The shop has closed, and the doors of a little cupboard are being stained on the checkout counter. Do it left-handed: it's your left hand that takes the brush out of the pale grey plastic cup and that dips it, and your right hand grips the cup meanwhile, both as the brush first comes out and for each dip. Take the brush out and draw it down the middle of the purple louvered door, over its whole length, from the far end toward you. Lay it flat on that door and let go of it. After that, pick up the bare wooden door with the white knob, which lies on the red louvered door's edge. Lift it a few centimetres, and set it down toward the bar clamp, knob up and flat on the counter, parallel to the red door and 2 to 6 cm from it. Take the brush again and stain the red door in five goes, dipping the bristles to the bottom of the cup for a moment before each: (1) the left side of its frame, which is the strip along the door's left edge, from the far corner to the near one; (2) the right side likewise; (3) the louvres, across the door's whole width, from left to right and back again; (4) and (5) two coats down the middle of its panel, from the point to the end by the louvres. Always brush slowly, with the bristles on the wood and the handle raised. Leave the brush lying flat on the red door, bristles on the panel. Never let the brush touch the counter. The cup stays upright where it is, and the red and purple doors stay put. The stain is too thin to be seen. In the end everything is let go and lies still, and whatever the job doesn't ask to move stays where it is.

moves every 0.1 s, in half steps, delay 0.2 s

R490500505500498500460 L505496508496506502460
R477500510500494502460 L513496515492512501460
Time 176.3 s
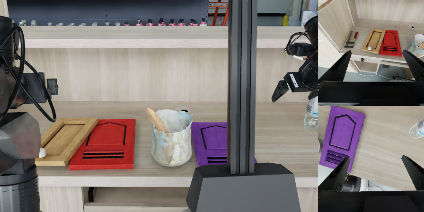C523 R588594468478580556595506530106 L441564406487533593599498514106

R453500519502488504460 L522492528490518503467
R434500526502484504468 L526492534488522505486
R428502525500482504480 L522494536486520505495
R426504521500482504493 L528498536488524503500
R425504519500482504500 L531500538488524503500
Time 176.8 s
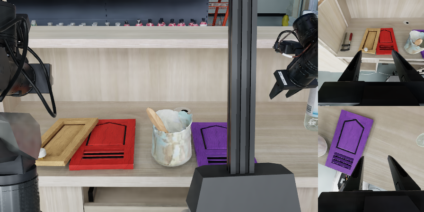C523 R577593472471578555592508538041 L446562413499540592600502501060

R423504517500482504500 L534504536488524503500
R423504513502484504500 L532506536488522503500
R421504509502484504500 L534508536488522503500
R421504505500482504500 L534510536490522503500
R422504503500482504500 L534512534490522503500
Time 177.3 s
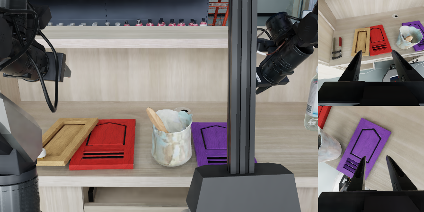C523 R561593475461577551586510550041 L452561421514547587598503483060

R420504499502484504500 L534516532490520503500
R420504497502484504500 L534516532492520503500
R420504493500484504500 L536520529492522503500
R420504491500484504500 L536524527492520503500
R423504487500484504500 L536524527492520503500
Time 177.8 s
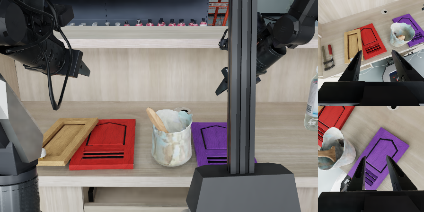C523 R543593475452574547578512561041 L461563430527553580594504465060

R433506485500486502500 L546530527492524503500
R443506486500488502500 L554538530490526503500
R449504488500490502500 L556544528490528503500
R457504489500490502500 L556546524490528503500
R463504489502492502500 L557548520492526503500
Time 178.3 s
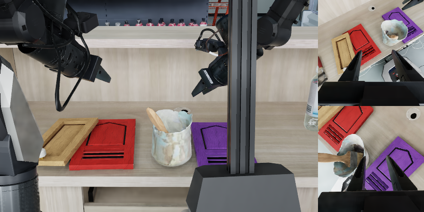C523 R526593472444572541570514570041 L473571438542559569584504446060

R467504490500494502500 L555550516492526503500
R478504493 L534532506494516502500
R484502497500496500500 L528528504494512502500
R488502497 L530524504498514500500
R486502497 L532532502496514502500
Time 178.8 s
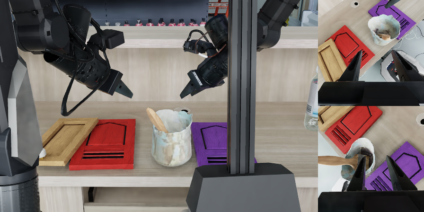C523 R520593470442572539567514573041 L483579441551563559574502433060

R490502497 L520524499496510502500
R494502500 L516518499498508500500
R496502500 L516516499498508500500
R496502500 L514518497498508502500
R496502500 L512514497498508502500
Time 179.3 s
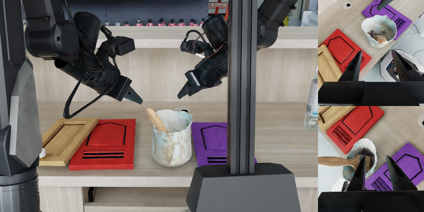C523 R518593470442572538566514574041 L489584443556563553569501427060

L512512497498506500500
L512512497498506500500
L512514497498506502500
L508510499
L504506498
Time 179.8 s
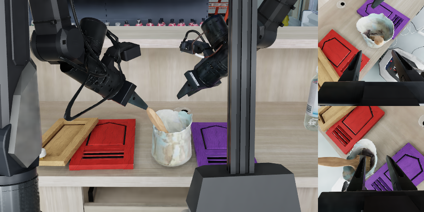C523 R518593470442572538566514574041 L491587442558565550565500424060

hold
hold
hold
L500502496
hold
hold
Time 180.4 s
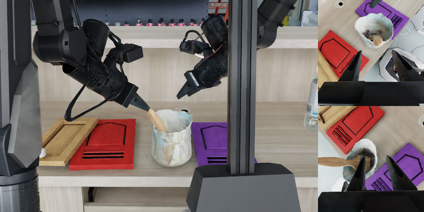C523 R518593470442572538566514574041 L492587442558565549564500423060

hold
R498512500 L506508504
R496522502 L513514509
R494544502 L525528514500498498500
R494552504 L533532520500496498500
R496554502 L531536516
R500548502 L527528514498498500500
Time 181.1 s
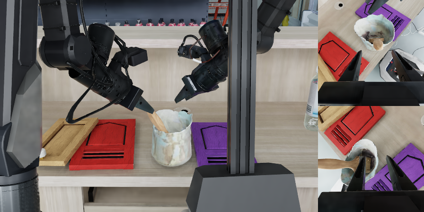C523 R516597470441571538566514574041 L496591445558564550565501424060

R500530502500498500500 L517514509
R502522500 L516512507
R502520502 L513512509
R502520502 L511512511500498498500
R502520502 L511510509
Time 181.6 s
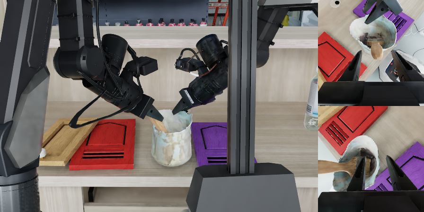C523 R515605471441571538565514575041 L500596447557565550566500425060

R502516502 L509508509
R502510502 L510510507
R502504502 L509510509
L508508507
R504500502 L504502504500498500460
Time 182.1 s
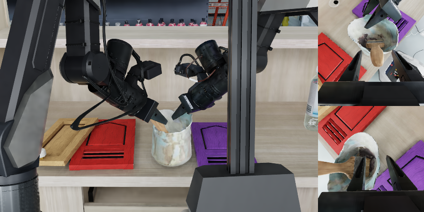C523 R515608471441572537565514575041 L503599449557565551566500425060

R504500502 L502498502500498500460
R502500502 L502496502500500498460
L502498502500500498474
R502500500500500500460 L500498502500500500475
R502500500500500500460 L502498502500500500475
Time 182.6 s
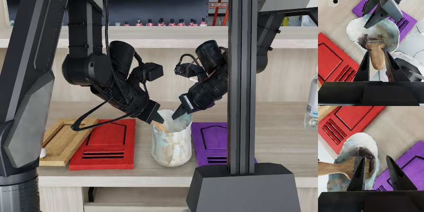C523 R515608471441571538565514575041 L503600449557565551567500426027

R502500500500500500474
R500500500500500500493
R500500500500500500495
R500500500500500500495
R500498500500500500495 L498492498
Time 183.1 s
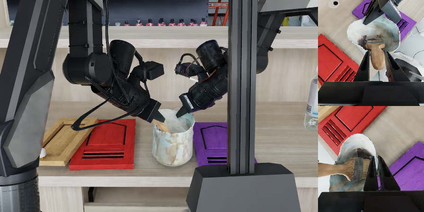C523 R515608471441571538565514575006 L504599449557564551567500425027

L496482496
L496458494
L499440492
L499422490504498498490
L499414490504496496490
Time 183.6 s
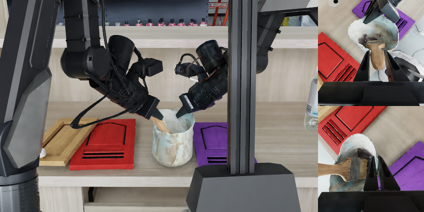C523 R515608471441571538565514575006 L502596448556566550567499426027

L498432494504496496490
L495436490504498496490
L487432483502498498490
L487430483
L487424485506496496490
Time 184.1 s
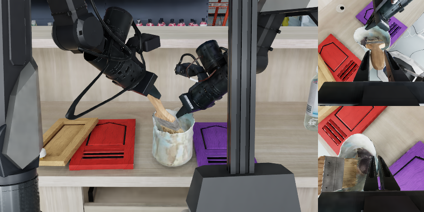C523 R515608471441571538565515575006 L500581444554567551569499428027

L481428479504496498490
L489442483504498496490
R500500500500500500535 L498466496504498496490
R500500500500500500535 L502490500
R500500500500500500525
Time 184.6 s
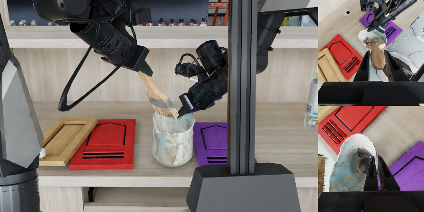C523 R515608471441571538565514575010 L497567440553565554572500430027

R500500500500500500506 L502496500
R500490498 L502496500
R502478498 L502496502
R504454496 L502496502
R506434496
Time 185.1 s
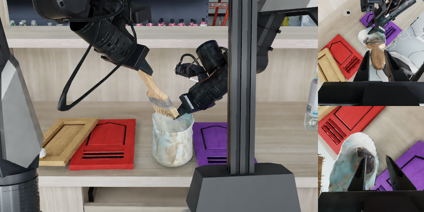C523 R515608471441572538565514575039 L497567440553565554572500430027

R512428499
R520432501502502502500
R540450505500504500500 L507498509
R554464508500506498500 L513496519
R569476511500508496500 L525494538500496500490
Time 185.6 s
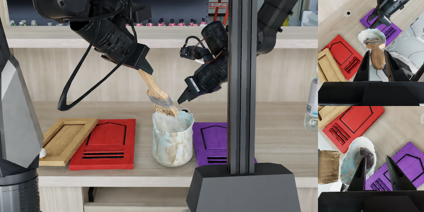C523 R520595470442572538566514574039 L497566441553565554572500430027

R576482509500508496500 L536492553500494500490
R576484509500508496500 L542492559500494500490
R576484505500508494500 L544494559500494500490
R576484499500508494500 L546496559500494500490
R574484497500508496500 L546498557500494500490
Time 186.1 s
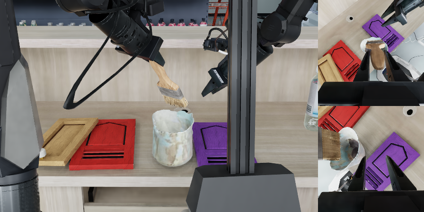C523 R536592472448575541570511570039 L504564451551565556574500433027

R575484495502508496500 L548504557500494500490
R575486491502510496500 L550508558500494500490
R573486489500510496500 L548510555500494500490
R571486485500508496500 L546518553500494500490
R571486481500508496500 L544524553500494500490
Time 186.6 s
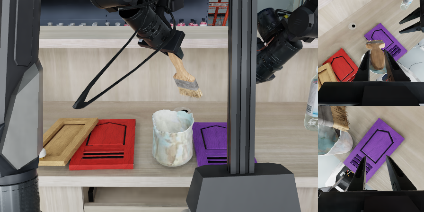C523 R554591470455578543575507565039 L515565465548565559578500438027

R570488479500508496500 L542528553
R570488475500510494500 L541536551500496500490
R570490471500510494500 L539542551500494500490
R568490469500508496500 L537544549500494500490
R556492470500508496500 L533546548500494500490
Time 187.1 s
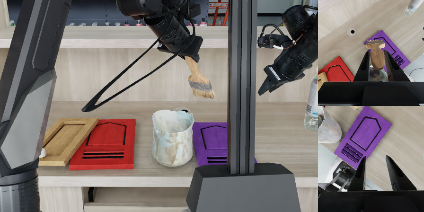C523 R573589465463580546580503559039 L527572479545565561581500441027

R546492473500508496500 L531550548500492500490
R538494475500506498500 L529546544500494500490
R525496484 L518530527
R521498485502504498500 L513526521500496500490
R519498485 L510522523
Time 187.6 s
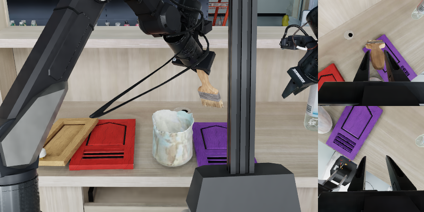C523 R584588458467582547584501555039 L534584488542566562583500444027

R519498485500502498500 L513524521
R515496491 L509524517500496500490
R508496495 L505514510
R504498498 L503510510
R500498500 L503506510
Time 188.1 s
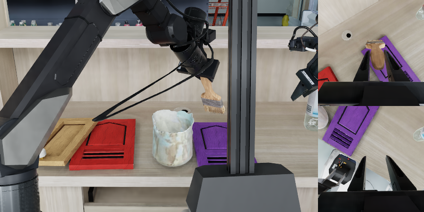C523 R587588456469582548584500554039 L537589492541566563584500446027

L503510510
L503512510
L503514510
L503512510
L502506506
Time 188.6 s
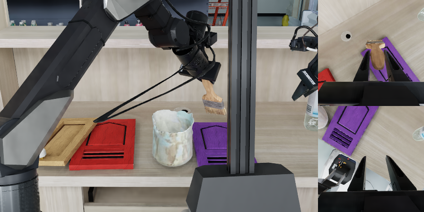C523 R588588456469582548584500554039 L538592494540566564585500447027

L498500504
L498496502
L498496502
L498496502
L498496502
L498496504
L498498502
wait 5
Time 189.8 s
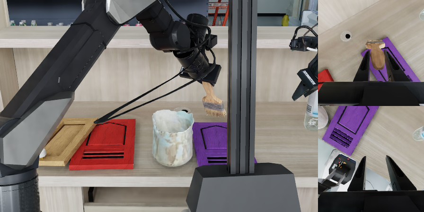C523 R588588456469582548584500554039 L538592495540566564585500447027

L500506498500498502490
L500510498
L503520492498498506490
L503528486497498508490
L504528478494500506490
L504524472492500505490
L502518468491500507490
L502510466489500507490
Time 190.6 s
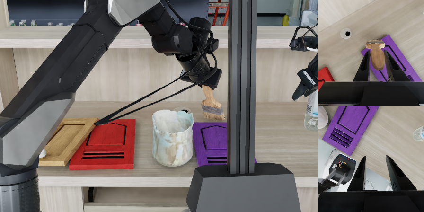C523 R588588456469582548584500554039 L538596493537568564586502449027

L503508462490502505490
L501508462494502506490
L501510462494502504490
L501510460494502504490
L499512460496500504490
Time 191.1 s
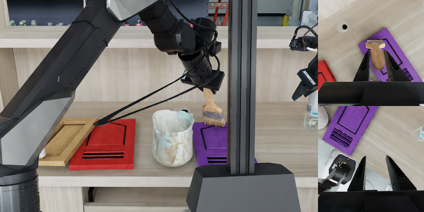C523 R588588456469582548584500554039 L538596487535572561586502449027

L501512460
L501512458496502504490
L501512460494502504490
L501510460494502504490
L499510460496502506490
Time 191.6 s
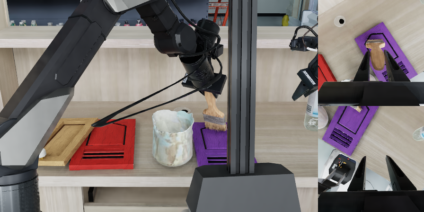C523 R588588456469582548584500554039 L539596479534572560586502449027

L499510460496502506490
L501512460494502504490
L501512460494502504490
L499512460496502504490
L499512458496502504490
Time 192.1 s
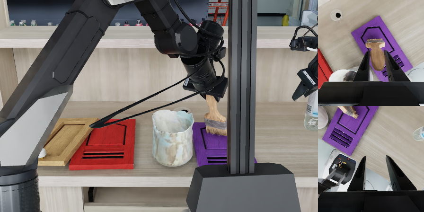C523 R588588456469582548584500554039 L539596472533574558586502449027

L499512458496502504490
L499512458496502506490
L499512458494502506490
L499510458494502504490
L497512458496502506490
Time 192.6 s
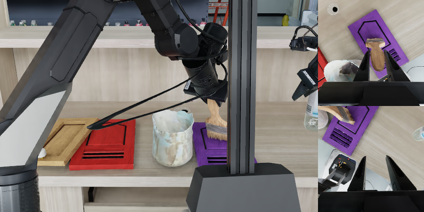C523 R588588456469582548584500554039 L539596465532575558586502449027

L499512460496502506490
L499512460496502504490
L499512460494502504490
L497512458494502506490
L497510458496502506490
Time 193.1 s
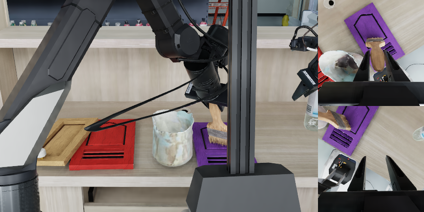C523 R588588456469582548584500554039 L539596457532576556586501450027

L497512458496502506490
L497512458496502506490
L497510460496504506490
L497510458496504506490
L497512458494502506490
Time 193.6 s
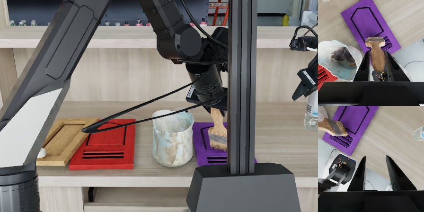C523 R588588456469582548584500554039 L539596450531577555586502450027

L497512458494502506490
L497510460496502506490
L495512460496502506490
L497510458496504506490
L495510460496504506490
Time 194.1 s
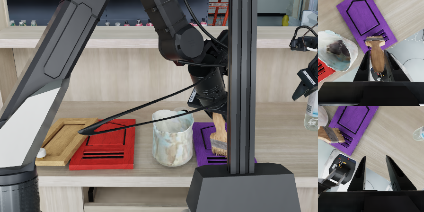C523 R588588456469582548584500554039 L539596441530579554587501450027

L495512458496502506490
L495510460496502506490
L495510458496504506490
L495510460496504506490
L495512460498504506490
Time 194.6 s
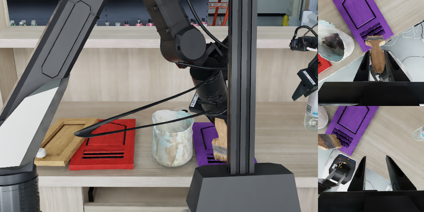C523 R588588456469582548584500554039 L539596434530580552587501450027

L495510460498502506490
L495510460
L494500464498504504490
L494492468
L495476480
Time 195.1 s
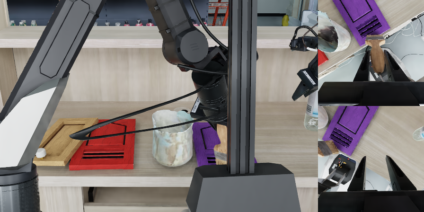C523 R588588456469582548584500554039 L539596427529581552586501450027

L499464492
L500474498
L502488500
hold
hold
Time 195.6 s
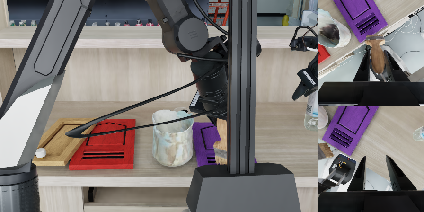C523 R588588456469582548584500554039 L538591423529582550585501448027

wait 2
L505504508504498500490
L513504519506494498490
L527508542512488495490
L536510561519484491490
L534514562519484491490
L528516562519482493490
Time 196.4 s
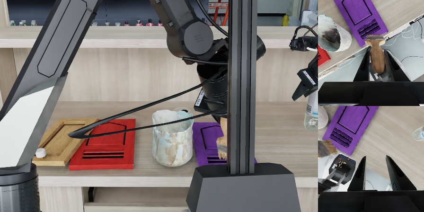C523 R588588456469582548584500554039 L542592428528577557588503453027

L528514566521480493490
L523516572523478492490
L519520571523476492490
L509522573522474494490
L505524573522474494490
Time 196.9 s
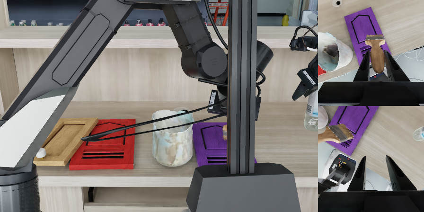C523 R588588456469582548584500554039 L548595446520562576596504472027

L497528570522472494490
L491530568523470492490
L489536549516476495490
L488538535512482497490
L493542514502492498490
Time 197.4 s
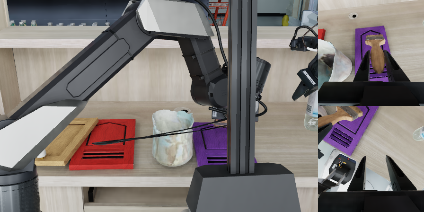C523 R588588456469582548584500554039 L548600461505547588600502493027

L498542500496496498490
L499554484486498501490
L500568476480500503490
L498572474479504507490
L496570478481504507490
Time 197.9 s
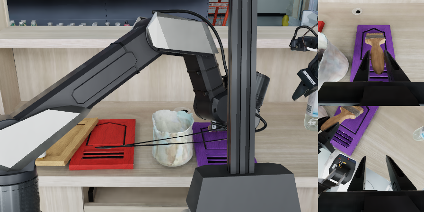C523 R588588456469582548584500554039 L547608463500547588600497502027

L495560486483502507490
L495552490485502507490
L492540493490502505490
L492536495492500503490
L494536496490500503490
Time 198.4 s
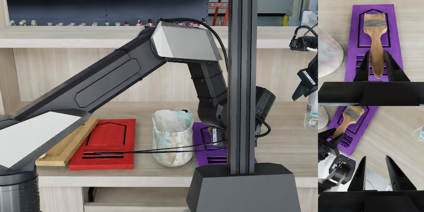C523 R588588456469582548584500554039 L548620459500557582600500500027

L492534495490502503490
L492532497492502503490
L492528497494500504490
L492532495492500505490
L492534495492500505490
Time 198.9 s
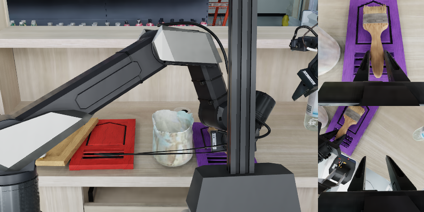C523 R588588456469582548584500554039 L548623458500560580600499501027

L492528497494502504490
L490522497494502504533
L492516499496500504533
L494512498498500504526
L496510498498500502507
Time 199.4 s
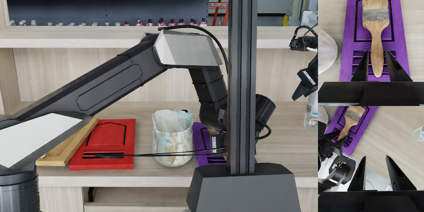C523 R588588456469582548584500554039 L547626458500563578600500500042

L498506500
L498504500
hold
hold
hold
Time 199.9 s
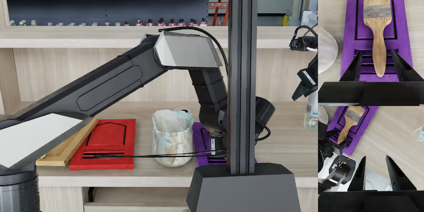C523 R588588456469582548584500554039 L547627458499564577600501500058

hold
L500484500
L500468500
L495440508500504504500
L493416518500506506500
L482416533495512514500
L471426544491516519500
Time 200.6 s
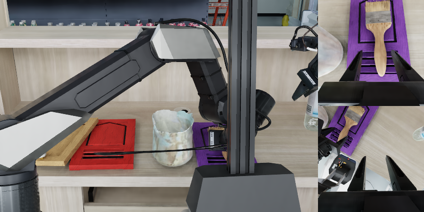C523 R588588456469582548584500554039 L545619459498565576600505499058

L454438557488518525500
L445440564488518527500
L442442560486520525500
L440440556486522525500
L432438551486522525500
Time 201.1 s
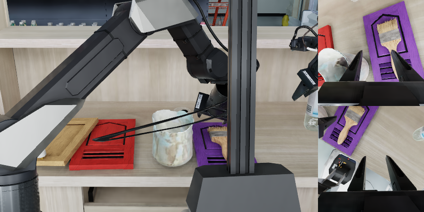C523 R588588456469582548584500554039 L536607469495572569595525480058

L430438549484522523500
L425438543485522521500
L421438539485522521500
L418436530485524521500
L416436526485526519500
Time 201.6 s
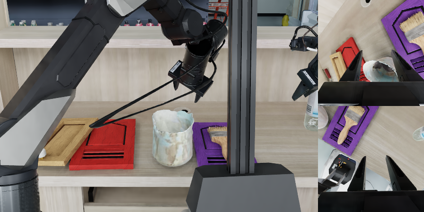C523 R588588456469582548584500554039 L519594480492580559579541455058

L413434516483526517500
L411434510483526517500
L410434502485526515500
L408434496483528513500
L416442490485524511500
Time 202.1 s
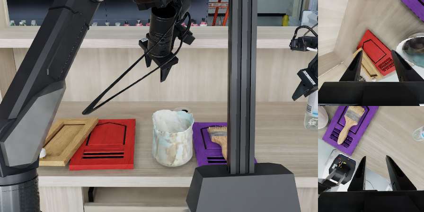C523 R588588456469582548584500554039 L498581484490588547556544429058

L427448489489520507500
L457470491494512504500
L455480489492512505500
L443484482485522507500
L431496481483520507500
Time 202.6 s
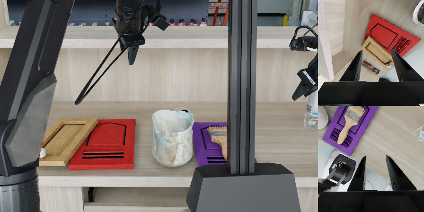C523 R588588456469582548584500554039 L481570481491592538537539416058

L431502487486518505500
L435526486484516503500
L437542486482514503500
L439550486484512503500
L441548486486512501500
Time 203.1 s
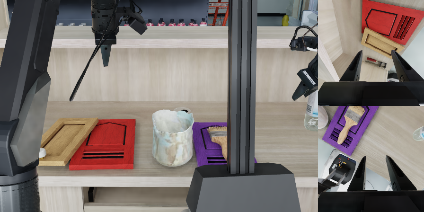C523 R588588456469582548584500554039 L465573477493597525517526405058

L441548480486512499500
L441548478486512499500
L444548474486512499500
L444546470488512497500
L446548468488512495500
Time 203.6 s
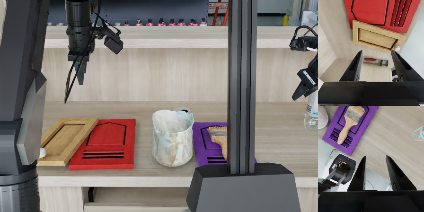C523 R588588456469582548584500554039 L452583473495599515505515401058

L446546464488510493500
L448546462490510493500
L451548461490510493500
L455548457490510493500
L457548455493508491500
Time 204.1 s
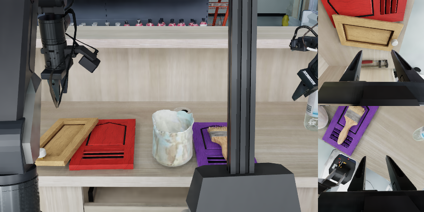C523 R588588456469582548584500554039 L440594466502600507494507400058

L463542457495508492500
L472530468496504496500
L480524475496504496500
L483522479498506494500
L483522479498504496500
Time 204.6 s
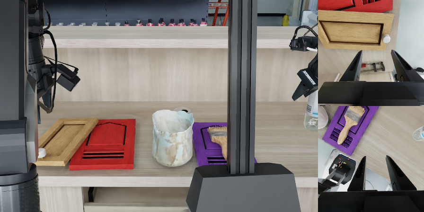C523 R588588456469582548584500554039 L431603457507600501487502401058

L487518481
L495512488500502498500
L495510490500502496500
L495510490
L493510487498502498500
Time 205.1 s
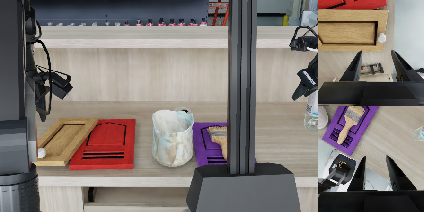C523 R588588456469582548584500554039 L428607453511599501483502401058

L495510488
L493512487500502496500
L497508492
L498504494
hold
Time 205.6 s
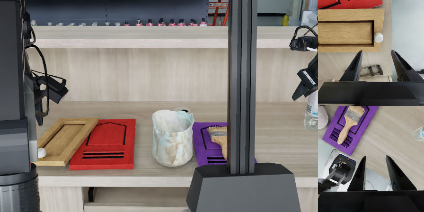C523 R588588456469582548584500554039 L426609451513599500483502402058

hold
hold
hold
hold
hold
hold
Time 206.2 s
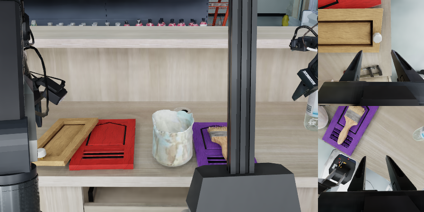C523 R588588456469582548584500554039 L426610451513599500482502402058

L502510500
L504522498
L508540495
L511552491498502500500
L511550489
L509540491
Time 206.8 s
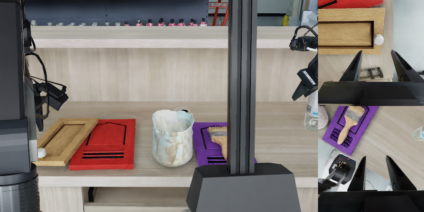C523 R588588456469582548584500554039 L427614451513599501482504402058

L504524494
L504520496
L504520498
L504520496
L502518496
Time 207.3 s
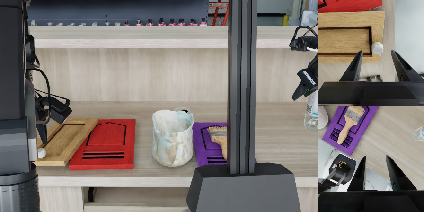C523 R588588456469582548584500554039 L428622450513599501481503402058

L502516498
L502516498
L502516496
L502512498
L502506498498500500460
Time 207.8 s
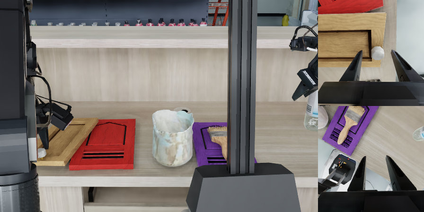C523 R588588456469582548584500554039 L429626450513599501481503402058

L500502498500500500460
L500502500500500500460
L500502500500500502475
L500500500500500502478
L500500500500500500478
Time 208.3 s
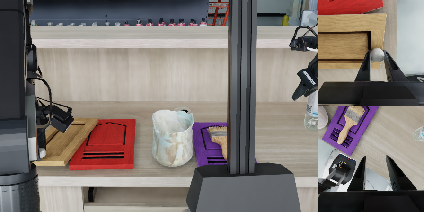C523 R588588456469582548584500554039 L429627449513599501481503402024

L500492500500500500478
L500484500
L500466500
L500448502
L491446507504496504490
L483450517506490506490
L475464512505484510490
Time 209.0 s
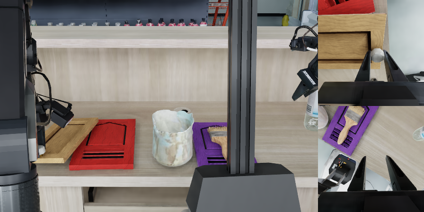C523 R588588456469582548584500554039 L429621447513599497482499402024

L471476510505482510490
L475484508503484510490
L483488507504490506490
L485490509504492504490
L483490509506490506490
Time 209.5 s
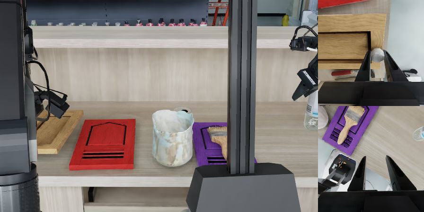C523 R588588456469582548584500554039 L425617447506600498494498400024

L481490509503490508490
L481490509505490508490
L483490509506490506490
L489490509506494502490
L493490510
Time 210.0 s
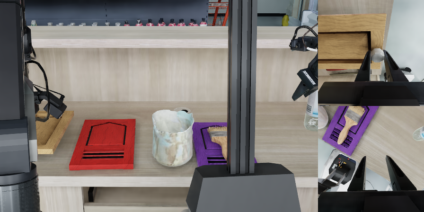C523 R588588456469582548584500554039 L421617447501600498503498400024

L495492510
L497492510
L497492510
L497492510
L497492510
L497494508
L498498506
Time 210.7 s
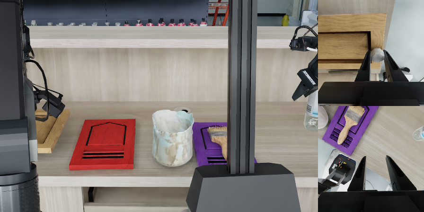C523 R588588456469582548584500554039 L421616447500600499504499400024

hold
hold
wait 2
L500506500
L500514500
L502530498
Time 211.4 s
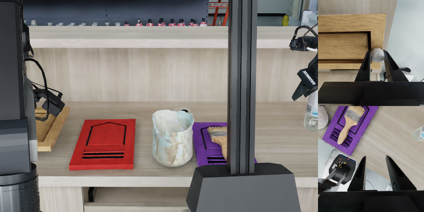C523 R588588456469582548584500554039 L420616448500600500504500400024

L504542494
L505532490
L507528488494500498490
L505526492
L504528496
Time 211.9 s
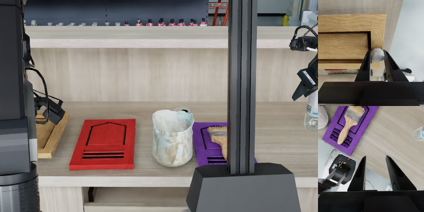C523 R588588456469582548584500554039 L420622448500600500504500400024

L504522494
L506520494
L504518494
L505520492
L505516492
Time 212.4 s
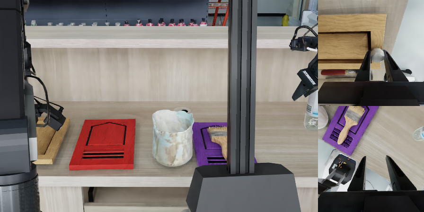C523 R588588456469582548584500554039 L420626449500600501504501400024

L505514492
L505514492
L504510494
L505506492
L505506492496498498536
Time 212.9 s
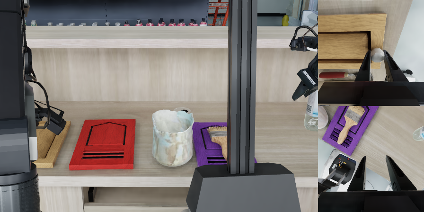C523 R588588456469582548584500554039 L420628449500600501504501400024

L505506492496498498536
L505506490496500500529
L505506488496500500509
L505506490
L503504492
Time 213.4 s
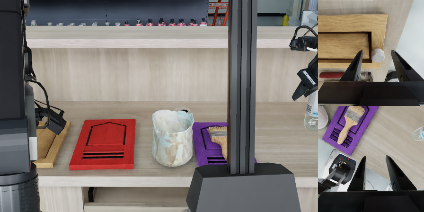C523 R588588456469582548584500554039 L420628450501600501504501400058

L502502494
L502502496
hold
hold
hold
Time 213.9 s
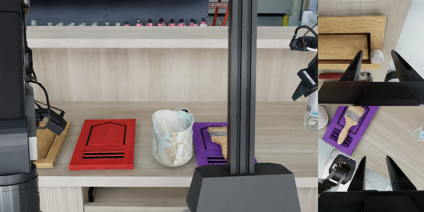C523 R588588456469582548584500554039 L420629449501600501504501400058

hold
L500484500
L500468500
L505444508502504500500
L509426517502508500500
L522430530504514502500
L536440537504520502500
L551454540504526502500
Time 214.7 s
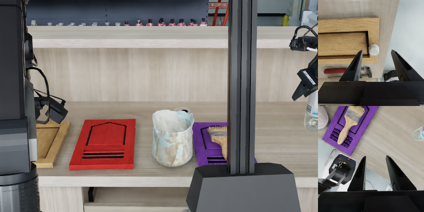C523 R588588456469582548584500554039 L423617449501600499501499400058

L557460540504528502500
L559462540504530500500
L560462536504530500500
L562464534504528502500
L564464532504528502500
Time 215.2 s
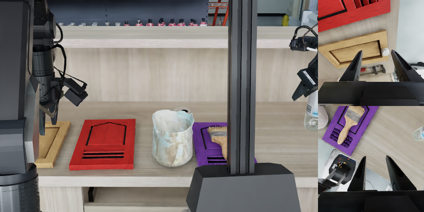C523 R588588456469582548584500554039 L435609456500600499480499402058

L566464529506528500500
L566462525506528500500
L567462521504528500500
L569462519504530500500
L569462515506530500500
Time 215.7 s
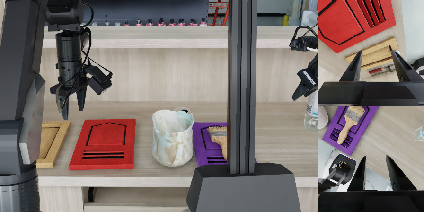C523 R588588456469582548584500554039 L452601463498600501455500411058

L569464513506528500500
L570464509506528500500
L570464507506530500500
L568466503506528500500
L566476507508526503500
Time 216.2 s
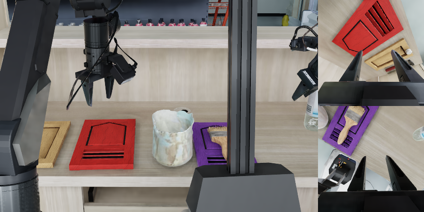C523 R588588456469582548584500554039 L467594464497600505436502423058

L566484509512528505500
L567498513514528507500
L569508517516528507500
L571518521518526507500
L571522519519524509500
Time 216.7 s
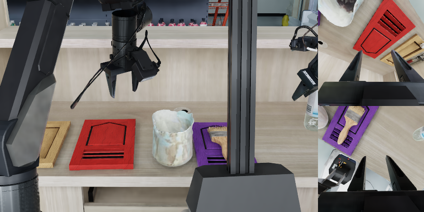C523 R588588456469582548584500554039 L484590467494599516419504442058

L573526515519524509500
L574526509520524507500
L572528503520522507500
L570528499519520509500
L573528493519520509500
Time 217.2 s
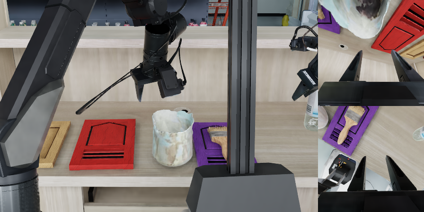C523 R588588456469582548584500554039 L501596471491593536409506460058

L573528487518520507500
L571528485518518507500
L569528481518518507500
L570528475518518505500
L566528472518516505500
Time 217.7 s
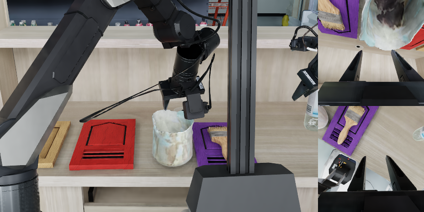C523 R588588456469582548584500554039 L517601469490585551404505474058

L566526470516516505500
L566528466514516505500
L565526464512516505500
L540518477506510502500
L533514480506508500500
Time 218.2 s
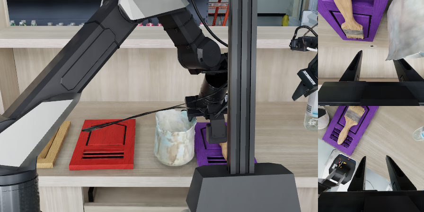C523 R588588456469582548584500554039 L533607463494576564401503487058

L533512484508508501500
L535510480506508500500
L525510482502506502500
L519506487502506500500
L519502491504504500500
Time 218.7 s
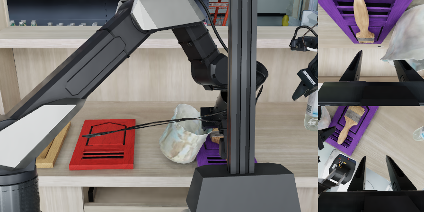C523 R588588456469582548584500554039 L541611457497573568400501495058

L519502491504504500500
L517506489
L517504493502504498500
L512500499
L510500497
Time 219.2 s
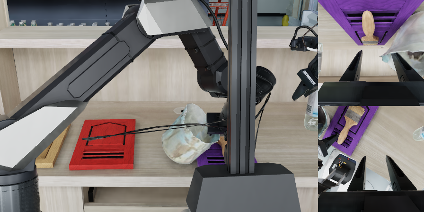C523 R588588456469582548584500554039 L544613455499572570400500498058

L510502495502502500500
L510502495
L508500499
L504496502
L504496502
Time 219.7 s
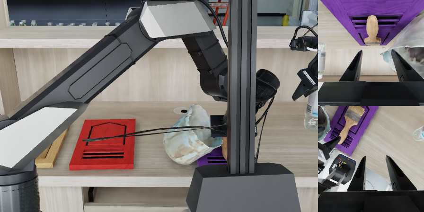C523 R588588456469582548584500554039 L546613453500571570400500499058

L504496502
L504496502
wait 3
L494500500502500506500
L490500497501500512500
L484504493499502518488
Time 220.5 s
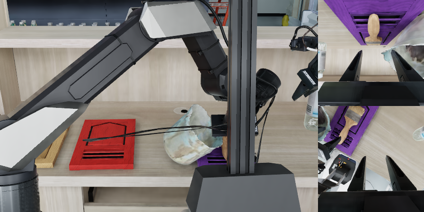C523 R588588456469582548584500554039 L546613454499571571400500499058

L482504493498502522488
L482504493498500522482
L484506493499500520487
L484506493499500518485
L484506493499500518491
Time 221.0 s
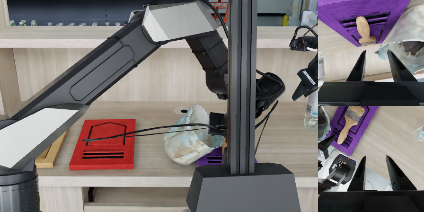C523 R588588456469582548584500554039 L542613453488569571401484499039

L486502497499500508492
L490498499500500498500
L484496503498500496500
L482490505498500494500
L478490506501500492500
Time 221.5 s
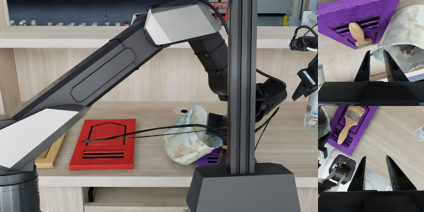C523 R588588456469582548584500554039 L540613452484568571403477499025

L474492506501500492500
L472494506498500494500
L472492506498498494500
L474490506499498492500
L476490506499500492500
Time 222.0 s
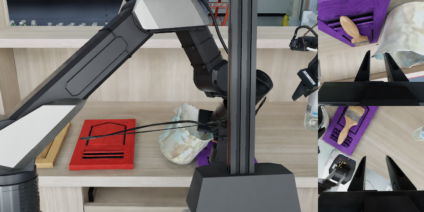C523 R588588456469582548584500554039 L535611453488569571401484500025

L474490506499500492500
L474490506499500492500
L474492506498500494500
L474492506500498494500
L474494504500498494500
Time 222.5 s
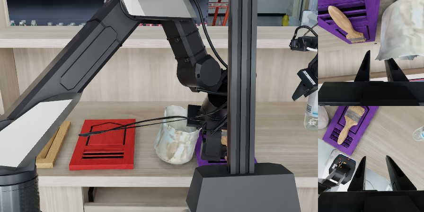C523 R588588456469582548584500554039 L530608455494570571400491500025

L476494504498500494500
L478496504498500494500
L480496505498500494500
L484498503
L482500503500500496500
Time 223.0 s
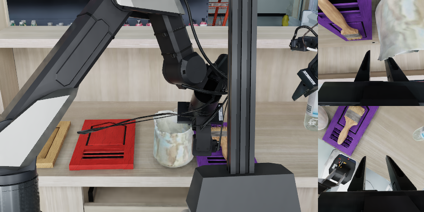C523 R588588456469582548584500554039 L526606456498570571400497500025

L482500503
L482500501498498498500
L488500501
L492500501
L494502500
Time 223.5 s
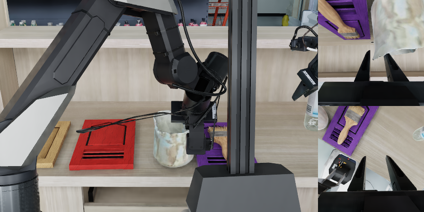C523 R588588456469582548584500554039 L523606457500570571400500500025

L496502500
L496502500
L496502500
hold
hold
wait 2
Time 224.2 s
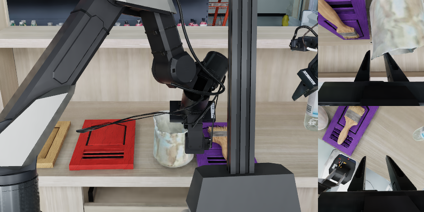C523 R588588456469582548584500554039 L522606457499570571400500500025

L500490500
L500478500
L502458500
L506442500
L522442502502500496534
L534454500502500496534
L556478496502500498521
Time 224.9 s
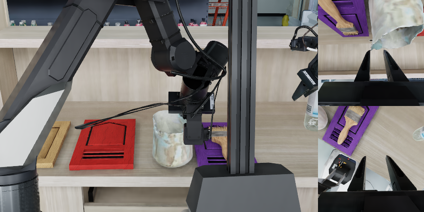C523 R588588456469582548584500554039 L522599457499571570400499499031

L573498493502500500505
L577508491
L571516491
L565516492
L555530492
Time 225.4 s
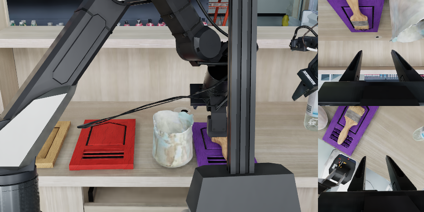C523 R588588456469582548584500554039 L535595456499570571400501498058

L547542493500500500500
L530550494
L518548495
L512538497
L512528499
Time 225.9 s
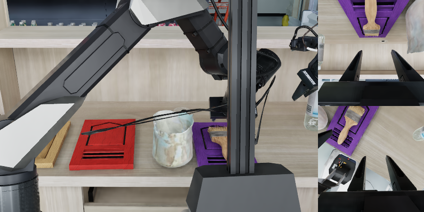C523 R588588456469582548584500554039 L545603455499571571400501498058

L510522499
L508518501
L506516500
L506516500
L506516500
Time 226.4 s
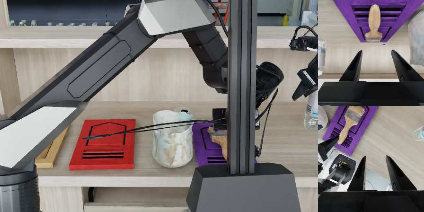C523 R588588456469582548584500554039 L547609454499571571400501498058

L506518500
L504512502
L504506502
L504502502
hold
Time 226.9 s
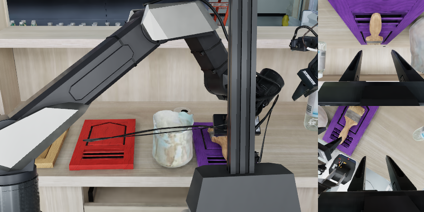C523 R588588456469582548584500554039 L547613454499571571400501498058

hold
hold
hold
hold
hold
L500510502
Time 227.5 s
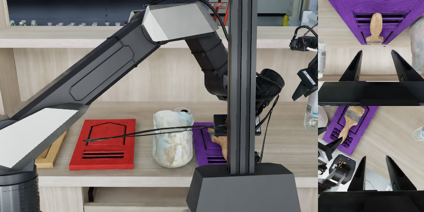C523 R588588456469582548584500554039 L548613454499570571400501498058

L500522506
L497538510
L497546510
L497544508
L497534508
L497526508
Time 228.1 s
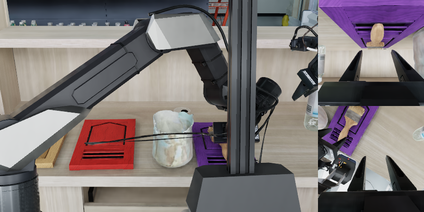C523 R588588456469582548584500554039 L548620456499570571400501498058

L500516506
L500514504
L500514502
L500516504
L500516504
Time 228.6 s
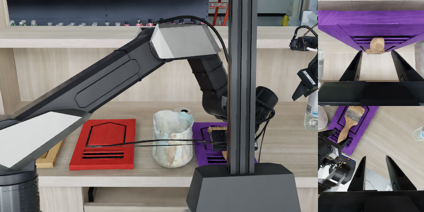C523 R588588456469582548584500554039 L548625457499570571400501498058

L500516504
L500510502500500500460
L498504502500500500460
L500500502500500500460
L500498500500500500474
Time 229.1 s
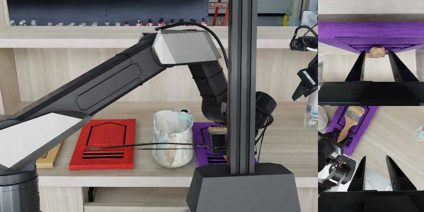C523 R588588456469582548584500554039 L548628458499570571400500498036

L498498500500500500475
L498498500500500500475
L500484502
L500470502
L498442504499496492490
L495422508497492486490
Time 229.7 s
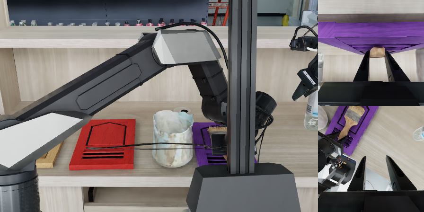C523 R588588456469582548584500554039 L548627458499571571400500498027

L493418514496488478490
L489428515494484472490
L479438513492482469490
L473444514492482469490
L471442512492480467490
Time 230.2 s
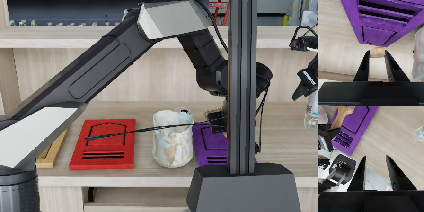C523 R588588456469582548584500554039 L547612460505573568402518488027

L471442510490480467490
L471442508490480467490
L469442508490480467490
L468444504490482469490
L466444502490480469490
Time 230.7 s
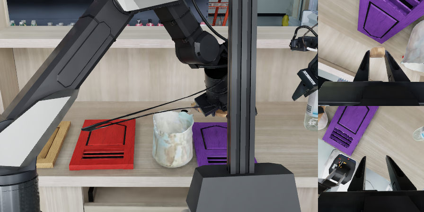C523 R588588456469582548584500554039 L541599462516576563415544469027

L466444498488480469490
L466444496488482469490
L464444494488480469490
L462446491488480469490
L463448487486482469490
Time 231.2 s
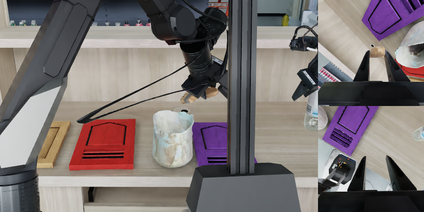C523 R588588456469582548584500554039 L534587462528576558438561451027

L461448485486482469490
R491500507 L461450483486482469490
R481498513500498502500 L461450483484482469490
R458498527502492504500 L465460486486484475490
R441502538502490506500 L468466492487486479490
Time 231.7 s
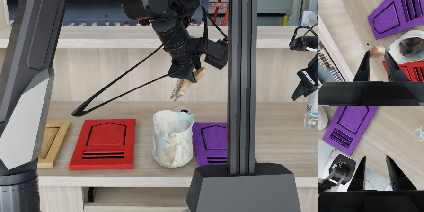C523 R587588456469582548584500554039 L526575459541574554466567434027

R437506538500490506500 L475474490487490481490
R436508534498490506500 L474476494487490481490
R432508533500488506500 L474476496487490479490
R430510531500488504500 L474476498485490481490
R428512525500490504500 L474478500485492481490
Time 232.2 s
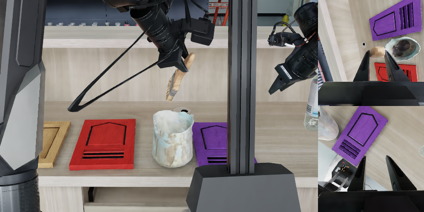C523 R572587465460579546579504561039 L519567457551571548488561422027

R424512523500490506500 L474480500485492479490
R425512519498488506500 L474480502487490479490
R425514515498488506500 L474484500485490481490
R421514511500490506500 L476486500485490481490
R423516507498490504500 L474486498485492481490
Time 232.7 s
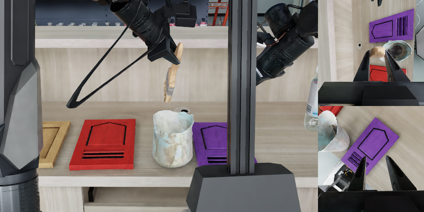C523 R556588471453577544574507567039 L514563457559568543502552415027

R421516505498488504500 L474488496485492481490
R422514503500490506500 L472488496485492481490
R422516497498490504500 L474490496485492481490
R422518493498490504500 L474490496485490479490
R424516493500490506500 L474492494487492479490
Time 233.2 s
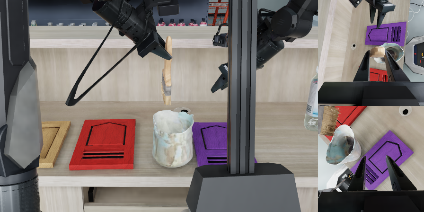C523 R536590472445574539567511574039 L508561456569562537517536408027

R435518489500490504500 L476494494489494481490
R454514493498494502500 L482496497493494487490
R462510493498496502500 L478496495489494485490
R464508494 L477496488485494479490
R468510492500496502500 L474498492487494481490
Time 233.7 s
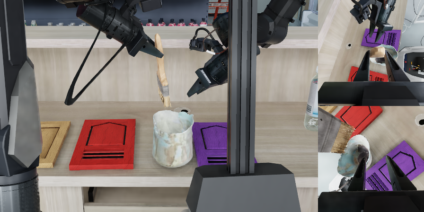C523 R523592471440572535562513577039 L504560455576556535526524406027

R476508492 L479500491489494485490
R486506495 L480500493489494487490
R488504497 L485500491491496487490
R490504497 L484500493493498487490
R492504497 L488500493495498492490
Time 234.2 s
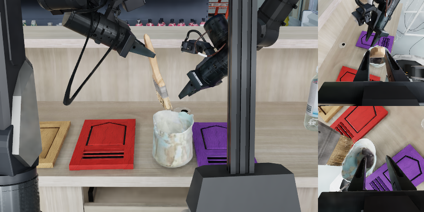C523 R518593470439572534560514579039 L499560453582548532532509406027

R494502500 L488500493495498492490
R496502500 L489498491495498490490
L490500493496498494490
L496500496
R498504500
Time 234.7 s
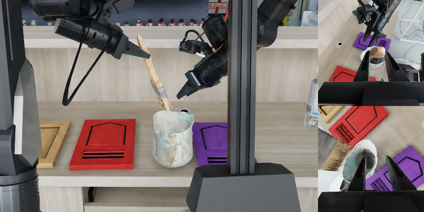C523 R517593469439571534560514579039 L497560451585543531534501406027

hold
hold
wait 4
R498512500
R498522502
R496540500
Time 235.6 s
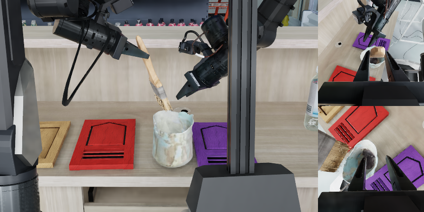C523 R517593469439571534560514579039 L496560451585542531534500406027

R498548502
R500550498498502498500
R502544500
R502534500
R504524500
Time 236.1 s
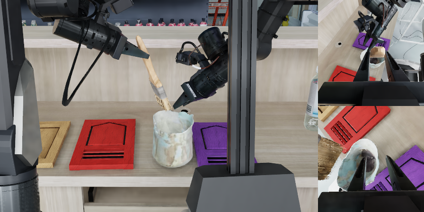C523 R515601470439571535561514578039 L496560451585542531534500406027

R504520500
R502518500
R502520500
R502520500
R504520502
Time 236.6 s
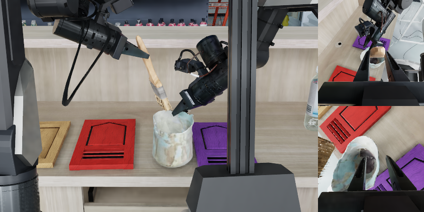C523 R514606470439571535561514578039 L496560451585542531534500406027

R504514500498502500460
R504506500498502500460
R504502500500500500475
R504502500500500500495
R504502500
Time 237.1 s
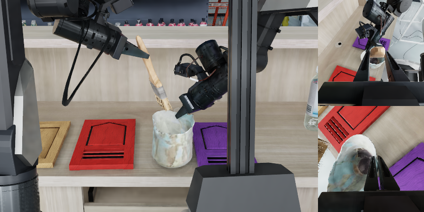C523 R514608470439571535562515577005 L496560451585542531534500406027

R504502500
R504502500
R504502500
R504502500
hold
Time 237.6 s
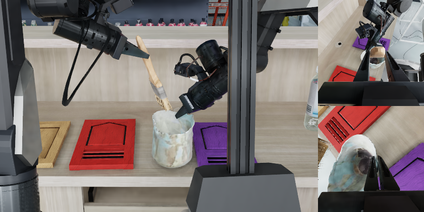C523 R514608470439571535562515577005 L496560451585542531534500406027

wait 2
L504500494500494502490
L509500487500488504490
L516508477500484502490
L520516475500480500490
L521538483500486502490
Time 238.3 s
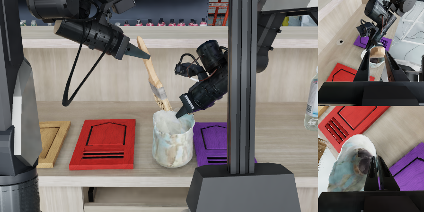C523 R515608470439571535562515577005 L497560450582543537541501409027

L522550494500494504490
L524568508496498506490
L525578512492500505490
L525578516491500507490
L521576513493502508490
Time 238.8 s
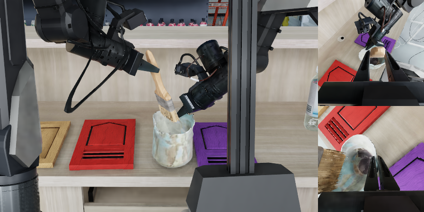C523 R515608470439571535562515577005 L502569450578544545549502413027

L519576515496502506490
L513568515
L509564509498500504490
L508560507498500506490
L504550504
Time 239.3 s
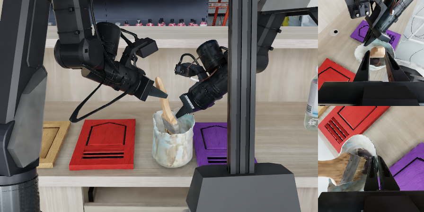C523 R515608470439571535562515577005 L506586454576549543549500413027

L502540502
L500534502
L498534500
L498524498
L496518498
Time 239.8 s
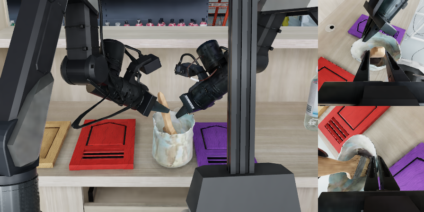C523 R515608471439571536562515577005 L508595455576549542548501412027

R496500496 L494514500
R496500496 L494514500
R496500498 L494514500
L494514500
L494502498
L496490500
L492456495
L492424493502500498490
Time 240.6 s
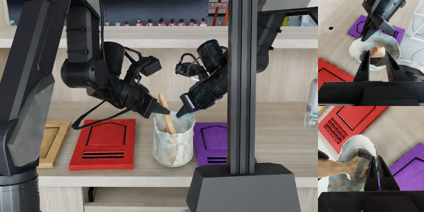C523 R515608471439571536562514577005 L508596454576550542548501412027

L491396487507500492490
L491384487511500489490
L483384481511502487490
L478388476509502487490
L475396486509500489490
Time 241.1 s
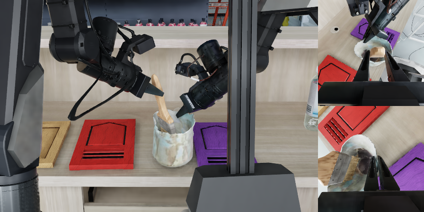C523 R515608471439571536562515577005 L503578450576549542549499413027

L474404492509500491490
L469432514509496493490
L464456534509494493490
L457480547506492494490
L450494553504490496490
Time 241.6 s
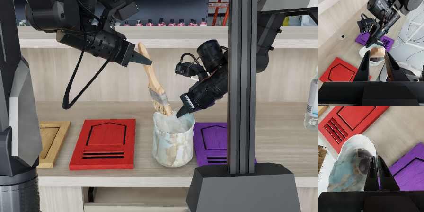C523 R515608471439571536562515577005 L495562450578543546551500414027

L448498555502490496490
L448498555504490494490
L446498554506490494490
L448500551506492496490
L452502555504492496490
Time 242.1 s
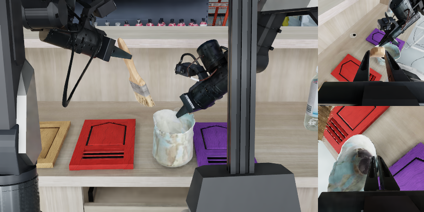C523 R515608471439571536562515577005 L484563461575541552558498418027

L456504559506492496490
L460506559506492496490
L462510558504492496490
L462514558504492494490
L462516558506494494490
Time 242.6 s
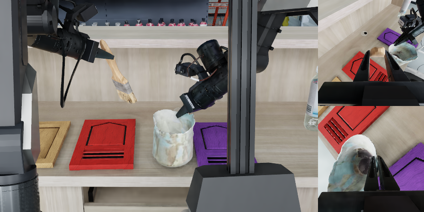C523 R515608471439571536562515577005 L472567474571539559564498423027

L460520555506494496490
L458520553504492496490
L458520551504494496490
L457522547506494496490
L453524545506494496490
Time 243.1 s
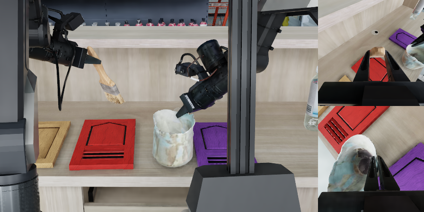C523 R515608471439571536562515577005 L461575487567537564570496429027

L453526543506494498490
L451528541506494498490
L456526533506494496490
L462520527504496496490
L470514522504498498490
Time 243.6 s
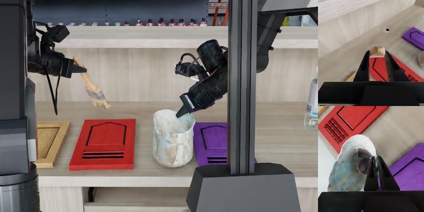C523 R515608471439571536562515577005 L448584497563535570575496434027

L477506518
L483500515506500498490
L487500511
L491498509
L491496509506500500490
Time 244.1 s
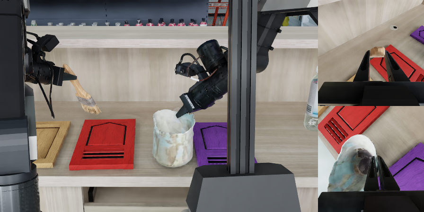C523 R515608471439571536562515577005 L440590501561534572578495437027

L495492508
L495492508
L495492508
L493494508504500498490
L500490506
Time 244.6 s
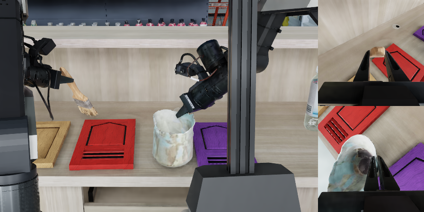C523 R515608471439571536562515577005 L438592502560533573578496438027

L504488504
L506486504
L506484504
L506484504
L504486502
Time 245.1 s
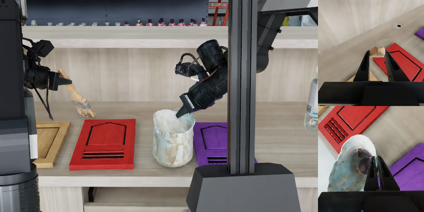C523 R515608471439571536562515577005 L437593502559533573579495439027

L504490502
L502492502
hold
hold
hold
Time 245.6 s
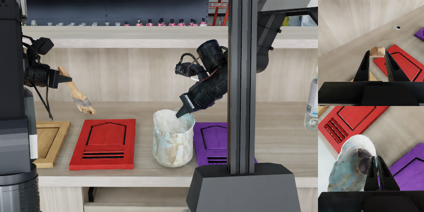C523 R515608471439571536562515577005 L437592503560532574578496438027

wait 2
L500506498
L500512498
L501522492
L501530486498500502490
L501532480494500502490
L502526476494500502490
L500518474494500504490
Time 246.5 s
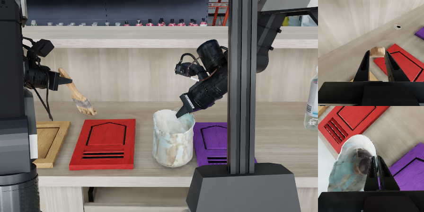C523 R515608471439571536562515577005 L437594501560532573578497437027

L498510472492500505490
L496508468490500503490
L498508466492502503490
L498510464494502502490
L500512464492500499490
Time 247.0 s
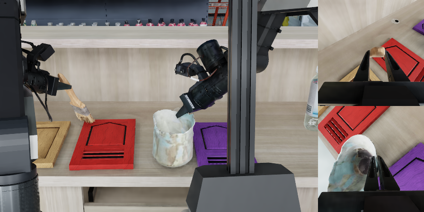C523 R515608471439571536562515577005 L437595496560536571577498436027

L498512464494500500490
L501512462
L499510462494502500490
L501510462494502502490
L498512464494500500490
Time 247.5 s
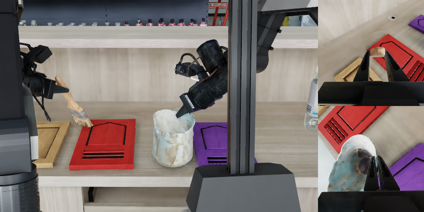C523 R515608471439571536562515577005 L437595489561538570576498435027

L500512464494500500490
L500510464
L501512462494500500490
L501512462494502500490
L501510462494502500490
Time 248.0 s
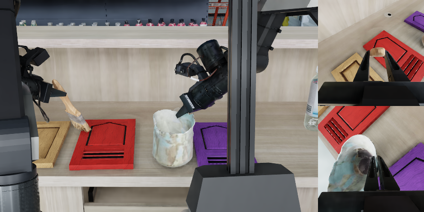C523 R515608471439571536562515577005 L437595481561539568575499433027

L501510462492500499490
L501512462492500499490
L501512462492500497490
L501510462494500498490
L501510462494500500490
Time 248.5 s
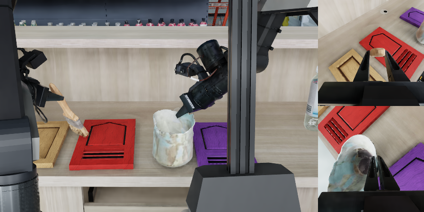C523 R515608471439571536562515577005 L437595475562541567573499432027

L501510462494502500490
L501510462492502499490
L501510462492500499490
L501510462492500497490
L503510462494500498490
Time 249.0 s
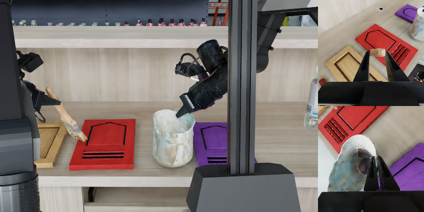C523 R515608471439571536562515577005 L437595467563542565572499430027

L501510462494500500490
L503510460492500499490
L503510462492500497490
L503510462492500497490
L501508462494500500490
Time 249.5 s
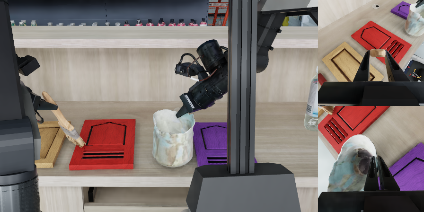C523 R515608471439571536562515577005 L437596460564543563570500429027

L501508462492500499490
L503510462492498497490
L503510462492498497490
L503508462494500500490
L503508462492500499490
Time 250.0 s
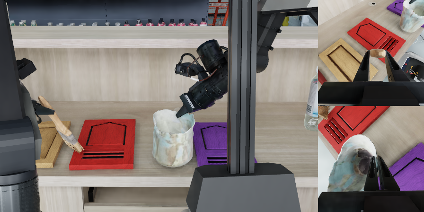C523 R515608471439571536562515577005 L437596453565544562569499428027

L503508462492500497490
L503508462492500497490
L503508462492500497490
L503508462492500497490
L503508462492500497490
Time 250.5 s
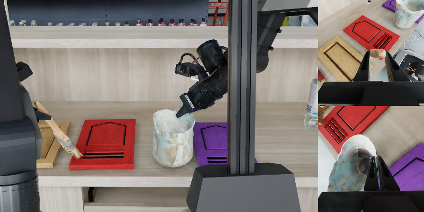C523 R515608471439571536562515577005 L437596446566545560567500426027

L500508464494498500490
L500508466494498500490
L500508464494500498490
L502498466492500497490
L502488474492498495490
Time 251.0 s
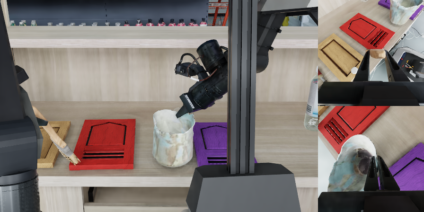C523 R515608471439571536562515577005 L438596437567546558566500425027

L501476484
L498464494
L498476500
L498490500
hold
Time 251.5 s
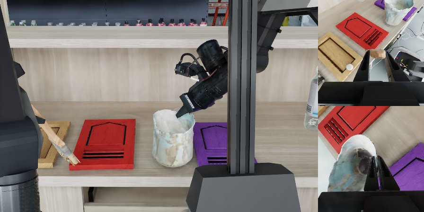C523 R515608471439571536562515577005 L438591434567547557566497425027

hold
hold
hold
L512492505496506502490
L521482511492512503490
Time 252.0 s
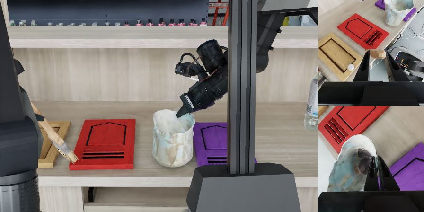C523 R515608471439571536562515577005 L438591434567547557566497425027

L544456527487522507490
L562438538483528511490
L577424543489532517490
L585420542491530517490
L594420533497524518490
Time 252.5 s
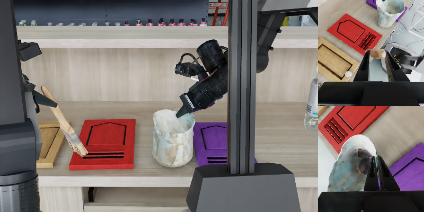C523 R515608471439571536562515577005 L447583438571557541556489418027

L596422529501520516490
L587434518507516513490
L575448513507512509490
L550470505506508506490
L552474506510504503490
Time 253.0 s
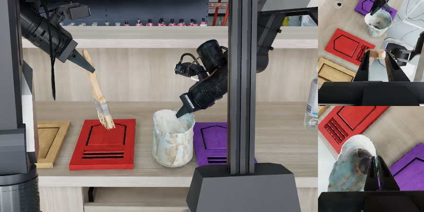C523 R515608471439571536562515577005 L467566445568568527546490412027

L562476506510500501490
L574472501512504499490
L576484499510500495490
L578494497511498491490
L577500493511500489490
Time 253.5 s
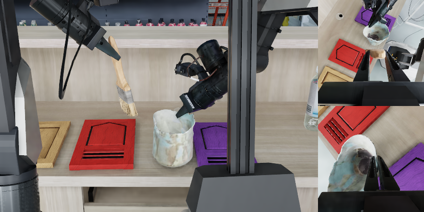C523 R515608471439571536562515577005 L482560447567567532546496411027

L567512493509500489490
L559522494507498490490
L546544499
L536560504
L529572512494500504490
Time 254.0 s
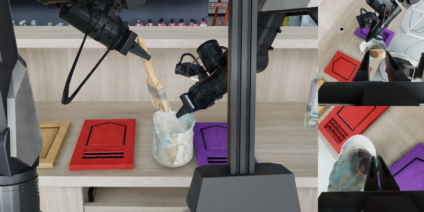C523 R515608471439571536562515577005 L498561448571558539549499413027

L527574514494500506490
L525570516496500506490
L521572513496500506490
L517576513496500506490
L513568511
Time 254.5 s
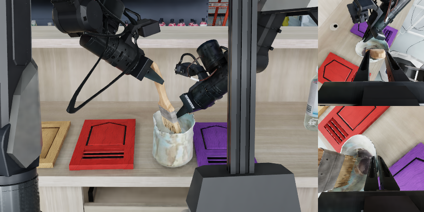C523 R515608471439571536562515577005 L504577452569561538549498413027

L510560507
L506552506498500504490
L502544504
L500536504
L500532502
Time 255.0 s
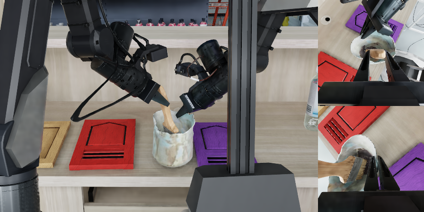C523 R515608471439571536562515577005 L507592454568564536548497413027

L500530500
L498518498
L496512498
L496510500
L494510500
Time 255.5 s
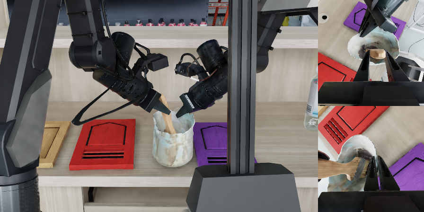C523 R515608471439571536562515577005 L508596454569563536548497412027

L494510500
L496510500
L496498500
L496486500
L492454495502498502490
L493426489502500498490
L491398487507500492490
L491386487509500491490
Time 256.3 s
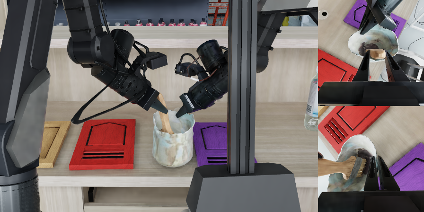C523 R515608471439571536562515577005 L506594453566566535549497413027

L481388481509502489490
L477390478509502489490
L475400486507496490490
L478408495507494492490
L483436521506484496490
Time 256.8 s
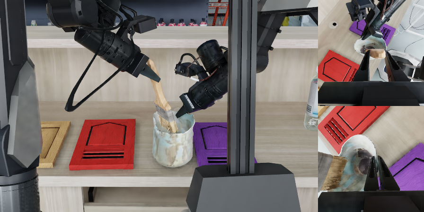C523 R515608471439571536562515577005 L501571448570562537549497413027

L485460545506474500490
L486482561504466504490
L489492569502464502490
L491496572504464500490
L489498569506462500490
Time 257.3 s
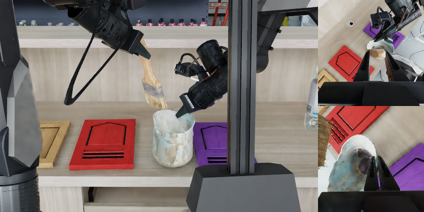C523 R515608471439571536562515577005 L495562457558562552567500426027

L491500566506464498490
L494502564506466496490
L494510564508468499490
L496516562508468499490
L500526562506470496490
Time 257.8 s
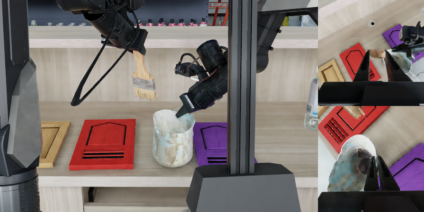C523 R515608471439571536562515577005 L490565473536561571588503453027

L504530560508472499490
L502536558508470499490
L502540556508470497490
L500546554510468497490
L501544548510470497490
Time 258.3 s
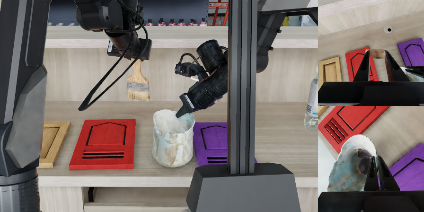C523 R515608471439571536562515577005 L488574488513557581598505481027

L506528528506482496490
L506522522506486496490
L502512524510482497490
L502516522510484497490
L505520514506488496490
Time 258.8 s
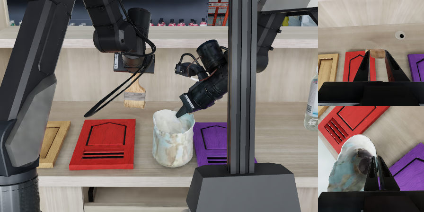C523 R515608471439571536562515577005 L486584497495553585600505503027

L505506510506492496490
L505498510506494496490
L505496510508494497490
L503500508506492496490
L506506506504492496490
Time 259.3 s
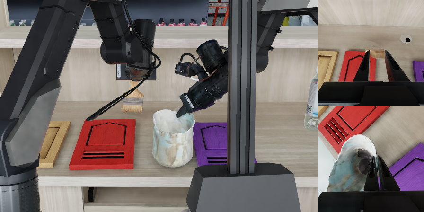C523 R515608471439571536562515577005 L485589499487550585599505513027

L505504508506494496490
L505502508506494496490
L504496506504496496490
L508490507
L508486505
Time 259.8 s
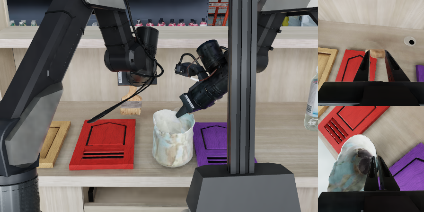C523 R515608471439571536562515577005 L484593500481549585598504519027

L506488504
L506490502
L506490502
L506490502
L504490502
L502492502
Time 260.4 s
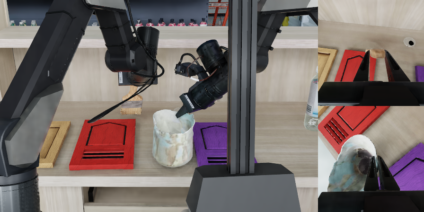C523 R515608471439571536562515577005 L485593500481548586598503520027

L500496502
hold
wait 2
L500506498
L500512496
L501522492
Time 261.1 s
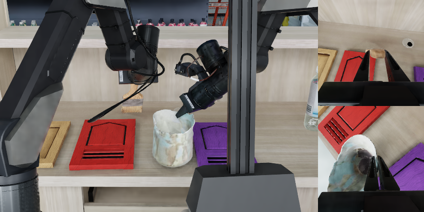C523 R515608471439571536562515577005 L485591501482547586598502520027

L501532486
L500534478
L502528476494500502490
L502518472492500499490
L502512468490500499490
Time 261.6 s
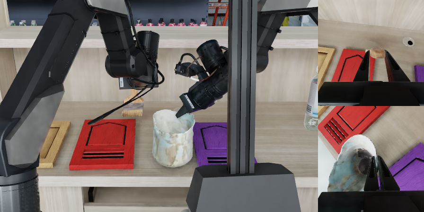C523 R515608471439571536562515577005 L486595499482547586598502520027

L500508464490502501490
L499510462492502501490
L499510462494500502490
L499512462494500504490
L501512462494502504490
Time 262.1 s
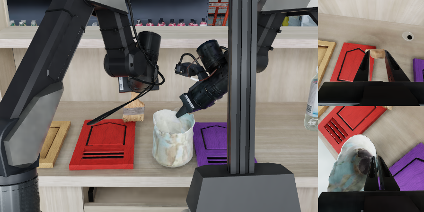C523 R515608471439571536562515577005 L486595492482551584598500520027

L501512462
L501512460
L501510460
L499512460494502502490
L499512462494502502490
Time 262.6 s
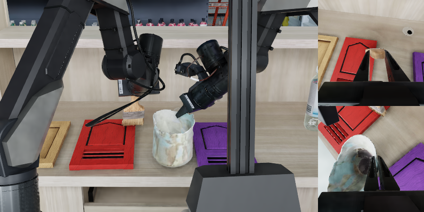C523 R515608471439571536562515577005 L486595485482551584598501520027

L499510462494500502490
L499512460494500504490
L499512460494502504490
L499512462496502504490
L499510460496502504490
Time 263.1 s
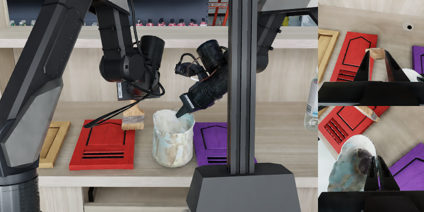C523 R515608471439571536562515577005 L487595478483553583598500520027

L501510460494502502490
L499510460494502502490
L499510462494502504490
L499510462494502504490
L499510462496502504490
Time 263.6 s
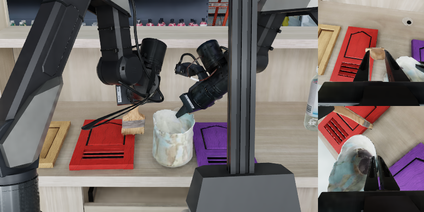C523 R515608471439571536562515577005 L487596470483554583598500520027

L499510460496500504490
L499512460494500504490
L499510462494502504490
L497510462494504504490
L497510460494502504490
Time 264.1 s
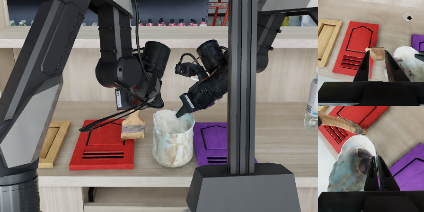C523 R515608471439571536562515577005 L488596463483554582598500521027

L499510460496502504490
L499510460496502504490
L497510462494502504490
L499508462494504504490
L497508460494502504490
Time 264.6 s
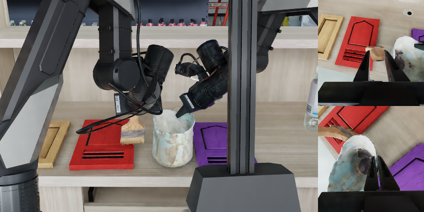C523 R515608471439571536562515577005 L488596455483555581598499521027

L497508460496502504490
L497508462496504506490
L497508462496502504490
L499508462494502504490
L499508462494504506490
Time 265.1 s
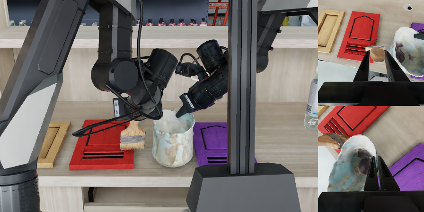C523 R515608471439571536562515577005 L488596448483556581598499521027

L496508464496504506490
L497508462496502504490
L497508462496502504490
L497508462496504506490
L494508464496504506490
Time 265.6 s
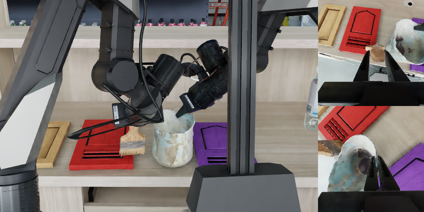C523 R515608471439571536562515577005 L489596439483558580598499521027

L495506462496504506490
L495506462496502506490
L496496468496502506490
L498486474498504506490
L499472486
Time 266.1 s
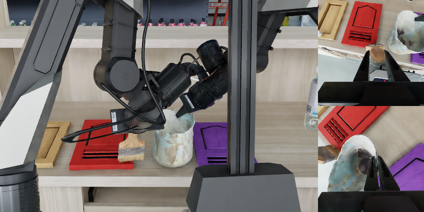C523 R515608471439571536562515577005 L488596431483559579598501521027

L500464494
L500474500
L500490500
hold
hold
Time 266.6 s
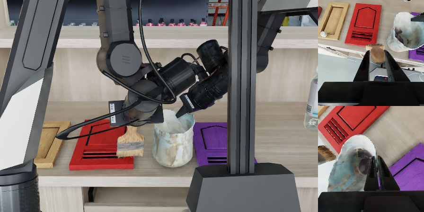C523 R515608471439571536562515577005 L489591430484559579598501520027

hold
hold
hold
hold
hold
L496492504494504502490
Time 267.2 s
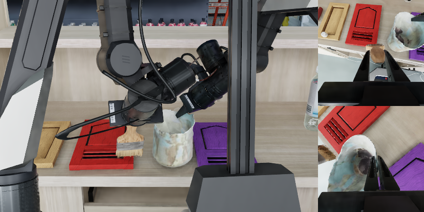C523 R515608471439571536562515577005 L488591430483559579598502520027

L493482508490510503490
L487460515486518501490
L481448519482524501490
L477442518484528499490
L479442517488530499490
L487448515490532497490
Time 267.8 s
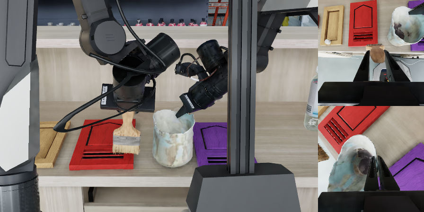C523 R515608471439571536562515577005 L486585431493568573600509501027

L497452516490532497490
L509456519492532495490
L519458521492534495490
L526460526492534495490
L530462528492534495490
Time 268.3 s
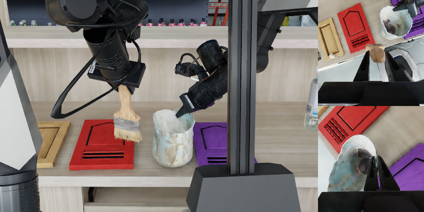C523 R515608471439571536562515577005 L486574433516576563594508467027

L530464530495534492490
L528466530497534492490
L522470532501534490490
L522472532503536490490
L516476529507534488490
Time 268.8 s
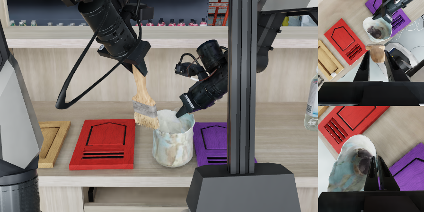C523 R515608471439571536562515577005 L495565439542578547575500433027

L516476529509534487490
L512490529509528489490
L510500531509522491490
L512526527504514494490
L514544527502506498490
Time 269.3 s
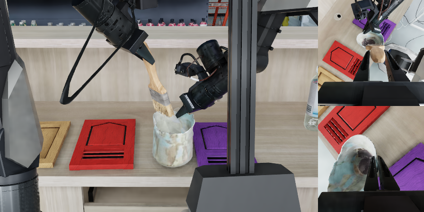C523 R515608471439571536562515577005 L498562444559571537553499415027

L520560523500502502490
L523572518496502506490
L525572516496502506490
L523572516496502506490
L519574515
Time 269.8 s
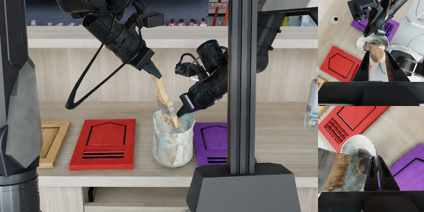C523 R515608471439571536562515577005 L503574450561571535550500413027

L513564513498502504490
L507560509
L507554511
L503544508
L500538502
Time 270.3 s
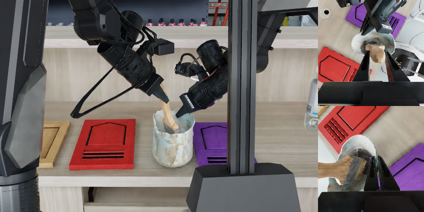C523 R515608471439571536562515577005 L507590454558574533549501413027

L500532500
L500528500
L500516500
L496512500
L494510502
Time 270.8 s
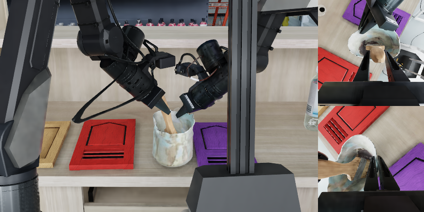C523 R515608471439571536562515577005 L508596454559573533549500413027

L494510502
L494510502
L494510502
L494498502
L494486502
L492456495
L492428493
L491400491507500492490
L489388489509500491490
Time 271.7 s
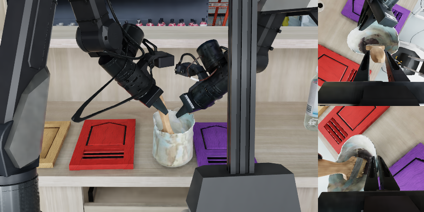C523 R515608471439571536562514577005 L506594452557576531549499413027

L481392481507500490490
L477394478509500489490
L475402480509498489490
L475410482507496492490
L475436486506484496490
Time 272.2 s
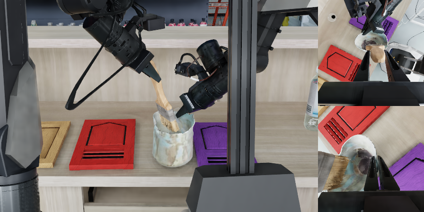C523 R515608471439571536562514577005 L501571448561572534549500413027

L475456490508474499490
L473480488508470501490
L471494486508466501490
L469500484510466497490
L469500482510466495490
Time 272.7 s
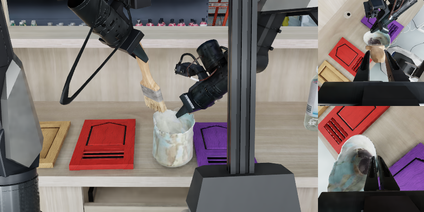C523 R515608471439571536562514577005 L493561446551570550567504426027

L465502482511466493490
L467502482511466493490
L465508486509466493490
L469510488509468491490
L468514496505466490490
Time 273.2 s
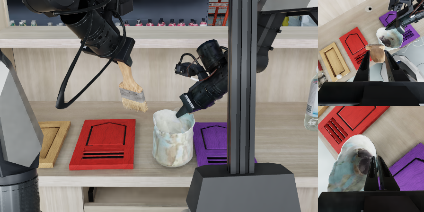C523 R515608471439571536562514577005 L484563443532565569588506453027

L472516500503466492490
L475520510500464494490
L481528513496464496490
L481532515496464498490
L483532515498464498490
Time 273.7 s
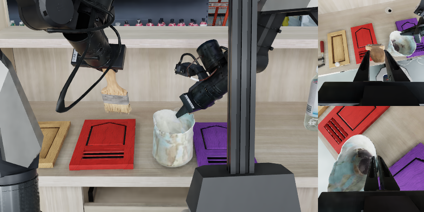C523 R515608471439571536562514577005 L475567444510561578599501486027

L481534515500464498490
L479536511502464498490
L476538506504464500490
L476540504504464500490
L474542500506464500490
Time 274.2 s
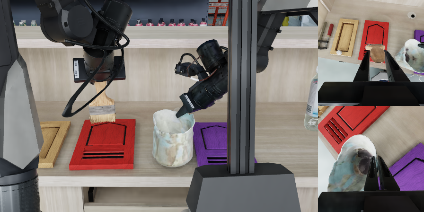C523 R515608471439571536562514577005 L469576447484561577598499521027

L472544498510464503490
L472546494512468503490
L474544492510474503490
L478534493508480503490
L484526493508484503490
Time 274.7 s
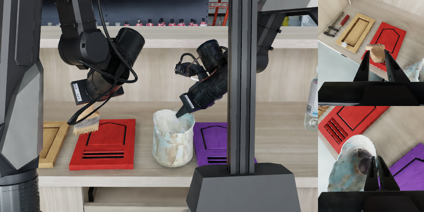C523 R515608471439571536562514577005 L462586447459554573586496551027

L488520495508486501490
L488518495506490500490
L490516495504490500490
L490514495504490500490
L494508498
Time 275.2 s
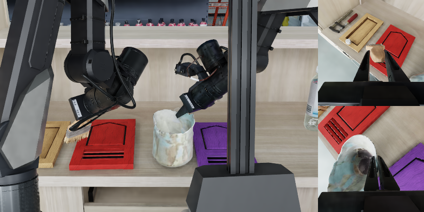C523 R515608471439571536562514577005 L458592446448549571578492562027

L494506498504496500490
L494508498506494500490
L492510495504494500490
L496506498
hold
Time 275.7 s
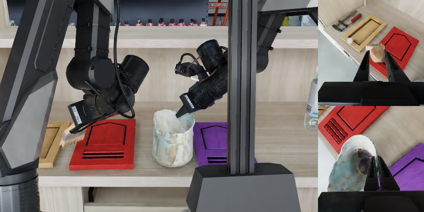C523 R515608471439571536562514577005 L457594445445546569575492565027

hold
hold
L500504500
L502508500
L506518500
L510524499498502500490
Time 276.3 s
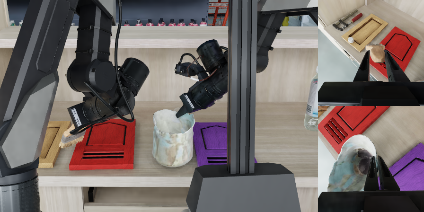C523 R515608471439571536562514577005 L456595445444546569575491566027

L514522499496502500490
L518516499496502498490
L526508502492504493490
L532504500491508489490
L536502500491510489490
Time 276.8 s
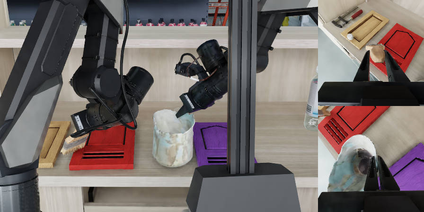C523 R515608471439571536562514577005 L458599444443547568574493567027

L538500501495508492490
L538500503496506494490
L538502503498506496490
L536502502498506496490
L534500500498506496490
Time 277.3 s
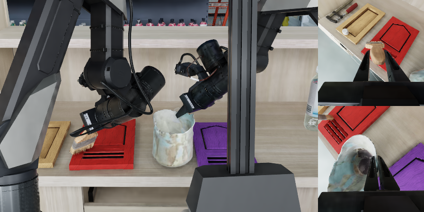C523 R515608471439571536562514577005 L464599444448552568577493564027

L532500500498506498490
L534502500498506498490
L534502500498506498490
L532500500496506498490
L532500500498506498490
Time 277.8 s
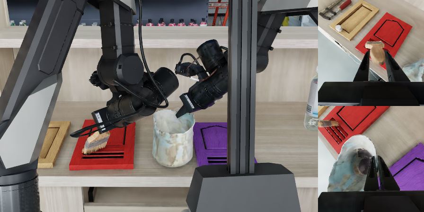C523 R515608471439571536562515577005 L471599444452554569579492561027

L532500500498506498490
L532502498498506498490
L534500498498506498490
L534500500
L532500500498504498490
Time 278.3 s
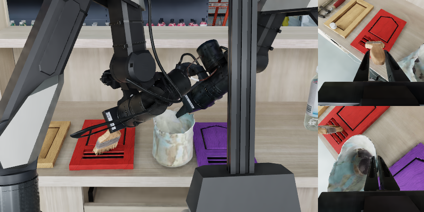C523 R515608471439571536562515577005 L478598444455555570581492558027

L532502500496506498490
L532500498498506498490
L534500500498506498490
L536502500496506500490
L540502503494504504490
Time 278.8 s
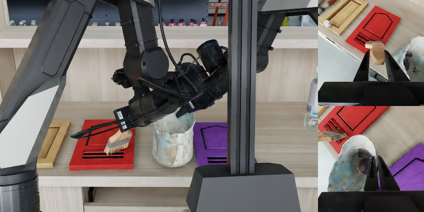C523 R515608471439571536562515577005 L485598444458556571583492555027

L544504505491504507490
L547504509489506509490
L547504509489506509490
L530504504492502505490
L510504501494500504490
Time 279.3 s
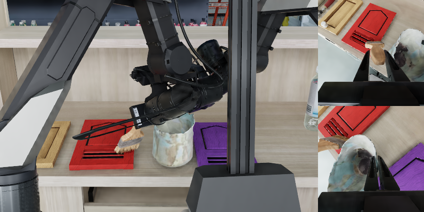C523 R515608471439571536562515577005 L493598445456557569585501553027

L494504500492498501490
L486504499490498503490
L476504498490496503490
L470504496492496501490
L466504494494496502490
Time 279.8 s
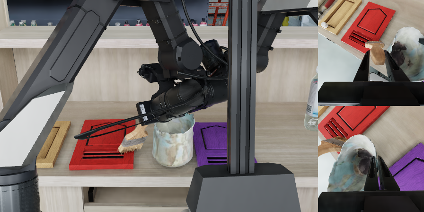C523 R515608471439571536562515577005 L494598446454559567584505553027

L466506494496496502490
L466508494496496502490
L466506494
L466506494496496502490
L466506494496496502490
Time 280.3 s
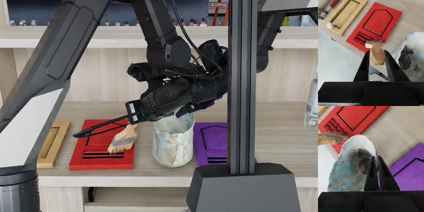C523 R515608471439571536562515577005 L488598446452559565583505556027

L468506494498496502490
L468506494
L468504494496496502490
L466504494496494500490
L468504496
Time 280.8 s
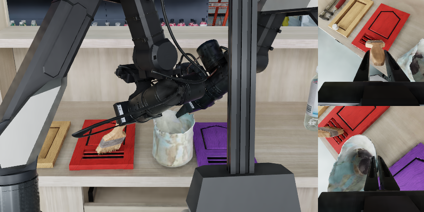C523 R515608471439571536562515577005 L481598445450559563581507559027

L468506494498496502490
L468506494
L468504496498496500490
L466504494
L468504494498496502490
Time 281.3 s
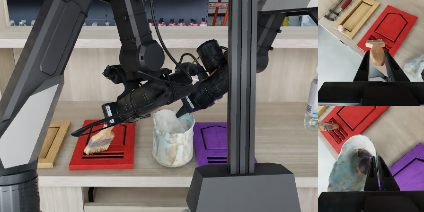C523 R515608471439571536562515577005 L473599445447559561578506562027

L466504492500496500490
L466504492500498496490
L461506487503498492490
L457506485507496490490
L469506486504498494490
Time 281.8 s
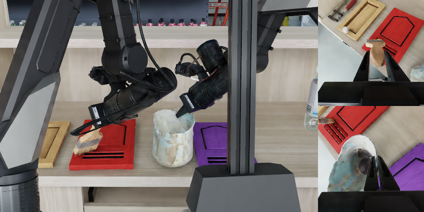C523 R515608471439571536562515577005 L466599444447559561577503564027

L475494486502500496490
L475484488503500492490
L480472493502498494490
L490462497
L500474500
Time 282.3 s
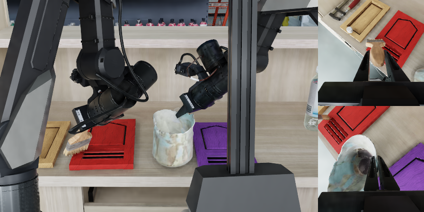C523 R515608471439571536562515577005 L460598441449559562576498564027

L504486504
L504496502
hold
hold
L510490507496506498490
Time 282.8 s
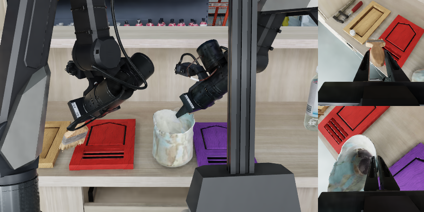C523 R515608471439571536562515577005 L458594441449559562576497565027

L517482511492512497490
L529464518486520497490
L539454523480528497490
L544446527482532493490
L546442529484532493490
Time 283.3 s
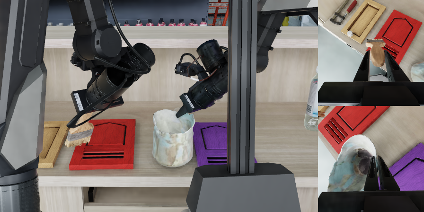C523 R515608471439571536562515577005 L463589443458567561585505553027

L542446525484532493490
L543448523486534493490
L539450519490536495490
L537452517490536495490
L537454513492536493490
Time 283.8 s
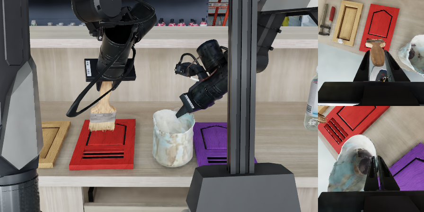C523 R515608471439571536562515577005 L473578448477576560596508526027

L535454512494536494490
L532454508496538494490
L528456506498538494490
L524458502500536494490
L524462500500536496490
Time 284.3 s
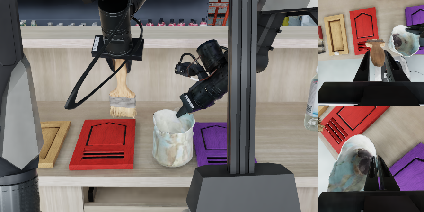C523 R515608471439571536562515577005 L483567450503581558599505487027

L522468496500538496490
L522472496500538496490
L520478495500536496490
L522482496500536496490
L520490495500538498490
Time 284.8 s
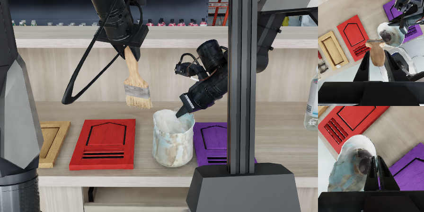C523 R515608471439571536562515577005 L488561449523582553590503456027

L522494496500538498490
L522498496500536496490
L522500496500538496490
L520506495500536496490
L520508497502532494490
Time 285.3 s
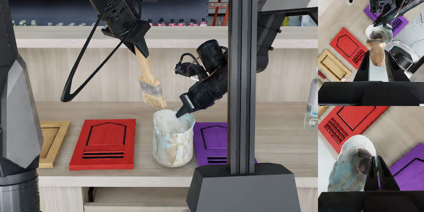C523 R515608471439571536562515577005 L494559447542581542569502427027

L520524503502524496490
L519538509502518498490
L521558511498510502490
L523570516494502504490
L523572516494502506490
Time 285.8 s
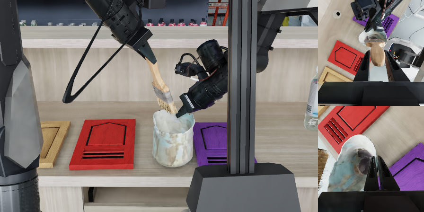C523 R515608471439571536562515577005 L500564447552579533550503413027

L521574515496502506490
L521574515496502504490
L517568513496500504490
L513566511
L509564511498500504490
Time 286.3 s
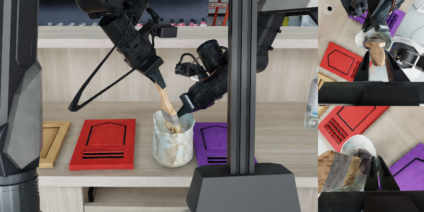C523 R515608471439571536562515577005 L505580452550582530549502413027

L505556508
L504548504
L502540500
L500532500
L500524498
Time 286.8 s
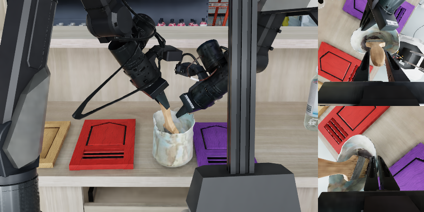C523 R515608471439571536562515577005 L507594454547583529549502413027

L500518498
L498514500
L496512500
L496512500
L496512500
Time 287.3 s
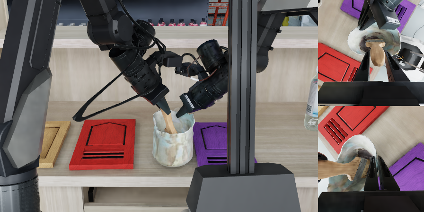C523 R515608471439571536563515577005 L508596454549582529549502413027

L496512500
L496510500
L496500500
L496488500
L492458495
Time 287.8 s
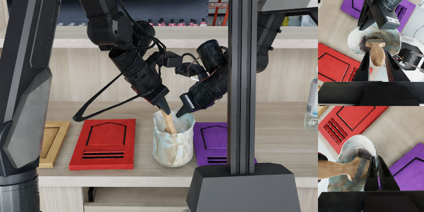C523 R515608471439571536562515577005 L508596454549582529549502413027

L492428493
L493400491505500492490
L491390487509502489490
L481394479507502490490
L478396476507500490490
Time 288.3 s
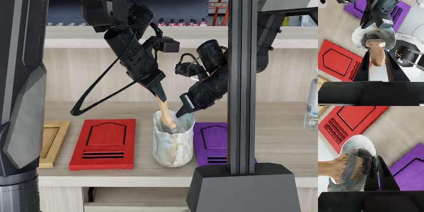C523 R515608471439571536562514577005 L504582451548583529549502413027

L475404482507498490490
L477412486507498490490
L473444510507488490490
L468470530507480492490
L461496545506474494490
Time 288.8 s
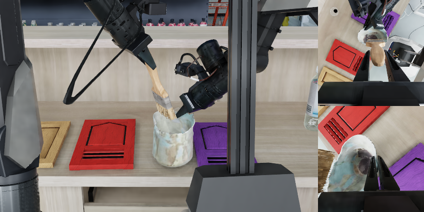C523 R515608471439571536562514577005 L498564448551579532551502414027

L458510553504472494490
L454518553504470496490
L454524551504470496490
L456526551504472496490
L458530553504472496490
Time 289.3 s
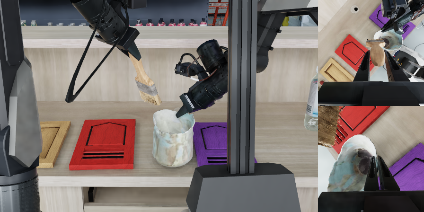C523 R515608471439571536562514577005 L488564460545575548570503428027

L462530552504474498490
L467536550504476498490
L470538552504476496490
L472542552502476498490
L471544550502476498490
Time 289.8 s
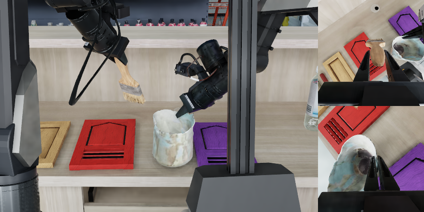C523 R515608471439571536562514577005 L479572473534572561585504447027

L469544548504476496490
L469542548506476496490
L469540542504478496490
L472536532504482496490
L474530526504484498490
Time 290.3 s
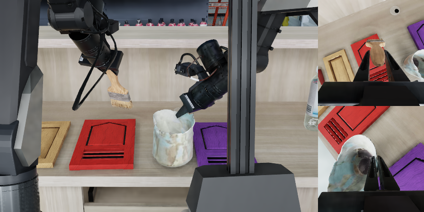C523 R515608471439571536562514577005 L471583485521570569594504467027

L481522521504488498490
L487516517502490496490
L491508511502494498490
L491506509502496498490
L491504509504496498490
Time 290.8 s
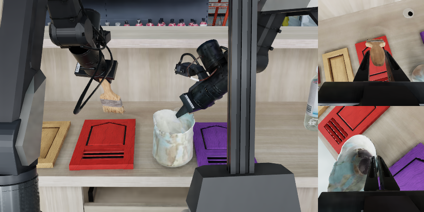C523 R515608471439571536562514577005 L465591491513568572598503479027

L491504509504494498490
L493506510502494498490
L493508508502496498490
L491506507502496498490
L496500506
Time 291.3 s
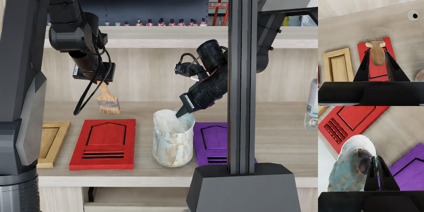C523 R515608471439571536562514577005 L463592493511567573599502483027

L500496504
L502494502
L502494502
L502494502
L502494502
L502494502
L502496502
L502496502
L500496502
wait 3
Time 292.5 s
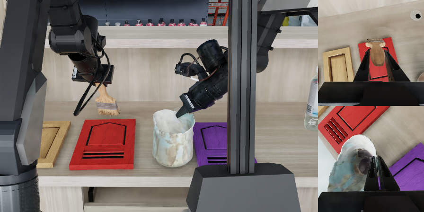C523 R515608471439571536562514577005 L462593493510567574599502485027

hold
L500504500
L500510498
L501522490
L501534484498498500490
L502536476494498500490
L500530474492500501490
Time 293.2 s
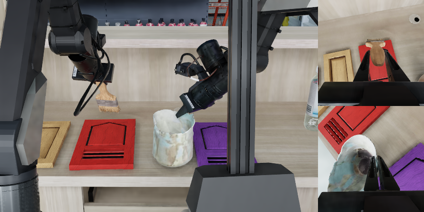C523 R515608471439571536562514577005 L462593494510564576599502485027

L502518472490500501490
L502510470490500501490
L502506466490500501490
L502506464492500501490
L503506462494500502490
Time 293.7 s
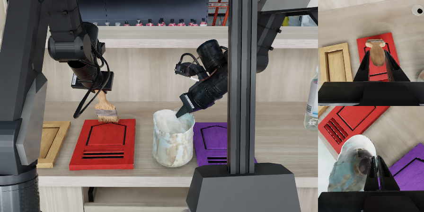C523 R515608471439571536562514577005 L462597489509568573599501486027

L503508460494500502490
L503510462494500502490
L503508462494502502490
L503510462492502499490
L503510460492500499490
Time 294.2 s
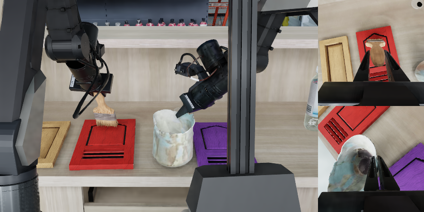C523 R515608471439571536562515577005 L462597482509570571599501486027

L503510460494500502490
L503510460494502502490
L503510460492500501490
L503510460492500501490
L503508460494502502490
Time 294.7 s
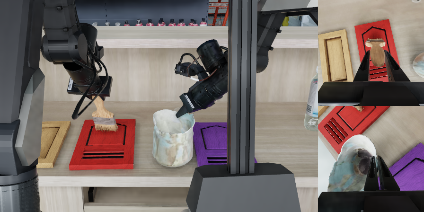C523 R515608471439571536562515577005 L462596474509572569599501487027

L501508460494502502490
L501510460494500502490
L503510460492500501490
L503510460492500501490
L503508460494502502490
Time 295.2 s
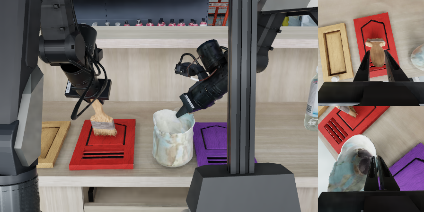C523 R515608471439571536562515577005 L463596468509573568599501486027

L501508460494502502490
L501510460492500501490
L501510460492500501490
L503508460494502502490
L500498464494502502490
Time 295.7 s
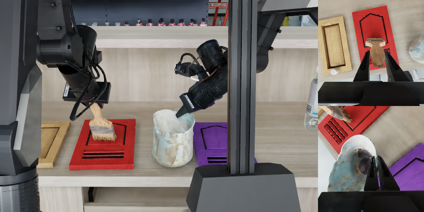C523 R515608471439571536562515577005 L463596461509574566599501486027

L500490466494500502490
L499476480
L501468488
L500478494
L502490500
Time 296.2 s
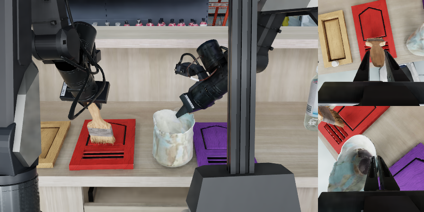C523 R515608471439571536562515577005 L463593454508577564599501486027

L500502498
L500506496
L500506496
L500506496
L500504496
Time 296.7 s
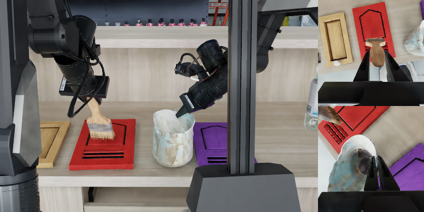C523 R515608471439571536562515577005 L463591454508576565599501486027

L500504496
hold
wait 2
L514486507498508502490
L525472514498514502490
L549438521498526500490
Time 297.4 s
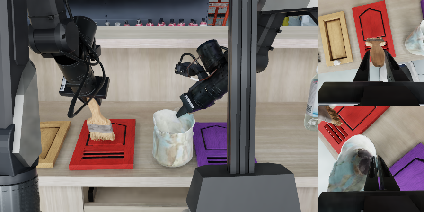C523 R515608471439571536562515577005 L464591454508577563599501485027

L564412526498536500490
L569398521500540500490
L567398515502540498490
L562410496500540498490
L557422486500540500490
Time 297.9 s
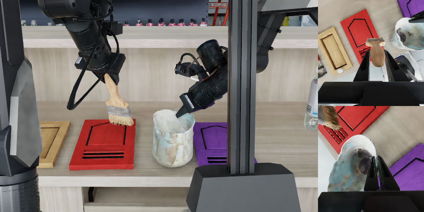C523 R515608471439571536562515577005 L478574457524581554590502456027

L552440477500540500490
L548452475500540498490
L546470471500540498490
L546482471500540498490
L544500475500536498490
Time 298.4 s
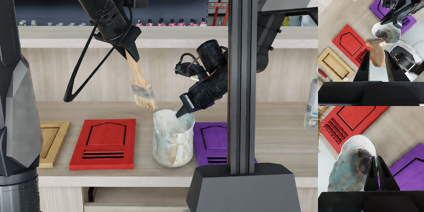C523 R515608471439571536562515577005 L489562452539582542571502430027

L539512481500530498490
L533534492498520500490
L528548504498512502490
L525564510496506506490
L525572512494504506490
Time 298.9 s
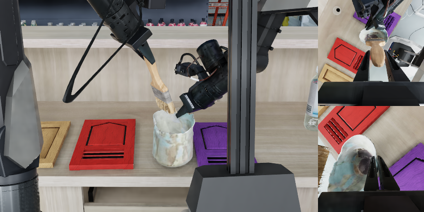C523 R515608471439571536562515577005 L499564448550581532552502415027

L525572516496502506490
L521574515496502506490
L517574513496502506490
L511568511496502506490
L507560509
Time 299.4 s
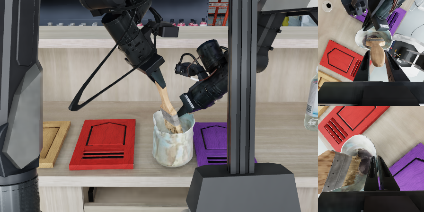C523 R515608471439571536562515577005 L505582452547584528550502413027

L505556510
L502546506
L498538502
L498534498
L498530498
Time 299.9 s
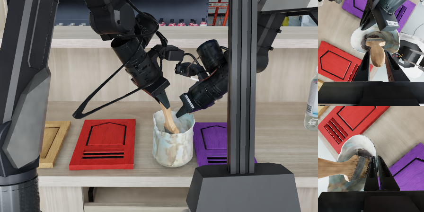C523 R515608471439571536562515577005 L507595454545585527549502413027

L498520498
L494514500
L492512499
L492512499
L492512501
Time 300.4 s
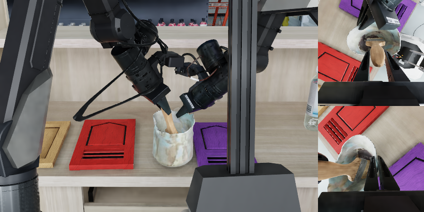C523 R515608471439571536563515577005 L508596454547584527549501413027

L492512501
L494500500
L494488500
L490458495
L490428493
L491400491506498494490
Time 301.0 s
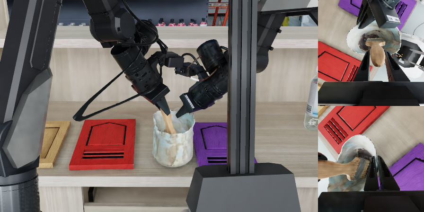C523 R515608471439571536562514577005 L507596453545585526549501413027

L491390487509500491490
L481394479507500490490
L475396478507500490490
L475404482507498490490
L475412488507496490490
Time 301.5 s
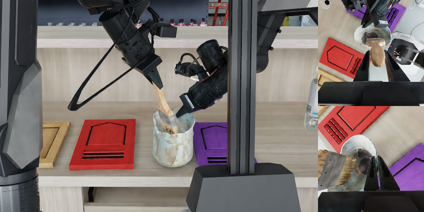C523 R515608471439571536562514577005 L502576449546584528550501413027

L471442510507488490490
L466468530507480492490
L461494547506474494490
L458508553506472496490
L454516555506470496490
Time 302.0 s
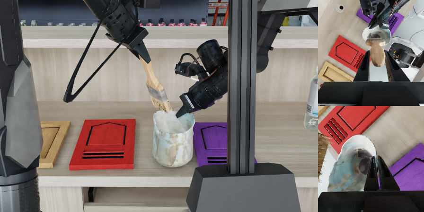C523 R515608471439571536562514577005 L495562451548580536558502419027

L452522551504470496490
L454526553504470496490
L456530553504472496490
L463530550504474498490
L467536550502476498490
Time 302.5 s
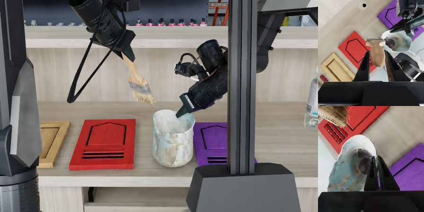C523 R515608471439571536562514577005 L484567465539576552577503436027

L470538552504476496490
L470540552504476498490
L469544548502476498490
L469544548504476496490
L467544548504476498490
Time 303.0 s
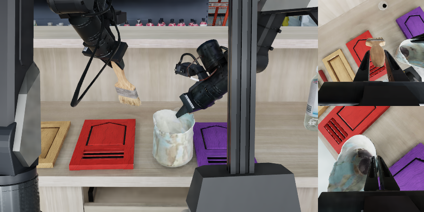C523 R515608471439571536562514577005 L475577479527573562590503457027

L467542540504478498490
L470536532504480496490
L474528526504484496490
L479520521504488498490
L485514517502490498490
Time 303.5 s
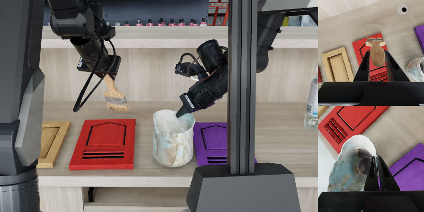C523 R515608471439571536562514577005 L468587488517571568596502474027

L489508511502494498490
L491506509502496498490
L491502511504494498490
L491504509504494498490
L491504509502494498490
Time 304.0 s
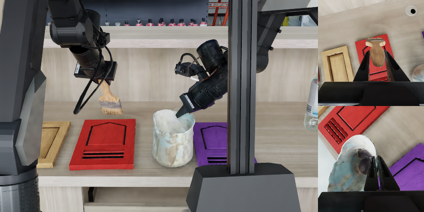C523 R515608471439571536562514577005 L464591491513570570598502481027

L491506509502494500490
L491506507
L498500506
L498496504
L500492504
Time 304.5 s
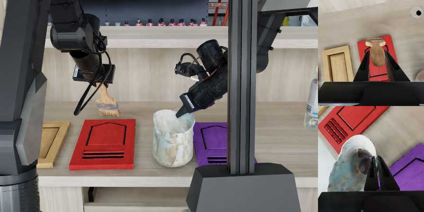C523 R515608471439571536562514577005 L462594492509570571599502485027

L500492504
L502492504
L502492504
L502492504
L502492502
L502494502
L500496502
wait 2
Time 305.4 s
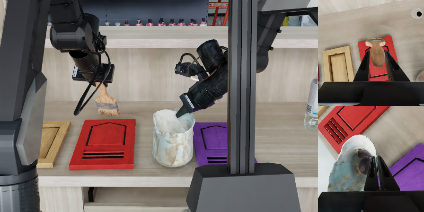C523 R515608471439571536562514577005 L462593493509569571599502485027

hold
R500500500500500500536 L500506498
R500500500500500500536 L500512496500498498490
R500498500500500500526 L501522492
R500496502502500500506 L501532484
R500486502 L500534478
R500476500 L500528474494500502490
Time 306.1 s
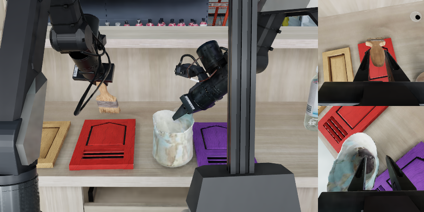C523 R515608471440571535562514577039 L462593493510567573599501486027

R504456498 L500518470490500501490
R506436498 L502510470490500501490
R506428500 L502506466490500501490
R506432500 L505508462492500501490
R504448502 L503508462492500501490
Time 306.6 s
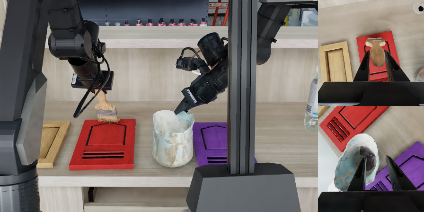C523 R516602469441573535562514577039 L462597488509570570599501486027

R502460502 L503510462492500501490
R500476504 L503510462492500501490
R498484506 L503510460492500499490
R498490506 L503510458492500499490
R498490504 L501510460494500502490
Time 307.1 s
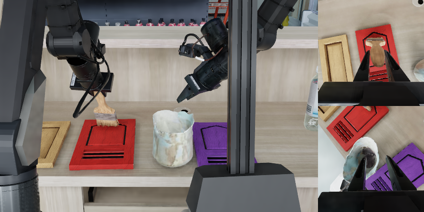C523 R518595468440572535562514577039 L462597482509573568599501486027

R500490504 L503510460494500502490
R500490504 L503510458492500501490
R498494504 L503510460492502501490
R500496502 L501510460492502501490
L501510460492500501490
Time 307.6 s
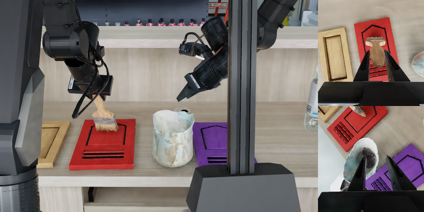C523 R517594469440572535562514577039 L463597474508574566599501487027

L503510458492500501490
L503510458492500501490
L503510458492502501490
L501510460492502501490
L501510460492500501490
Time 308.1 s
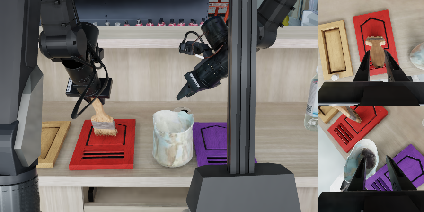C523 R517593469440571536562514577039 L463596467508576564599501487027

L501510458492500501490
L503510458492502501490
L501510458492500501490
L501510458492500501490
L501500462494502502490
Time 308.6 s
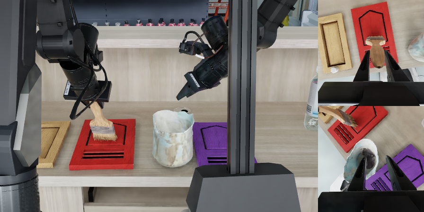C523 R517593469440571536562514577039 L464596460508578563599500487027

L500494470494502502490
L500492478
L501490488
L501490492
L500488494
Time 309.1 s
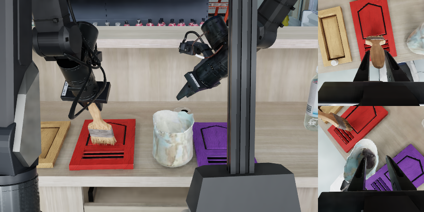C523 R517593469440571536562514577039 L464595455508579560599501486027

L500486498
L500484500
L500492498
L500498496
L500502496
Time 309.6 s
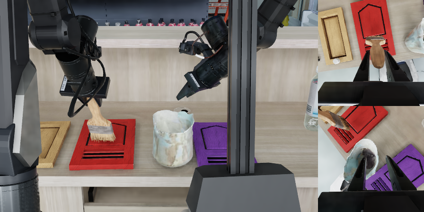C523 R517593469440571536562514577039 L463591454508580560599501486027

L500502496
L500502496
hold
hold
hold
hold
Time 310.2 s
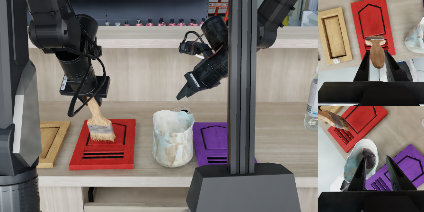C523 R517593469440571536562514577039 L464591454508580560599501486027

L501504512504496500490
L502506524508494501490
L507512547514492501490
L508518563520488499490
L511524569526484498490
L512530565526484498490
L509538545518488499490
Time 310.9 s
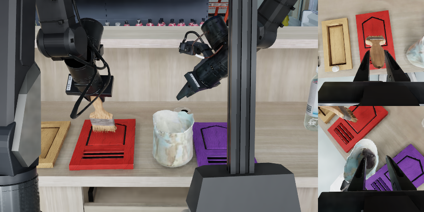C523 R517593469440571536562514577039 L464592464502571570600502495027

L506544530512492499490
L504546506504496498490
L503548486496498500490
L500556464488500501490
L501566452482500501490
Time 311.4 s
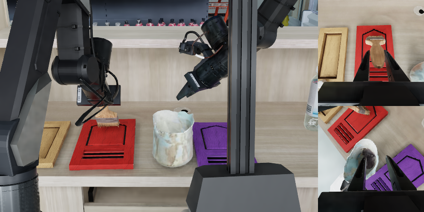C523 R517593469440571536562514577039 L466600473497561579600500504027

L500570448478502500490
L498584446472502502490
L497582454476500502490
L497576460478502502490
L498566466480502503490
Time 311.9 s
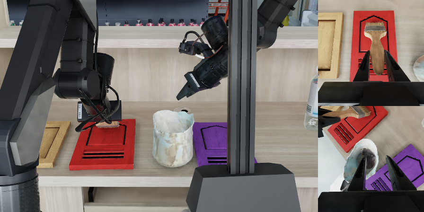C523 R517593469440571536562514577039 L467612466497567574600499505027

L496554474484500501490
L497548480486500501490
L495538484488500501490
L495532484490502501490
L495530486490502501490
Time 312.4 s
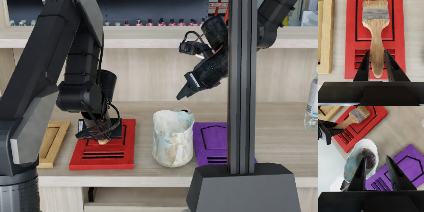C523 R517593469440571536562514577039 L467621462497573568600499505027

L497532488490500501490
L497530488490500501490
L497530488490500501490
L497528486490500501490
L497524488492500501490
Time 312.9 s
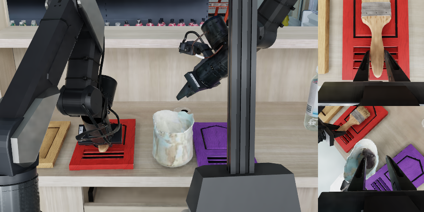C523 R517593469440571536562514577039 L467625462498576565600499505027

L497520488494502502533
L497516488494502502533
L497512492494500502526
L496506496496500500507
L496504496
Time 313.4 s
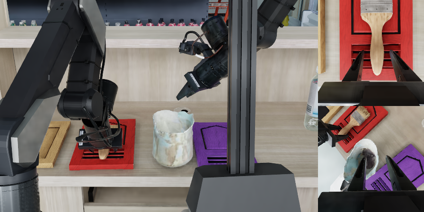C523 R517593469440571536562514577039 L467628460497578563600500504054

L498502498
hold
hold
L500486496
L501470492
L499440486
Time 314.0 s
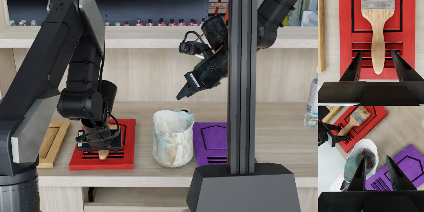C523 R517593469440571536562514577039 L466628460497579562600500504058

L501422480
L501420484
L503430486
L501452488
L501468490
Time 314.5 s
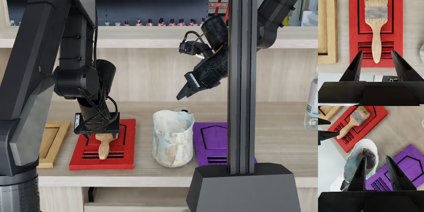C523 R517593469440571536562514577039 L466614457498579562600500504058

L500486494
L500496494
hold
hold
hold
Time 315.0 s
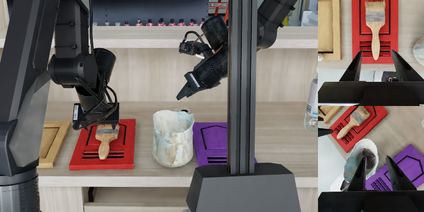C523 R517593469440571536562514577039 L466609456498578562600499504058

hold
hold
hold
hold
hold
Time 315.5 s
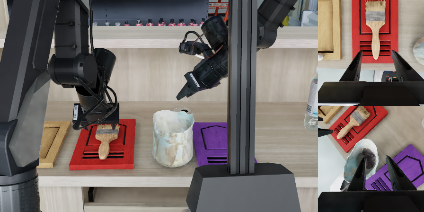C523 R517593469440571536562514577039 L466609455498578562600500504058

hold
hold
hold
hold
hold
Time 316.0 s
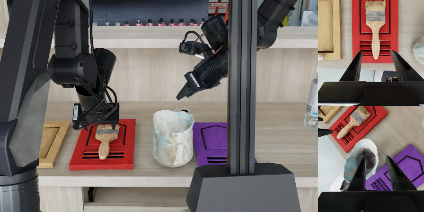C523 R517593469440571536562514577039 L466609455498578562600500504058

done
